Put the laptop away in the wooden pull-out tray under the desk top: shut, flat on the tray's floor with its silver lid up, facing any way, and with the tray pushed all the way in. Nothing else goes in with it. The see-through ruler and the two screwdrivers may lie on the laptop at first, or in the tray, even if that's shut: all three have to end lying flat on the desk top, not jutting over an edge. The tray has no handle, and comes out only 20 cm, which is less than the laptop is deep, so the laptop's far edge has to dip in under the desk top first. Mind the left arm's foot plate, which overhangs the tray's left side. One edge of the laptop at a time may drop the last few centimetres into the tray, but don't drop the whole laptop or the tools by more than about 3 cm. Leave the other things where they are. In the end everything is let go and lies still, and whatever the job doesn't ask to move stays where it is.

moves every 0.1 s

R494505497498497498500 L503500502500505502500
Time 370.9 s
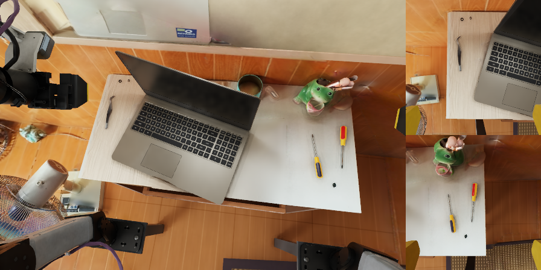C571 R594611291500590544599505488093 L420615315505588547599500489093

R487511494497493496500 L506501505501510505500
R472523486493485492500 L514502511501523510500
R460529479492479488500 L521502516502534515500
R453533474494474483494 L525501522504543519492
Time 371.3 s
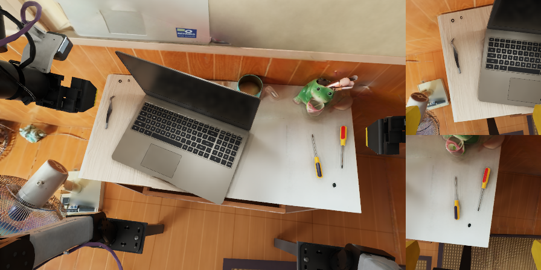C571 R583621286498594534600500506092 L425618317508590544594508467091

R454535473497473480494 L526497525507548521492
R456537474500473478486 L526494527509551522484
R459538478503474477489 L527494528510552522488
R460538481507476477482 L528495528509553522482
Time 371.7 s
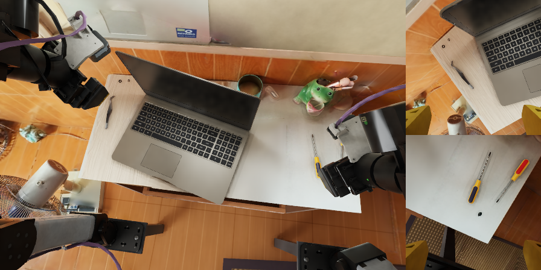C571 R564637274506596529587481545075 L434619324512590542564525427071

R460539484509478478488 L528496528509554522487
R459538485512478479482 L529496528509554522484
R459538487514479481488 L529497526509554522490
R457540488514479482484 L530497525509553521493
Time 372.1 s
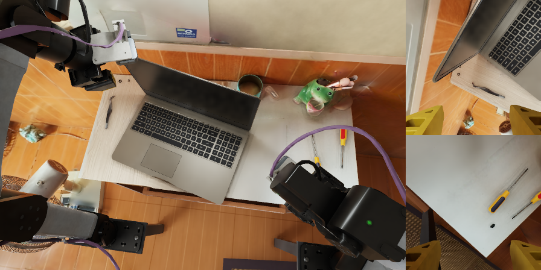C571 R549652265515592537560461570053 L444619332516590539513538408052

R456542489515480483490 L530498524509551520500
R453542489517479486490 L523498519507542516500
R452542489518478489495 L518499513505533513500
R453541490519478492500 L509498505503521509500
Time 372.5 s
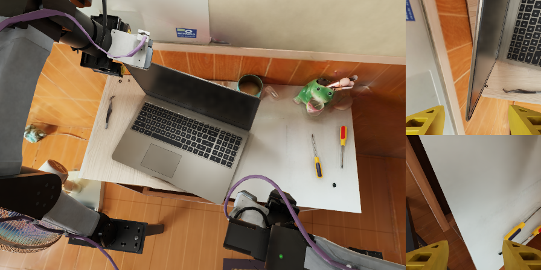C571 R534669257518584552528446579042 L452620339518590539472543414050

R453539491520478494500 L505498500501512506500
R462529495517483498500 L503498497500507503500
R470520498515488500500 L502499497499504502500
R483506503511494502500 L502500497498503502500
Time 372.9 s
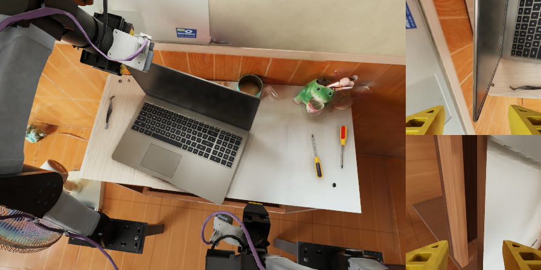C571 R522681253510577564510436576042 L452619339518590539465543417050

R493500505508497500500 L502500497498502501500
R499496505506499500500 L502500496
R502496505505499498500 L500502496
R504496504505499497500 L500501497
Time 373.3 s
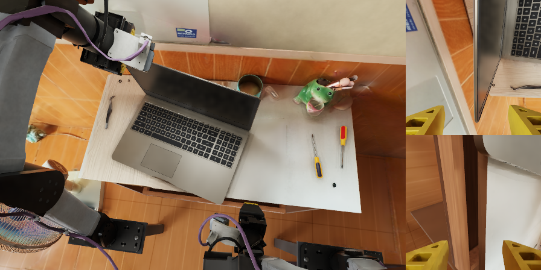C571 R520681253507575566511434574042 L453619339518590539463543417050

R505497504505499497500
R505497503504499497500
R505499502502500497500
R504500501501500497500
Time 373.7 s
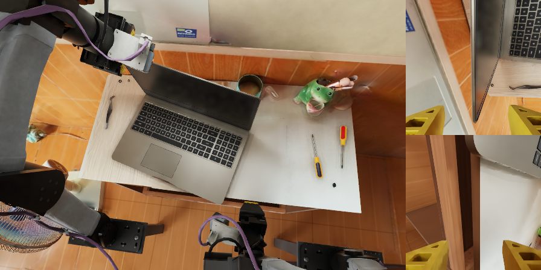C571 R520680254507573568510431572042 L452619339518591538463542417050

R504500500
R504500500
R503500500
R503500499
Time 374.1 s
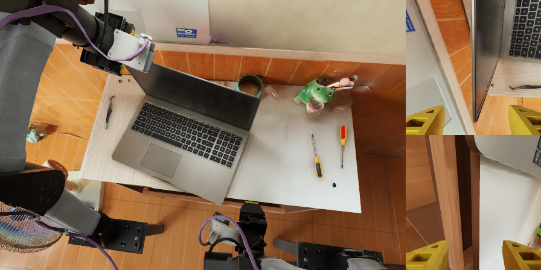C571 R521680254508572569509431572042 L452619339518591538463542417050

R503500500
R502500500
hold
hold
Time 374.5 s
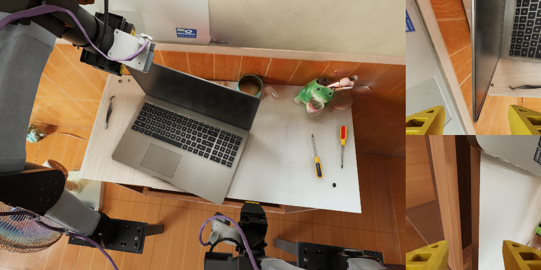C571 R522680254509572569508431572042 L452619339518591538463542417050

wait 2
R500509501 L502510501
R500518502 L504519503
R500531506 L504534501
R496538509500500503500 L504538501
R491534511500500506500 L495524484503500500500
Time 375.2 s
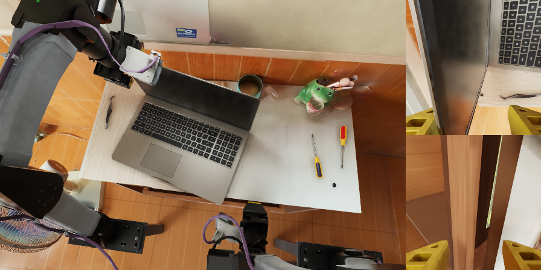C571 R525689255513572568503431572042 L453634337517594531462535414050

R487528511500500508500 L486509467502500501500
R484523508501499509500 L477504448496500503500
R485522504501499508500 L472510435491500505500
R486518497500499507500 L470519431487500506500
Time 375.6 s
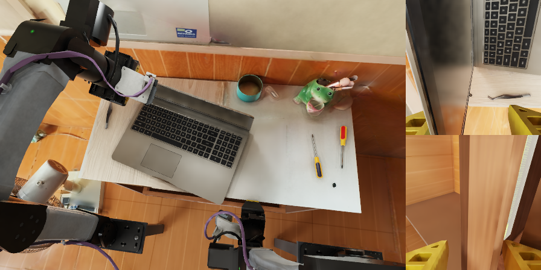C571 R525697257512571569504430572042 L449637327515594530461534414050

R487514490500500507500 L468527427484500507500
R487511478493501507500 L468536427481500508500
R485511466486501508500 L467544427479500509500
R484509455479501508500 L469553431478500510500
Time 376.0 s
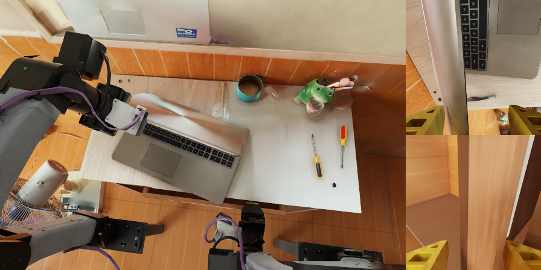C571 R524697255511569572504427569042 L443644312512597522460525412050

R483508446473502508500 L471559436478500510500
R481507432466503510500 L475558447482500509500
R480506421460503511500 L479553459488499507500
R480506418463503510500 L484542473495499504500
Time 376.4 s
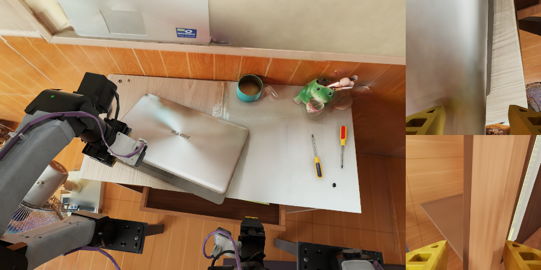C571 R523697242509580559505440580042 L437665293504600499458501409050

R479506420467504509500 L487535483
R480507429473504507500 L490532489
R481507436477505507500 L491532492
R483507458481505507500 L492533494
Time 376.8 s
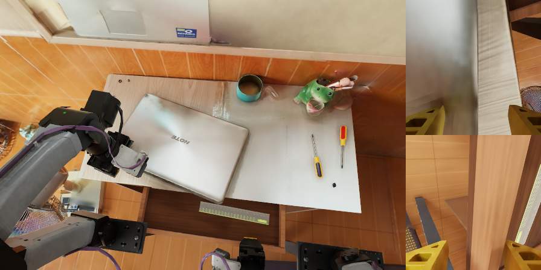C571 R521696228508587549505451587042 L435675289504600498458500409050

R486508476484505506500 L493534496503500501500
R488508491485504506500 L493532497
R488507496486503506500 L494531497
R488506495487502506500 L494522498
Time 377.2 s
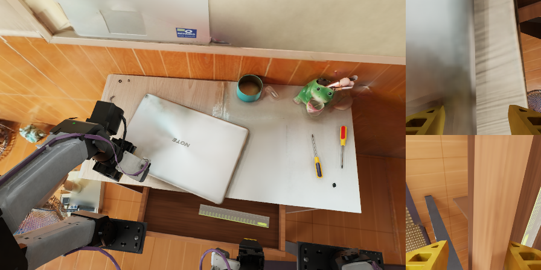C571 R521697228509590543509456590042 L434683288504600499458501409050

R488503493490500506500 L495514498
R488501491492499506500 L493501500
R488500492493500506500 L491493502
R488500492493500506500 L489480510499492501500
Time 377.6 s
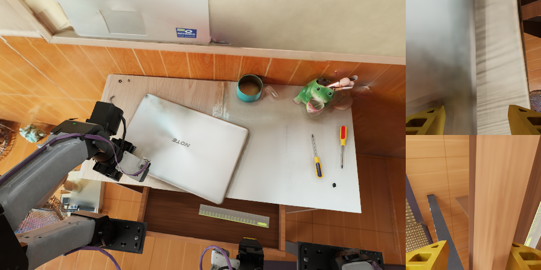C571 R521698228509591541509458590042 L434683289504600500459502409050

R488500492493500506500 L489467516498486500500
R489500492493500506500 L491473514494473498500
R489500493495500506500 L493486504489461495500
R491499494496500504500 L497499497484452493514
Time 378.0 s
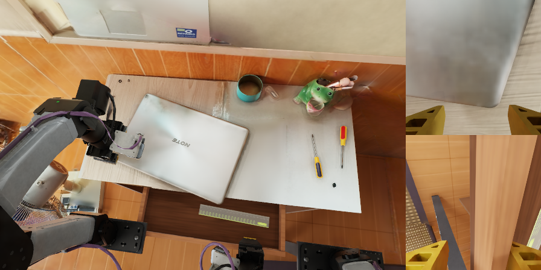C571 R521698228508592538510461592042 L431675299506600502482503402053

R491500495498500503500 L500501497483447492514
R492500496498499503500 L503499502483444492521
R492500496498499503500 L504497504484442492514
R493500496499499503500 L504497504483441492519
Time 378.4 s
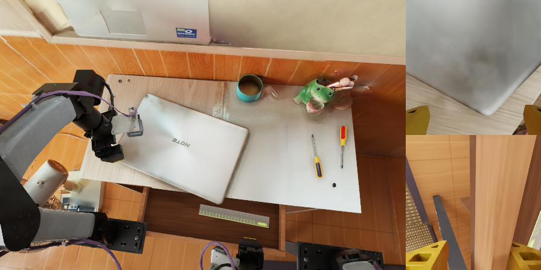C571 R521698227508592537510462592042 L431675304514599495532491406080

R493500496499500503500 L504497504482441492512
R493500497499500503500 L505497504481443492510
R493500497499500503500 L505497505481444492500
R493500497499500503500 L506497502483454493500
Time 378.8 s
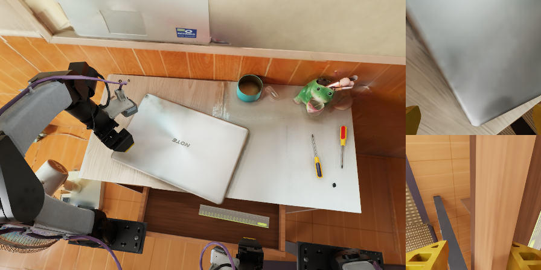C571 R520698227508593537511462592042 L430675309523597493573478436092

R494500497 L505497499485463494500
R495500498 L505497495488476495500
R496499498 L504497492491484496500
R497499499 L503497491493490497500
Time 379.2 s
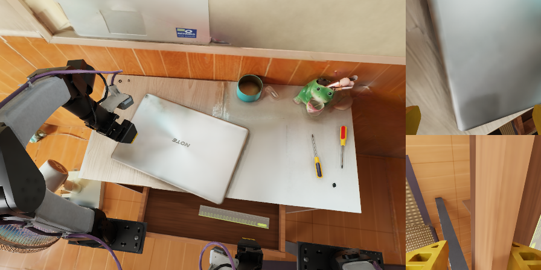C571 R520698227506593536511463592042 L431675310528596492585472455092

R497499499 L502497491494493498500
R498499499 L501497491495495498500
R498499500 L501498492495496498500
R498499500 L500498493496497498500
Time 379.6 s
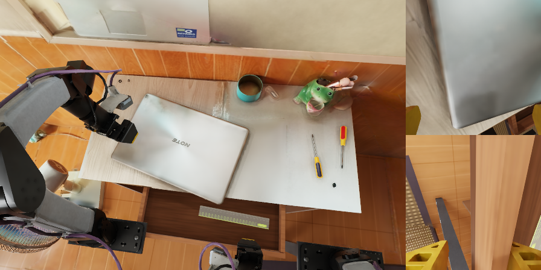C571 R519698227506593536511464592042 L432675309529595490586469459092

R498499500 L500498495498498499500
L500499497
hold
R501499502
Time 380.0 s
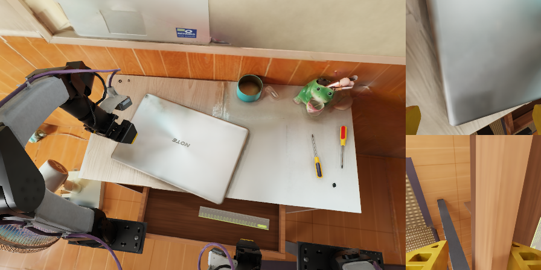C571 R518698226505593535511464593042 L432675308530595489586468461092

R502500502
R503500502
R503500502
R502500495 L501507496500499500500
R501500487 L501514494
R499501471 L503522493
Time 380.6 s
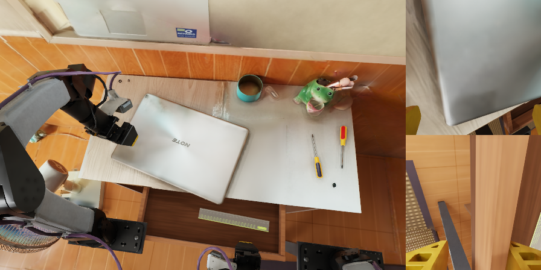C571 R517697224502593536511464593042 L432677305530594486586467462092

R500502459 L504527498
R503505454500502495500 L505523504504499500500
R505506455500503495500 L506519507505499500500
R506506464499505495500 L508514507505500500500
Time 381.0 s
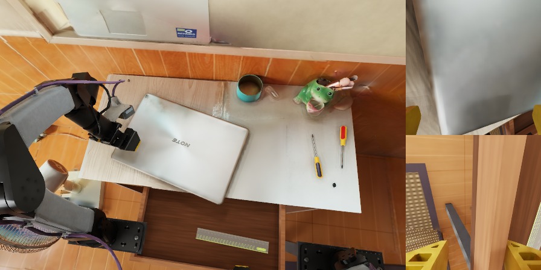C571 R514696209500593537508464593042 L432681304531594487587467464092

R507507471499505495500 L511511504504500500500
R508507478500505495500 L513507502503501499500
R507507475499504495500 L514504501502500498500
R507507476497502495500 L516499500501500495500
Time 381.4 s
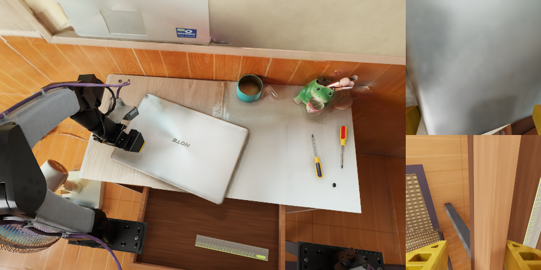C571 R514696206502591542512458590042 L435683303531594487587466465093

R507507476494501496500 L519497498501500493500
R508504482492501496500 L526493494500500490500
R508501489491501496500 L532490490499499487500
R509487494491501496500 L539489486499498485500
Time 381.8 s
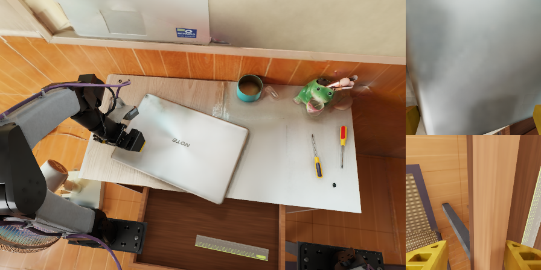C571 R514696206502590543512457589042 L435683304531594488588467466093

R510473499491501496500 L545487481499496483500
R509456506490501496500 L550486477499495482500
R510446515490502494500 L554486474498494481500
R514460542488503490500 L556486473497494480500
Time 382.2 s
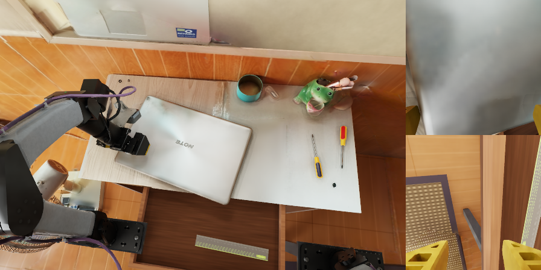C571 R507682202492596525516476596042 L439683301529595493591470470093

R522480567485504484500 L556486474497493480500
R527503578483502484509 L556486476498493479500
R531519571481498486509 L556485478499493479500
R530526547483494489505 L556485479499493479500
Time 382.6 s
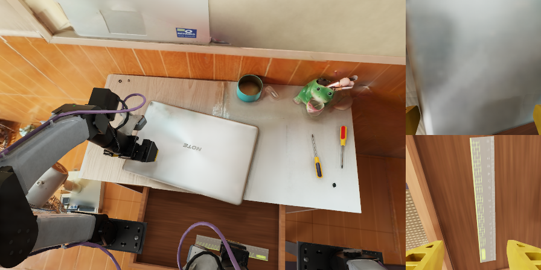C571 R505678226496600508525493596050 L445682296530595497593471477093

R524526528486493493500 L557484481500494478500
R521520511491492494500 L557483482501495478500
R523518502494494492500 L558482483502496478500
R526516500497496490500 L548485488502499480500
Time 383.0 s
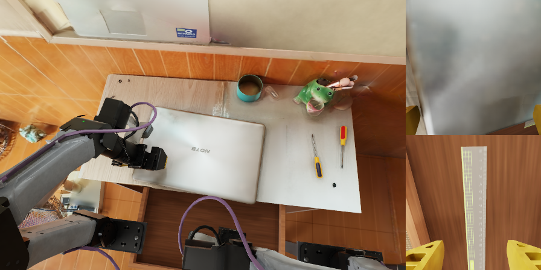C571 R504680230491600500519502598050 L452682290531595500594470482093

R528515502498499489500 L538487493501501482500
R530515503498500488500 L522495496499500488500
R531515503498501487500 L511502493498500494500
R528513503499501488500 L506505491497499497500
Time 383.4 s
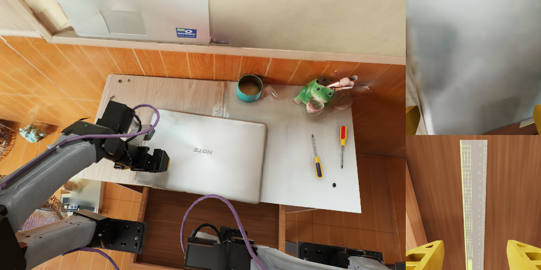C571 R506681231493600499518502598050 L453682288531595500594469484093

R521509501499501490500 L501508490497499500500
R517507500499500492500 L494506492
R512504500500500494500 L487505493
R508502500500500496500 L483494493
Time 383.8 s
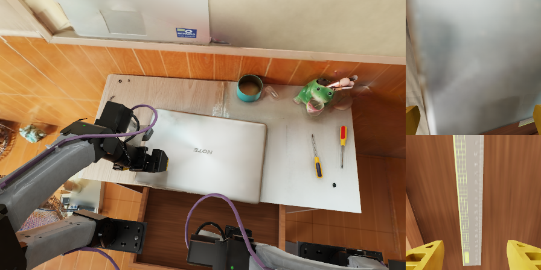C571 R510683231499600498518502598050 L451682288531595499594469488093

R504501500 L482483494
L489476497501504500500
L496471502503505499500
L499478503504505499500
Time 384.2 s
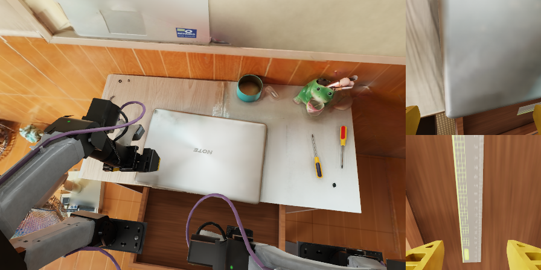C571 R511683231501600498518502598050 L447676286531595496594468489093

L500488501503504499500
L499494501502503500500
L500495503503503500500
L500495505504503500500
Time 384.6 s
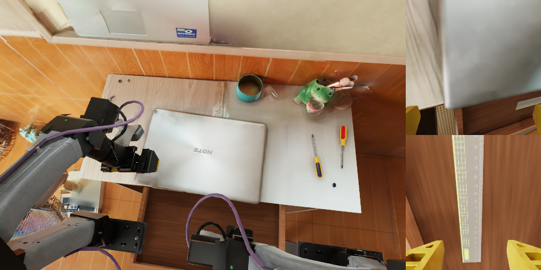C571 R511683231501600498518502598050 L447675285531595494594468488093

L501495506505502499500
L501496506504502499500
L500497506504501500500
L500498505
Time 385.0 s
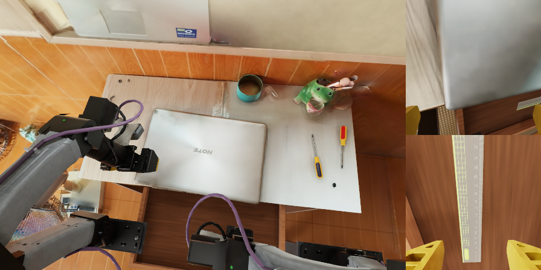C571 R511683231501600498518502598050 L447674286532595496594468486093

L500500503
L500500503
L500500503
L500500502
L500501502
L500501502
L500501502
L500501502
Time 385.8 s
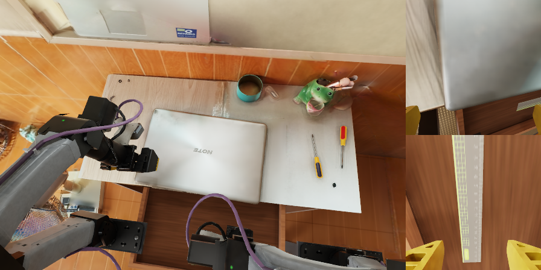C571 R511684231501600498518502598050 L447674286532595497594468486093

hold
hold
hold
hold
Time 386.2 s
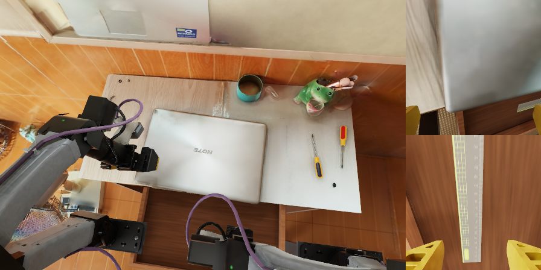C571 R511684231501600498518502598050 L448674287532595498594468485093

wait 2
R499509500 L501499505500505499500
R499519499 L503498511500511498500
R498531499 L507495526502524495500
R499539499 L511495536502535493500
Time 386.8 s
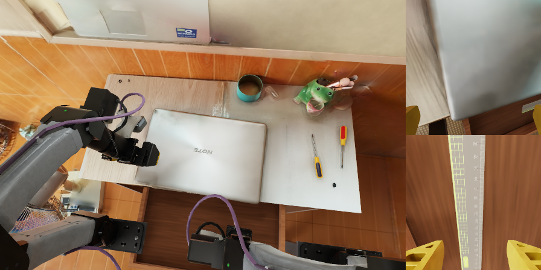C571 R512689230504600498518502598050 L448673294532595498591469473093

R497534499500501503500 L514495541503544490500
R494526500501501505500 L516496539503550487500
R491518501501501506500 L517498537503552484500
R492515501501501505500 L517499535502553483500
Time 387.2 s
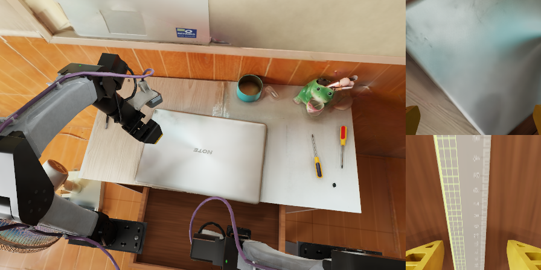C571 R512697230503600498518502598050 L453671313537593491567467433093

R495511500500501504500 L517502533501552482500
R498509500 L517505531500551481500
R499509500500501502495 L514506518498541483500
R498509499501501502495 L511507506495532486500
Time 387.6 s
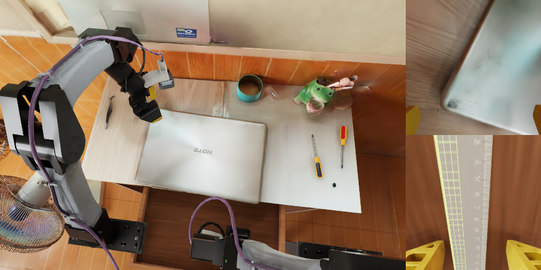C571 R511697230503600497518502598048 L459672330542589482526470408093

R498509499501500502493 L506504490492521490500
R499509500500501502493 L504502484490512493500
R499509500500501502493 L503502480489506495500
R500508500500501502493 L503503481489503496500
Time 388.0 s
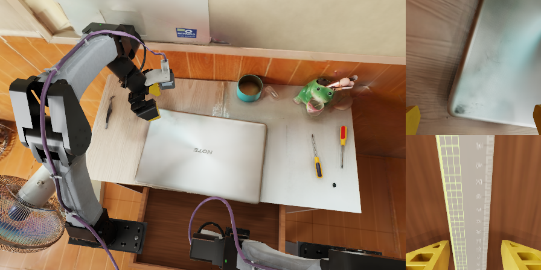C571 R511697230502600498518502598039 L459672331542588478512471405093

R500508499500501501493 L503504484489502496500
R501507499500501501493 L503504484489501496500
R501507499500500501493 L502504486490500497500
R502507499500501501493 L501502489493500498500
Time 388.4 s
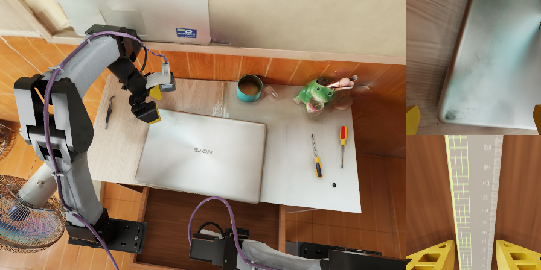C571 R510697230502600498518502598030 L460673328544585472510464407093

R502506499500501500493 L500500493496500499500
R502506499500500500493 L500500496
R503506499500501500495 L499501498
R503506500500501500506
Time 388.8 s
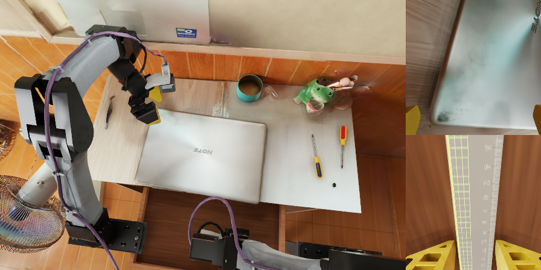C571 R510697230501600498518502598030 L461673327545584470509462408093

R503500499
R503495499
R503489499
R501484500
R501484500
R501485499
R500485499
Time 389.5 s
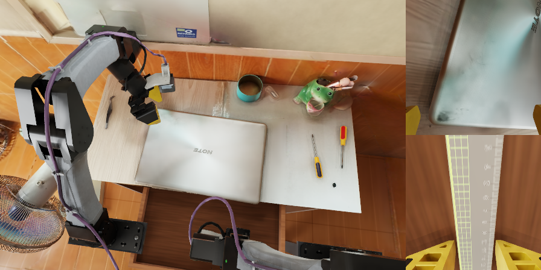C571 R511697230502600498518502598030 L460673327545584470509462408093

R498486500
R498486500
R498486500
R497488500
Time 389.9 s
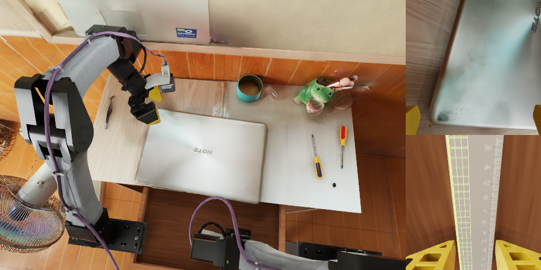C571 R511695230502600498518502598030 L460673327545584470509462408093

R497492500
R498497500
hold
hold
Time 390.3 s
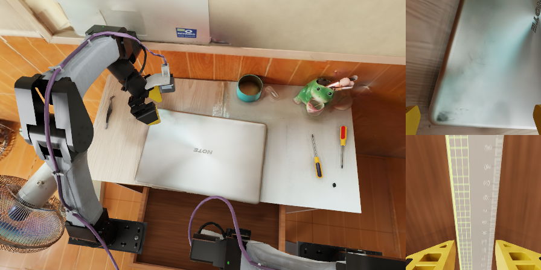C571 R511693230501600498519502598030 L460673326545584469509461408093

hold
hold
R499491500500500501490
R499483500
R501463503500502501504
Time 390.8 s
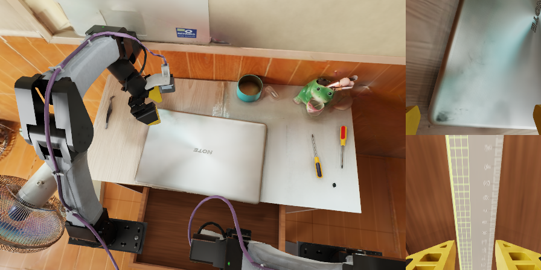C571 R510690230500600498519502598030 L460673326545584469509461408093

R504448506500504500500
R520449523500515499500
R537459539500527497500
R553475552498537494500
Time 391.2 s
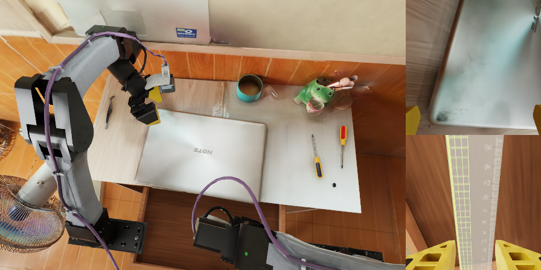C571 R513673240494600499537503593030 L460673326545584469509461408093

R556485554497540493500
R556493553497540494500
R554496552497539495500
R552499552497539497500
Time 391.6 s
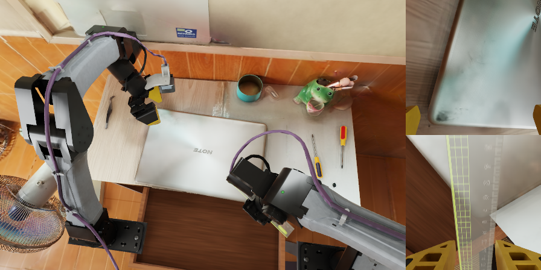C571 R529669260497600499575502566030 L460673326545584469509461408093

R549499553498538498500
R545502556499537499500
R542506558499537499500
R540518556497534498500
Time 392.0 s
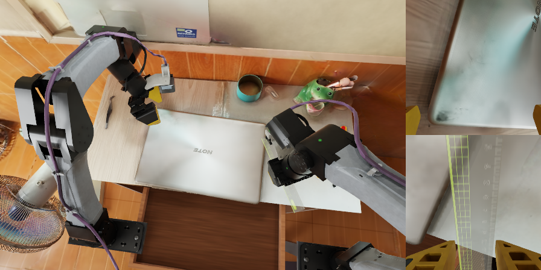C571 R544668280497600500596502528030 L460673326545584469509461408093

R539526554497533499500
R528535543499524499500
R518541535501517500500
R506539523503509501500
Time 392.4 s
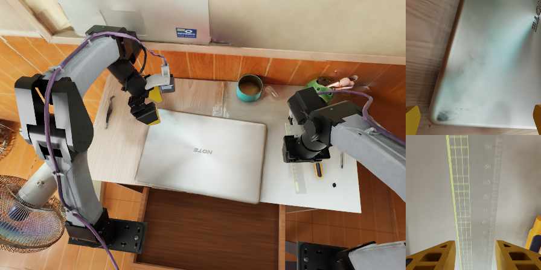C571 R553676292499600497600501501030 L460673326545584469509462408093

R501535516503504501500
R500526509503502501500
R501521504
R502517502500501500518
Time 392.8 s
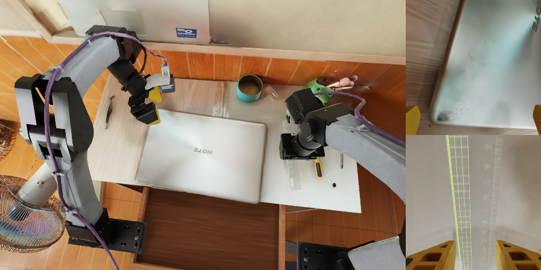C571 R553680295498600500600502500032 L460673326545584470509462408093

R502516500499501500518
R502516499498501499512
R502516499
R503514499
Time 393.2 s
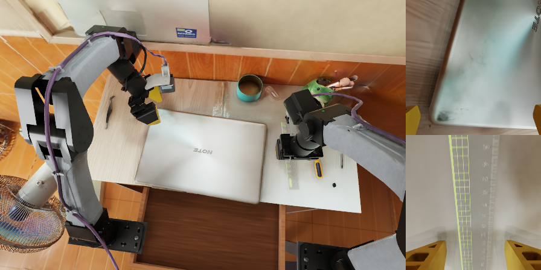C571 R553683295498600499600502499046 L460673326545584470509462408093

R502508499
R501493501
R500481501
R496464504500493503500
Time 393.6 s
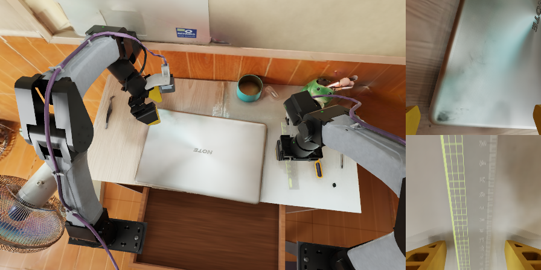C571 R553684295498600498600502499046 L460673326545584470509462408093

R492448507499487506500
R483448514498474513506
R476456513497463518506
R470470510496455522520
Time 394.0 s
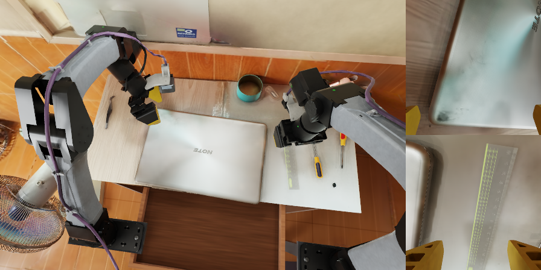C571 R550672302490600501599509514051 L460673326545584470509462408093

R467482507495451523517
R465490507496450525526
R464488508498450527518
R462487511502451529518
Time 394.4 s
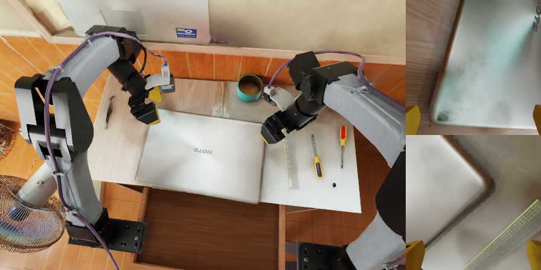C571 R541669310470595489575530558086 L460673326545584470509462408093

R461488512504452530509
R466490507504459527505
R472491502503467523500
R481490495501478517500
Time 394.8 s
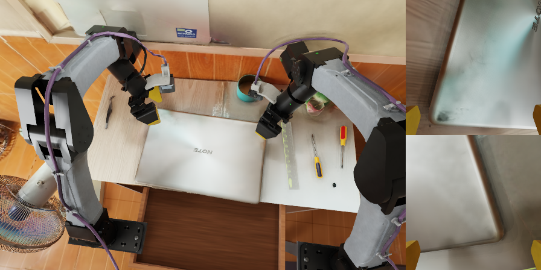C571 R533670315456588481542539582092 L460673326545584470509462408093

R487488492500486512500
R492488491498492508500
R493489492497495506500
R494489492497496505500
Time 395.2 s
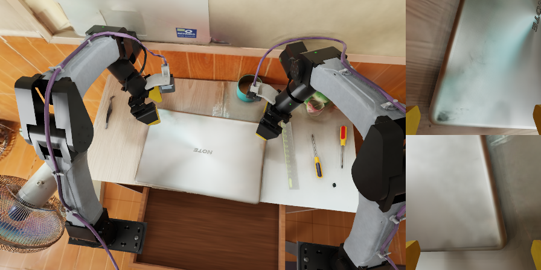C571 R532670315454586479535539585092 L460673326545584470509462408093

R494489493497497505500
R495492494497498504500
R497495494497498503500
R499498496
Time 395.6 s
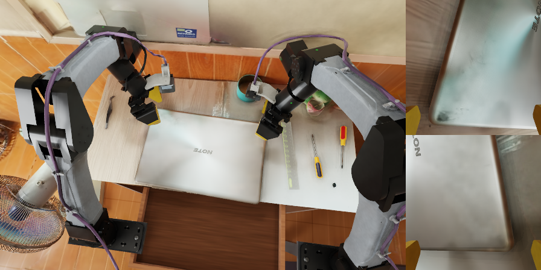C571 R531667314451584477531542585092 L460673326545584470509462408093

R500500498
hold
hold
hold
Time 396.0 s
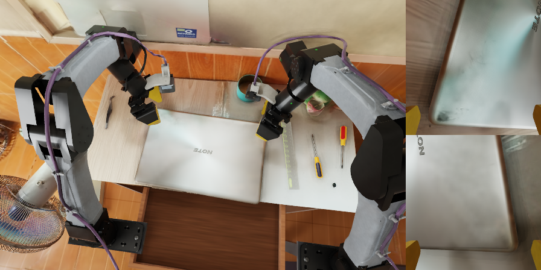C571 R531667313451583475530544585092 L460673326545584470509462408093

hold
R500512501 L500511500
R500524501 L500523501
R500530501 L500528501
R500534501 L500528503
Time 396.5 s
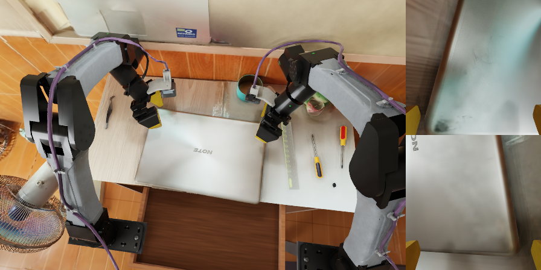C571 R531670312451583473530545584092 L460678325545584468510460409093

R498524499 L500517500
R497514496504501500500 L499507497
R496506494503501500500 L499499493501500500500
R495499493503501501500 L499495490500500500500
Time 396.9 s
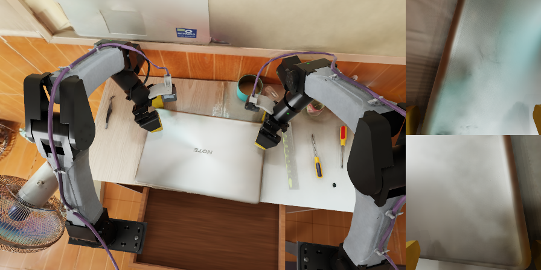C571 R532678310452582471531547583092 L460683324545584469509461409093

R493490492501501502500 L498492484495500500500
R493488487498502502500 L498489478492500501500
R489486475496502502500 L494487461489500501500
R484484462493502502500 L490485443486500501500
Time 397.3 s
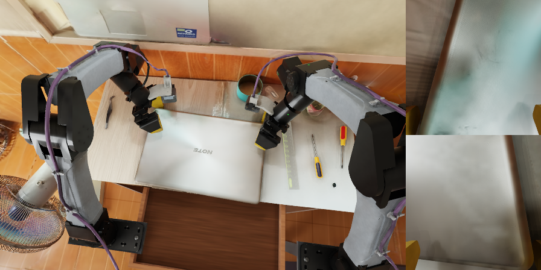C571 R532678309451582472531547583093 L460683324546584471509463407093

R482485454493501502500 L486484432485500501500
R480484449491501502500 L484483425482499502500
R480485449492500502500 L483483424481499503500
R481486453493501502500 L483484428483500503500
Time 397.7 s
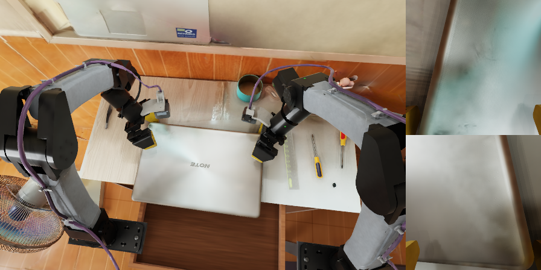C571 R528677299451582470531548582093 L456683310547583469509461408093

R485486465495501502500 L487485444485500503500
R489487475496501501500 L491486460487500503500
R493491493502501501500 L495490483494500503500
R496494505507501500500 L496495497501501502500
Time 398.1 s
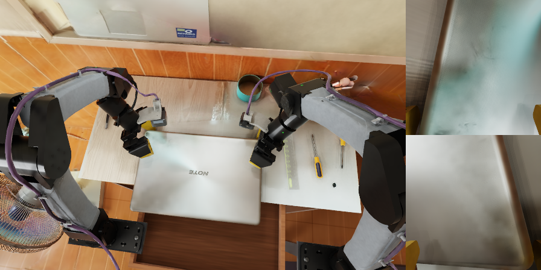C571 R527677296451582469531549581093 L455683305547582468510459409093

R496495506508501500500 L496495498502501502500
R496495507509501500500 L496496499502501502500
R498486507508501500500 L499491506502501502500
R500476505507500499500 L502487512502501502500
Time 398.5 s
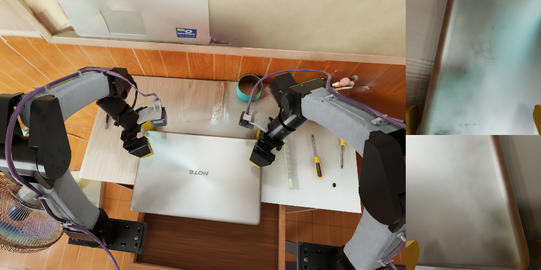C571 R527677297450582471531548582093 L455682306547583469510460409093

R495465498509498492500 L496471509501496505500
R490455491511496484500 L489455503500490506500
R485458481514493476500 L472453485496476511495
R484466474514493470500 L459450476496465516495
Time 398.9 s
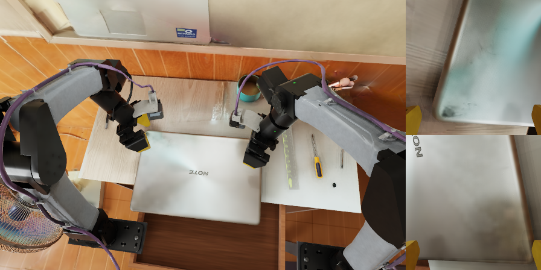C571 R521668294462589475529537588093 L450675308545586475523462410090

R489478470516495467500 L448456469495456519493
R493484472520497466500 L446466464492453520493
R494485474526498469492 L445475462490451519493
R492482478532499473492 L445478462490450519493
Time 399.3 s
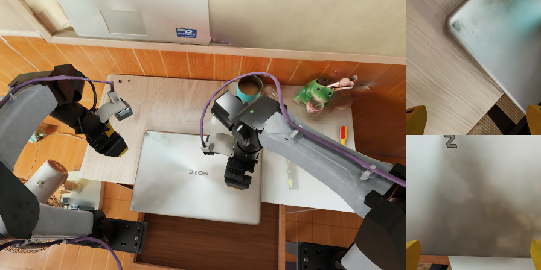C571 R514666282490598483525520595090 L435667301538592490562467429081

R492482481537499478489 L445481462491451518493
R493485482539499482493 L446484462492452518493
R493488485541499485490 L456489467493461514493
R488487491543499490493 L467492473494470511493
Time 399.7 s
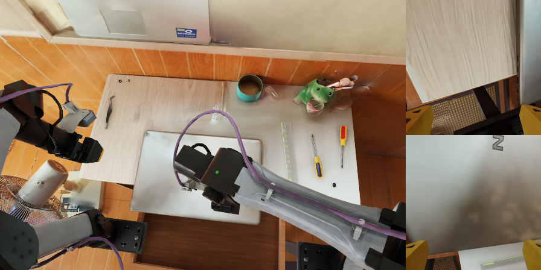C571 R508665268513598513513485598076 L414663292524597500594477474069

R483486494546499494489 L482494482496482507493
R480484494547498498492 L492494487497491505493
R478486494547497500490 L498494491499496503493
R477489493546496501494 L500493492499497503493
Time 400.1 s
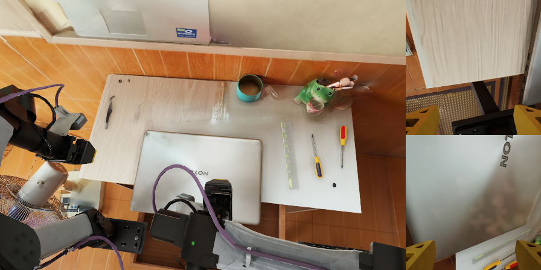C571 R501663259516586548500452588063 L411663289521598499597479484058

R477495492546495503492 L500493492500498502493
R476496490545493505495 L500493492500498502493
R475496488544491511495 L501494493500499502493
R472495487543489515500 L500496495499499501493
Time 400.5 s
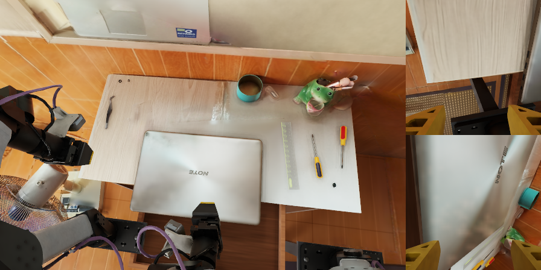C571 R495667251511565575490426566056 L411662288519598500597481486048

R472497486541487520500 L500499498499499500493
R470498484540485523500 L500500500500500500493
R472496486535485524500 L500500501500500500494
R473494487531486524500
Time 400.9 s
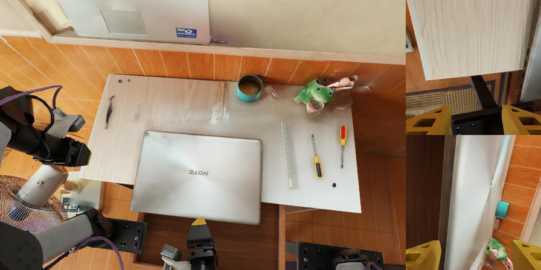C571 R490673245493542590489410541056 L411661287519598499597481486039

R480488493523490521500
R485485497517494518500
R490483500513496514500
R493485500511497512500
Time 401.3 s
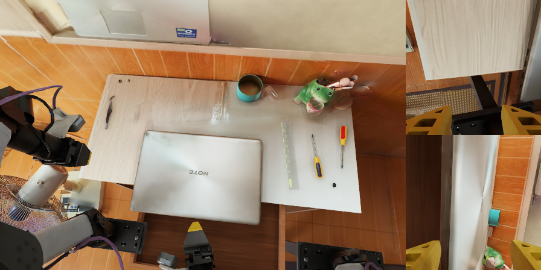C571 R486673244485533593495406533056 L411661287519598499597481486038

R495487500510498510500
R496487500509498509500
R497489499509498508500
R498491499507498506500
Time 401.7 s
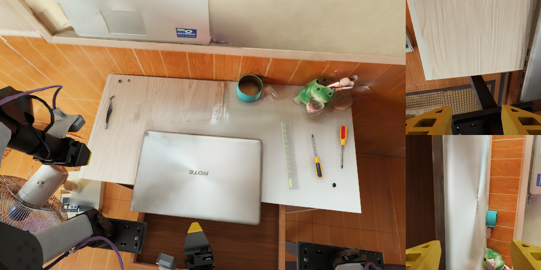C571 R486671244483528594500404529056 L411661287519598499597481486038

R498492500506498504500
R498494501504499502500
R499495501
R499497501
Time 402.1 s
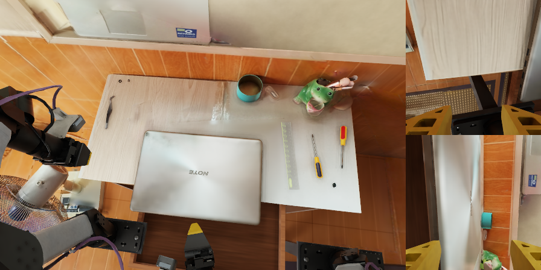C571 R485670244481523595503403524056 L411661287519598499597481486038

hold
hold
hold
R501514502
R503529505
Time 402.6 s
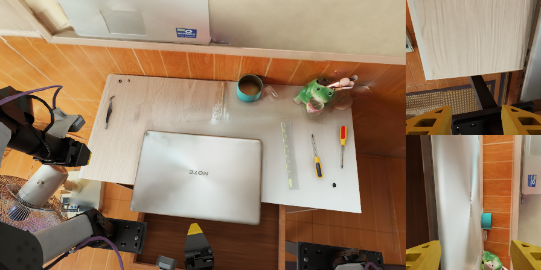C571 R485670244480523595504403524056 L411661287519598499597481486038

R503528505
R503533509500499497500
R500533513500498498500
R496526525502499499500
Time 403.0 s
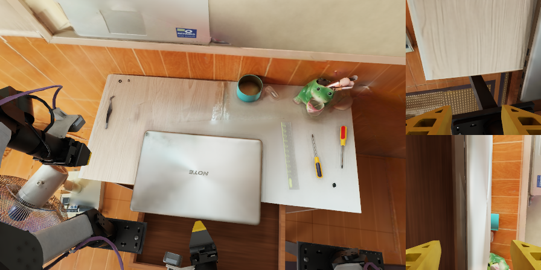C571 R488681246479523595501403524056 L411661287519598499597481486038

R490518533504500500500
R484508537505500501500
R480502537506499502500
R480499532504498503500
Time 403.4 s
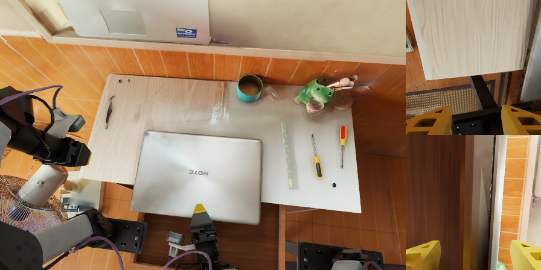C571 R487686258482520596498402519056 L411662287519598499597481486038

R481497528503497503500
R483495518501497504500
R486496508500496504500
R488499502498495503460
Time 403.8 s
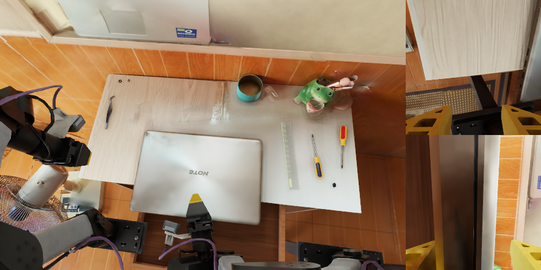C571 R484684264483515597500401516046 L411662287519598499597481486038

R491502500498496502460
R493505500497496500464
R494505500497496500476
R494504500497496500476
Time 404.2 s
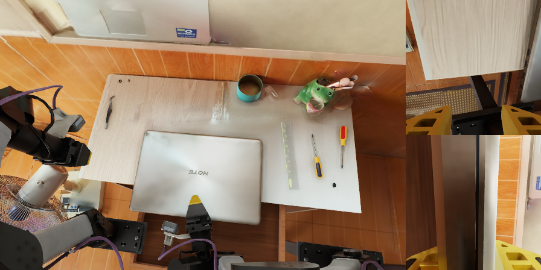C571 R484684263482515597501401515025 L411662287519598499597481486038

R494504500497496501476
R494489503496497504490
R493474505494498506490
R492460507492499509490
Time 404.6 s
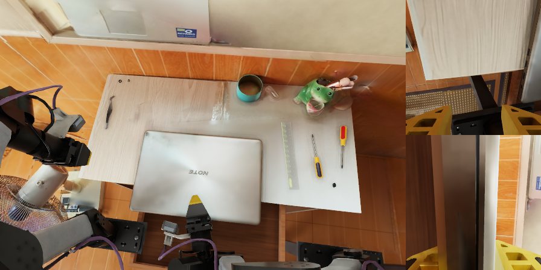C571 R484682264482516597501401516025 L411662287519598499597481486038

R492461506493499509490
R491455509491499511477
R491448511489500513478
R490444512489501514478
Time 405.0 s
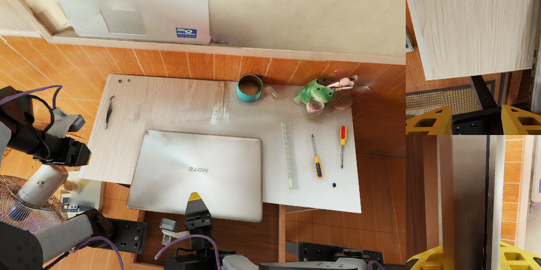C571 R484676265480525595501403525023 L411661287519598499597481486038

R490437516486501515490
R489433519484502514490
R489438518487502514490
R490434521488503514490
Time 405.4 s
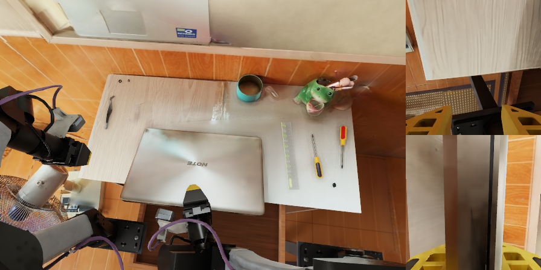C571 R484667268478540589502409542022 L411661287519598499597481486038

R492432523489503514490
R492432523491503514490
R492426527491503516490
R492422530493503517490
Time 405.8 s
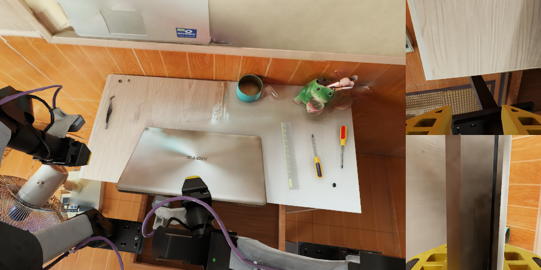C571 R484660272478555581503417556022 L411661287519598499597481486038

R491429526497504517490
R492428526500504517490
R492421528502505519490
R492424525505505518490
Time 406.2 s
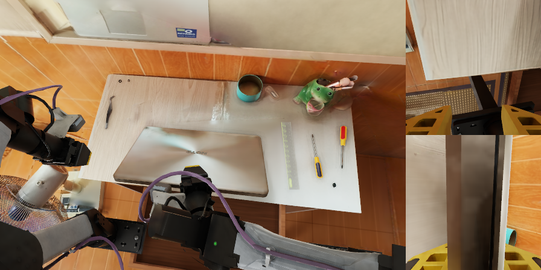C571 R484655276478564573504425567022 L411661287519598499597481486038

R491429522508505518490
R491421525509505520490
R491421524510506520490
R491423523511505519490
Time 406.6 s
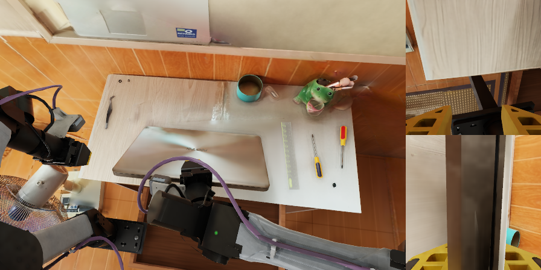C571 R484653278478568570505429570022 L411661287519598499597481486038

R491426520513506519490
R491427519514506519490
R490427519514506519490
R490428518515506519490
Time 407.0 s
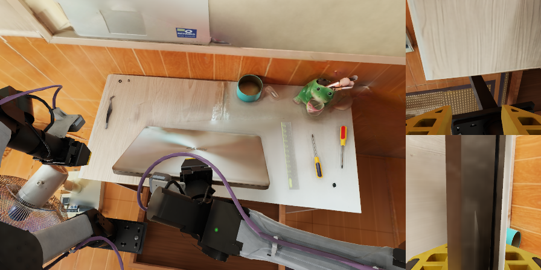C571 R484652279478570568505431572022 L411661287519598499597481486038

R491429517515506519490
R491421522514506520490
R491423520513505519490
R491427518514505518490
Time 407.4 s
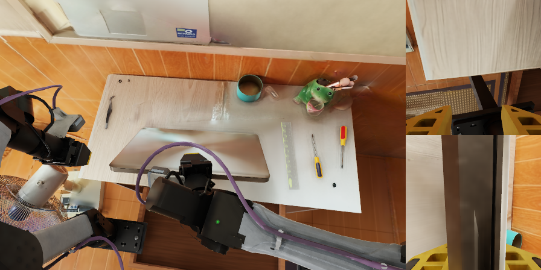C571 R483649280476572565506434575022 L411661287519598499597481486038

R495417519514507519490
R499420519515508518490
R500421521517510518490
R500425522519511518490
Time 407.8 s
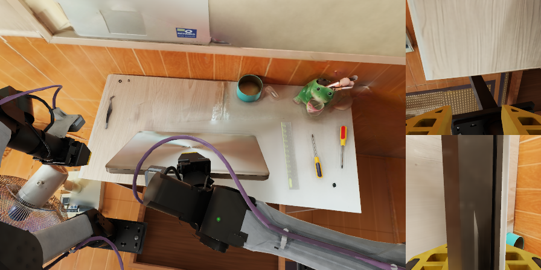C571 R482647280474574562505437578022 L411661287519598499597481486038

R499428522519511518490
R499429521519510518490
R498429521520510519490
R497430521520510519490
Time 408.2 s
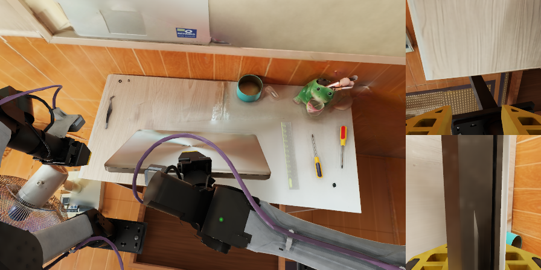C571 R483643280473573562506437577022 L411661287519598499597481486038

R500423524516511519490
R502430526514511516490
R507443516508510511490 L511507492
R514460504503509506490 L521514484500500498500
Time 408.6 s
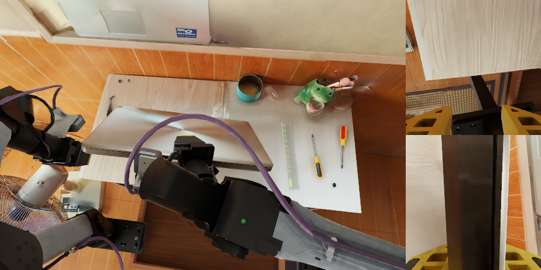C571 R481626283464565567517434573022 L411662287519598499597481487038

R517479496499507501490 L525516480
R518494483496506497490 L529517477500499497500
R517501472495505496490 L530518479502498497500
R513502470495504497490 L529518480501498496500
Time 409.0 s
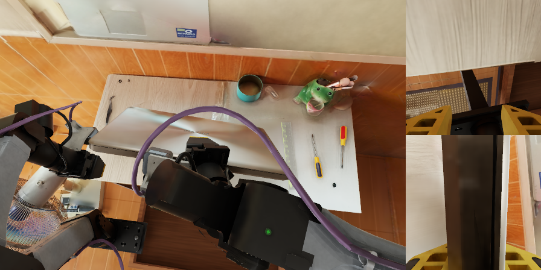C571 R488620278469570564519438576022 L420667279520598497597479485038

R510502463496503498490 L528518480501498496500
R509500462497503500490 L528517483502497496500
R510501462498504500490 L529519481501497496500
R509503476500505499490 L522514486501497496500
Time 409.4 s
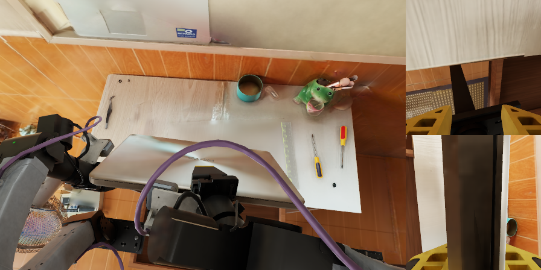C571 R491618263467575558516444581022 L428672273522597497596477484038

R511508476500505496490 L521515487501496496500
R512514474500506493490 L523518486501496496500
R515518469500505491490 L527522482501497496500
R515518478502505491490 L520516487501496497500
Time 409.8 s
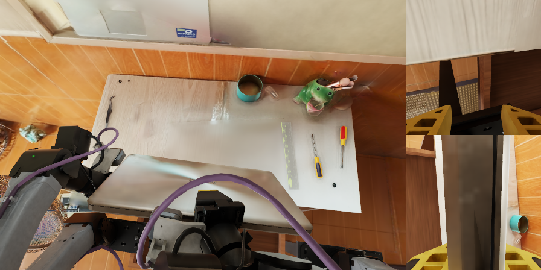C571 R492618252466578553515449585022 L435676269524597497596476483038

R516520476502504490490 L517522492501495497500
R517522476502505489490 L517530494501495497500
R518524477502505487490 L518534493501497497500
R518528479503504485490 L517536496502496497500
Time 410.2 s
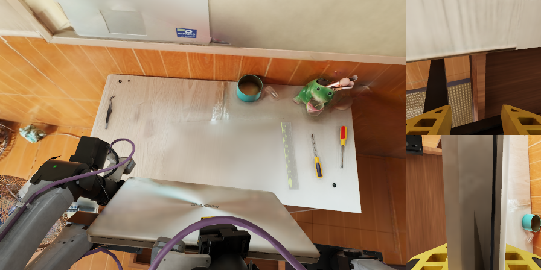C571 R494619242465580548514453587022 L439684265525597495596475484038

R517528484503503484490 L516534503504496497500
R515528490504503484490 L515533503504496498500
R514527497505503484490 L512525505503496498500
R514526502507503484490 L509521506503496498493
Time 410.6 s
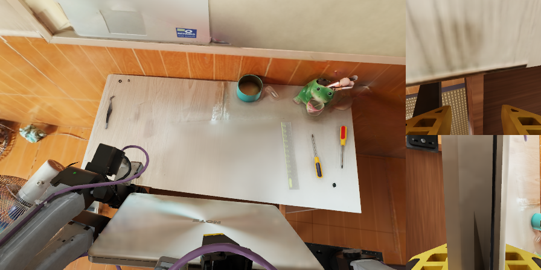C571 R495620236464582545512457589022 L443693264525597496596475485036

R513525506507503484490 L507519506503496498493
R513525507508504484490 L506520502503498498500
R513525507508503484490 L506518500503499498500
R513525507508503484490 L505515500502499498500
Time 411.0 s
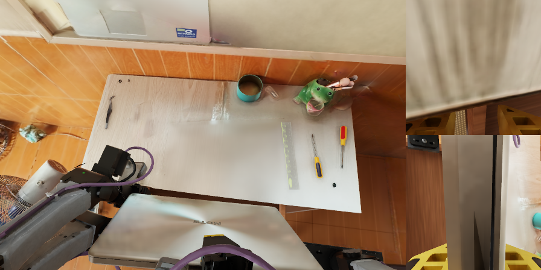C571 R495620236465582545513457589022 L444697265525597497596475487032

R513524508508503484490 L504511504502499498494
R511523508508503485490 L503510506502499498495
R510521509507502487490 L503509506
R509516508506502490490 L503507506
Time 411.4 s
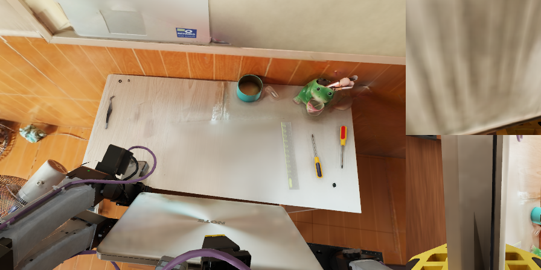C571 R496624236472584547510454588022 L445699267525597497596475487026

R509509507505501493490 L502505504502500498474
R508503507505501495490 L502503503502500498473
R506500507505501497490 L501502502502500498486
R504499507505501498490 L501502502502500499485
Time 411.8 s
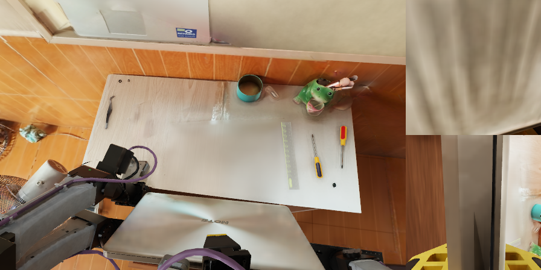C571 R497626236475585547509453588022 L445700267525597496596474487016

R504499507505501498490 L501503502502500499485
R504498507505501498490 L501502502
R503497506505501499490 L501502502
R502497506505501499490 L501503502
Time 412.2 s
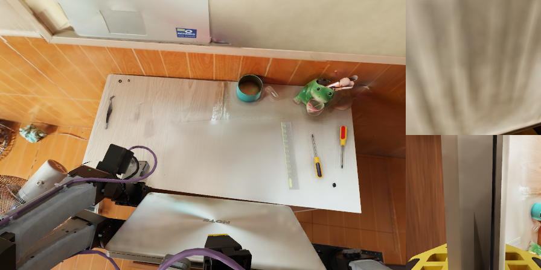C571 R498626236476585547508453588022 L445700267525597496596474487016

R502497506505501499490 L501503502
R501496506505501500490 L501502502
R501496506505501500490 L501502502
R500496506505501500490 L501502502
R500496506505501500490 L501502502
R500496507505501500490 L501503502
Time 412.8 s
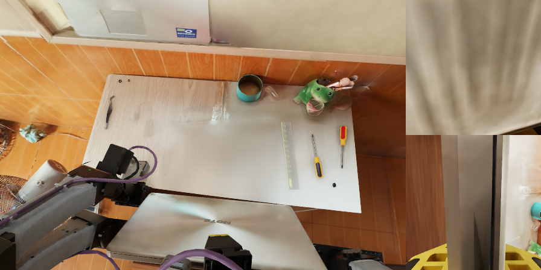C571 R498627236477585547508453588022 L445700267525597496596474487016

R500496507505501501490 L501502502
R500495507505501501490 L501502502
R500495507505501501490 L501502502
R500506504509503503490 L501502502
R500517502513505505490 L501502502
R500529501514504505490 L501502502
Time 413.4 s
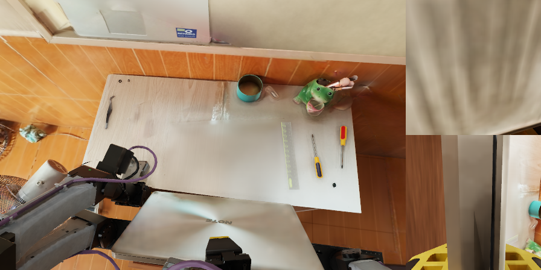C571 R499633235479583552507448585022 L445700267525597496596474487016

R499532501512503506490 L501502502
R496522504511503507490 L501502502
R493519507513503508490 L501502502
R491519510516503507490 L501502502
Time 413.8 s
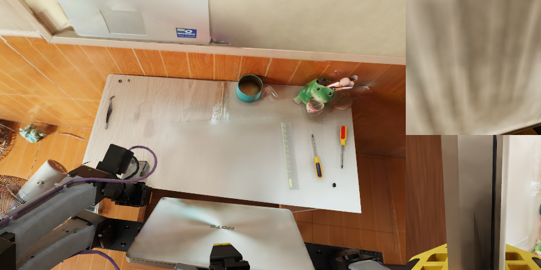C571 R500646232480581554506446584022 L445700267525597496596474487016

R492512512516502506490 L501502502
R496516513518502502490 L501502502
R501518513520502499490 L501502502
R505518513526501497490 L501502502
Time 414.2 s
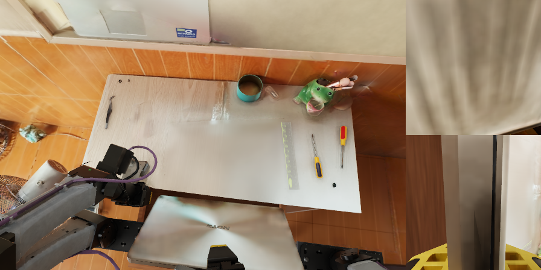C571 R498655231478577560507440580022 L445700267525597496596474487016

R508517513530501495490 L501502502
R510512514533500494490 L501502502
R513507516536499492490 L501502502
R515497520539497491490 L501502502
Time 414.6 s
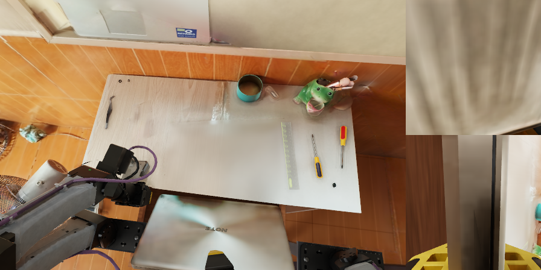C571 R497665227478568570506429570022 L445700267525597496596474487016

R515487523542495489490 L501502502
R515482526545493487490 L501502502
R515480527547491484490 L501502502
R515480525548489482490 L501502502
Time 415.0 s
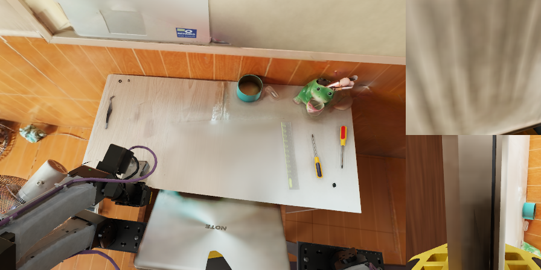C571 R496671228479555581506418557022 L445700267525597496596474487016

R515479523548488479490 L501502502
R514479522546487476490 L501502502
R512478522544486475490 L501502502
R511476522542486473490 L501502502
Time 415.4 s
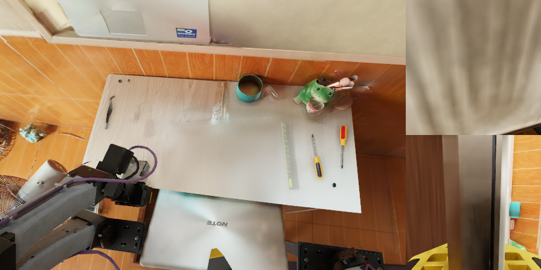C571 R497679229479540589504409542022 L445700267525597497596474487016

R511476522540486472490 L501502502
R511475523538486470490 L501502502
R511474523536487469490 L501502501
R512474523532488469490 L501502501
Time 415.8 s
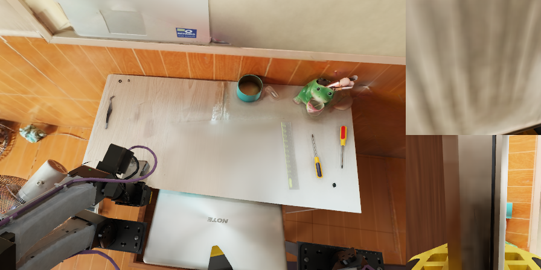C571 R498683231479531593503405532022 L445700267525597497596474487016

R514477524529490469490 L501503501
R519482524521495472514 L501502501
R524490523514499475500 L501502501
R530499521508503478514 L501502501
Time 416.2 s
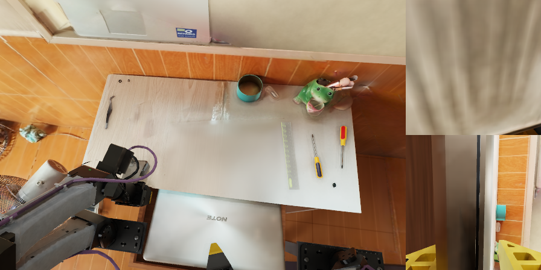C571 R497683232478527594501404528035 L445700267525597497596474487016

R536512520499510482500 L501502501
R538512524495510483518 L501502501
R540511528491510482517 L501502501
R540510531485510483526 L501502501
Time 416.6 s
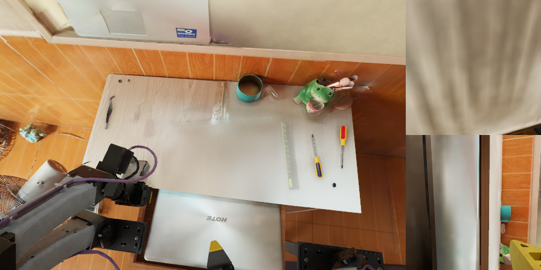C571 R497684233476530592504405532058 L445700267525597497596474487016

R539513531479510483517 L501502501
R538519529475509484523 L501502501
R537526525472508485514 L501502501
R536532517471507485512 L501502501
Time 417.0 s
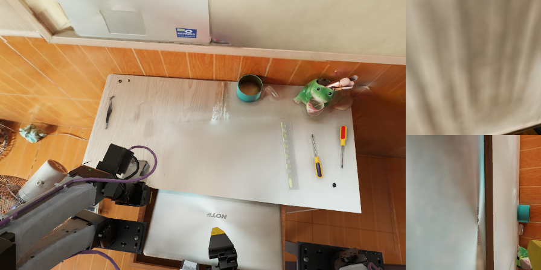C571 R497681238477548585508414550087 L445700267525597497596474487016

R534534510470506486505 L501502501
R532534503469505488500 L501502501
R530533496468504490500 L501502501
R527532490467503491500 L501502501
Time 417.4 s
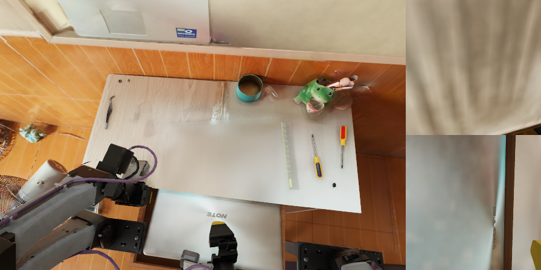C571 R497684239478565573509427568091 L445700267525597497596474487016

R524532484465502493500 L501502501
R522533477464501493500 L501502501
R520532471463500494500 L501502501
R519529468468500494500 L501502501
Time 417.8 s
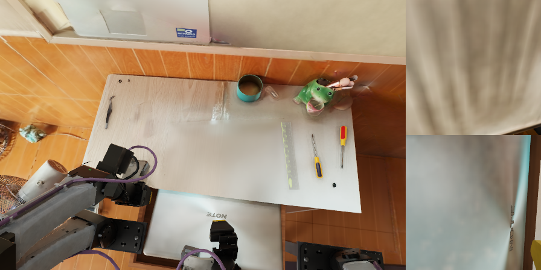C571 R498686236478578559510442581091 L445700267525597497596474487016

R518527467472500494500 L501502501
R521524470478501493500 L501502501
R523521471482502492500 L501502501
R535523471487503487500 L501502501
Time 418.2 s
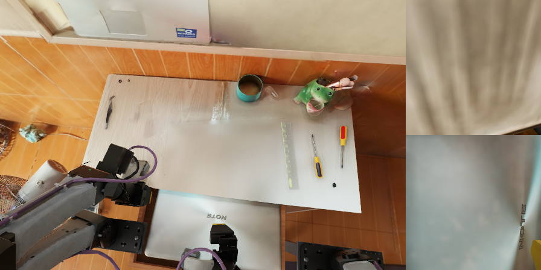C571 R498688233477582553510448585092 L445700267525597497596474487016

R546527467489503481500 L501502501
R542521462494503480500 L501502501
R540518463497504479500 L501502501
R528514457499504483500 L501502502
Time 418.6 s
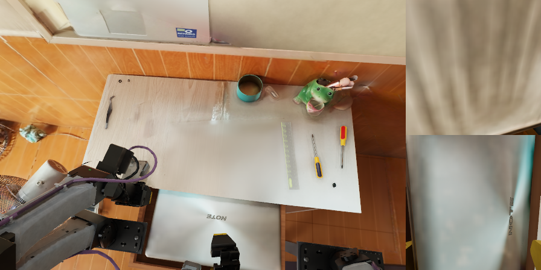C571 R498684227477575562509439578091 L445700267525597497596474487016

R517512451499504487500 L501502502
R505505454500502493500 L501502502
R504504470502503494500 L501502502
R520517489501504487500 L501502502
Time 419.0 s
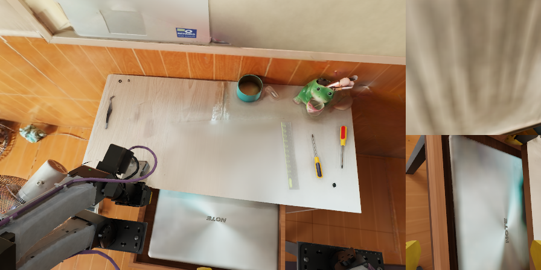C571 R486673211462567564517437576091 L445700267525597496596474487016

R530530500499505482500 L501502502
R539541505497504477500 L501502502
R540545504495504475500 L501502502
R539545503494504475500 L501502502
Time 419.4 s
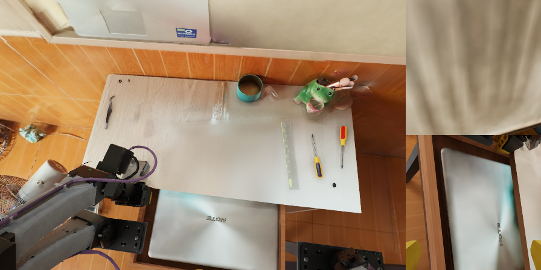C571 R485671211461564567520435573091 L445700267525597496596474487016

R539546502494503476500 L501502502
R536542500493503477500 L501502502
R532535498492503480500 L501502502
R525526495490503485500 L501502502
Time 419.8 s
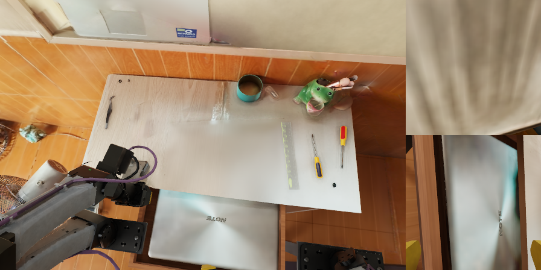C571 R491678213470565570513431571091 L445700267525597496596474487016

R518519493490502489500 L501502502
R513515492490501492500 L501502502
R508511491491501495500 L501502502
R505508492492501496500 L501502502
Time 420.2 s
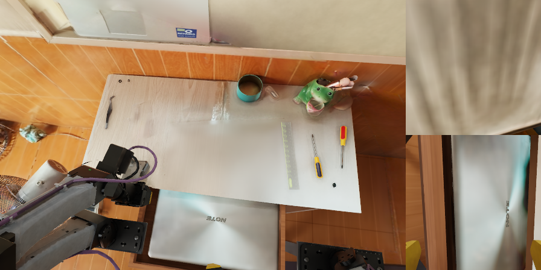C571 R494681213475570567509433574091 L445700267525597496596474487016

R503506493494500498500 L501502502
R501503496496500499500 L501502502
R500501497 L501502502
R498499499 L501502502
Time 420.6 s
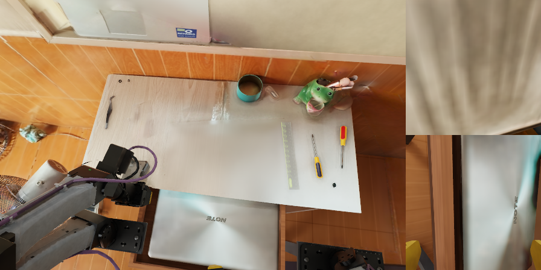C571 R495682212478574564508436576091 L445700267525597496596474487016

R498498499 L501502502
R497498499 L501502502
R497498499 L501502502
R497498500 L501502502
R497498500 L501502502
R497498500 L501502502
R497498499 L501502502
R498498499 L501502502
R498506501 L501502501502500499517
R498515504 L501501501502500499517
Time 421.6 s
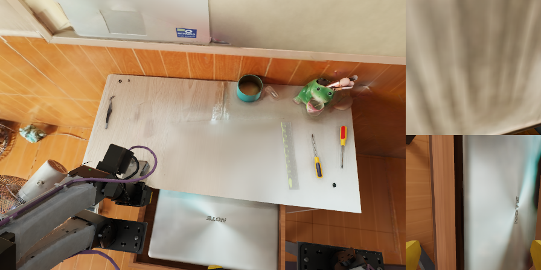C571 R495683211477574564508436577091 L445700267526597497596474487024

R500516512 L498494500502500499514
R500515519 L495486501
R500510526 L490470500
R497504527 L485457498
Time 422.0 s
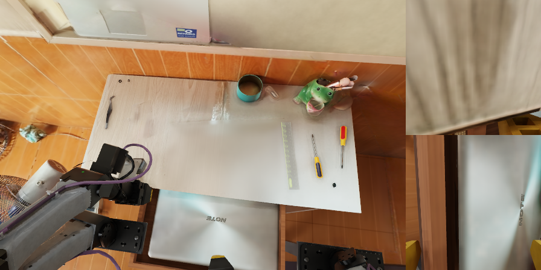C571 R497688217479574564507436577091 L444696270528596503596473488031

R496498530500500503500 L477446495497502501500
R498495539501500503500 L470443490494504501500
R500494556503501502500 L466445483491506501500
R502493569506501502500 L467446479490508501500
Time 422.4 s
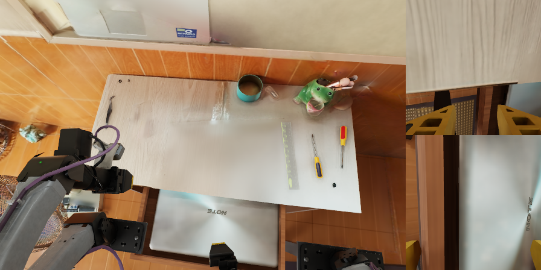C571 R498689223477578558506442581091 L435680276526596510596474492031

R503492577508501502500 L477457476489510500500
R503491578509501502500 L485467475489510499500
R502491576509500501500 L495482473489509499500
R502491573508499501500 L500490475490507499500
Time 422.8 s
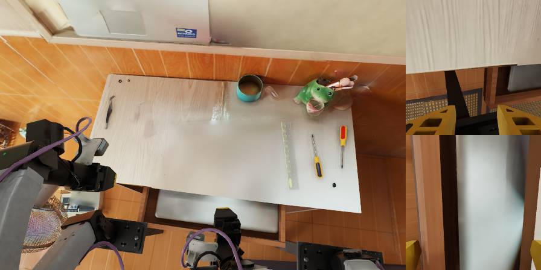C571 R501689247479578559509441580091 L428670275527596507596474489031

R501491564507498501500 L502493478491506499500
R500491557507497501500 L501493482493504500500
R499491547507497501500 L501493484493503500500
R498491541506497501500 L501493485494502500500
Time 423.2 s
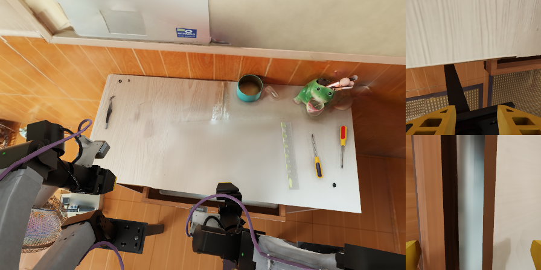C571 R502689262479577560508440579091 L428669273527596504595474486031

R498491536505498502500 L501494487494501500500
R498491533505499502500 L501496488495501500500
R498491526505500503500 L501498491496500500500
R497491519505501503500 L501499494
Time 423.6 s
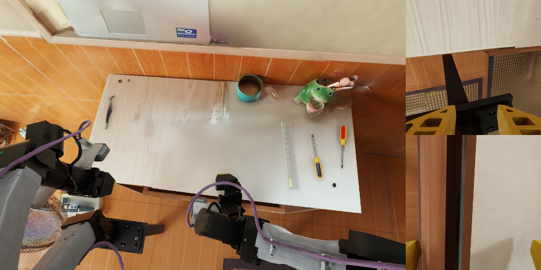C571 R502689267478578558503441581091 L428668270527596499595473486031

R498491519506503504500 L501499497
R498490519507504504500
R498490510507505504500
R497489501507505504500
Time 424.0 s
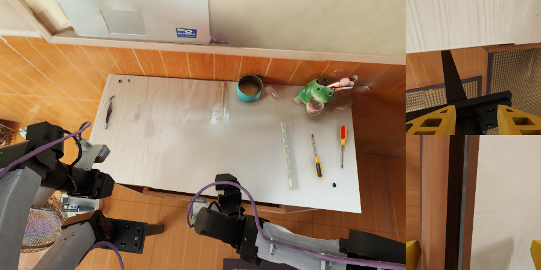C571 R502689267477579558502441581091 L428668269527596498595473486031

R495486484507505504500
R492484467506505504500
R492468460504504504500
R493454461501504504500
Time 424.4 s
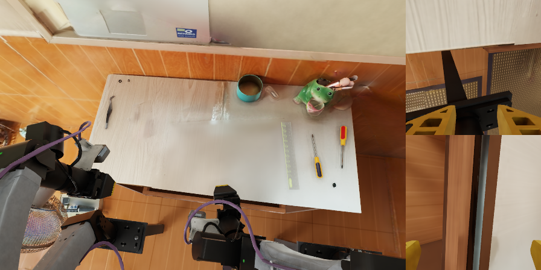C571 R501685258477575562502436577091 L428668270527596498595473486031

R495450475500506504500
R498457483500506503500
R505478489499505500500
R507493492499503497500
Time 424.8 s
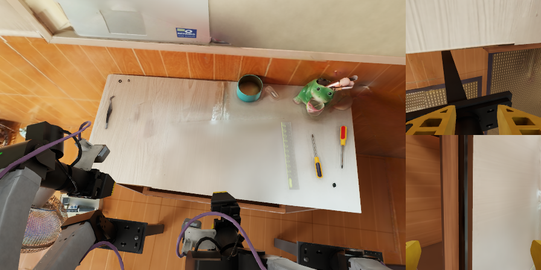C571 R499673254477573564507436576091 L428668270527596498595473486031

R504496494
R499495494
R496494494
R495493494499501503500
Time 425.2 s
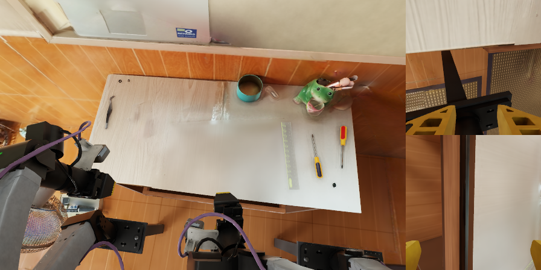C571 R501673253479574564506436576091 L428668270527596498595473487031

R495494496499501503500
R496495498
R498497499
R499498499
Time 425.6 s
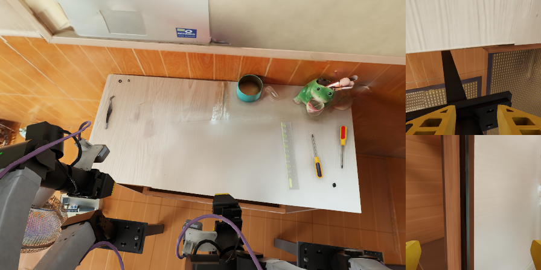C571 R500672253478574564508436577091 L428668270527596498595473487031

hold
hold
hold
hold
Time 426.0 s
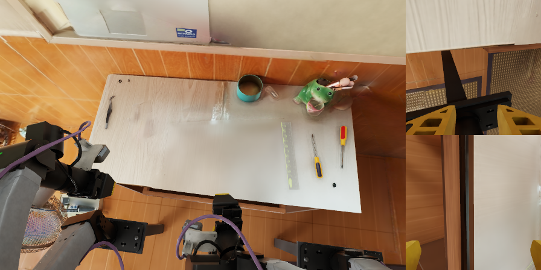C571 R500672253478574564509436577091 L428668270527596498595473487031

hold
hold
hold
hold
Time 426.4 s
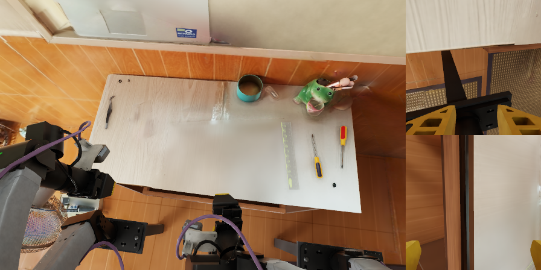C571 R500672253478574564509436577091 L428668270527596498595473487031

hold
hold
hold
hold
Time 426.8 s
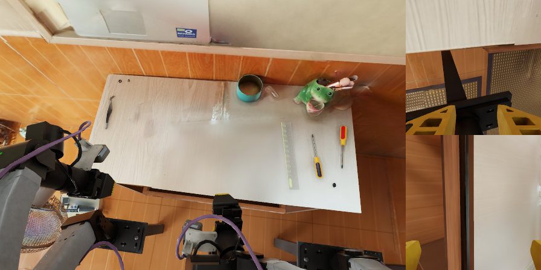C571 R500672253478574564509436577091 L428668270527596498595473487031

hold
hold
hold
hold
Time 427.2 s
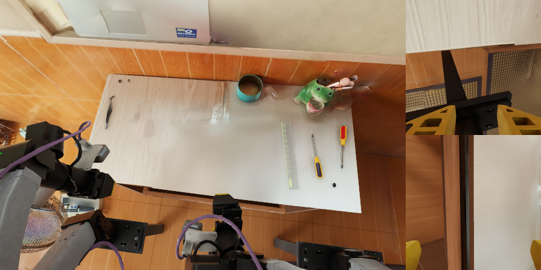C571 R500672253478574564509436577091 L428668270527596498595473487031

done
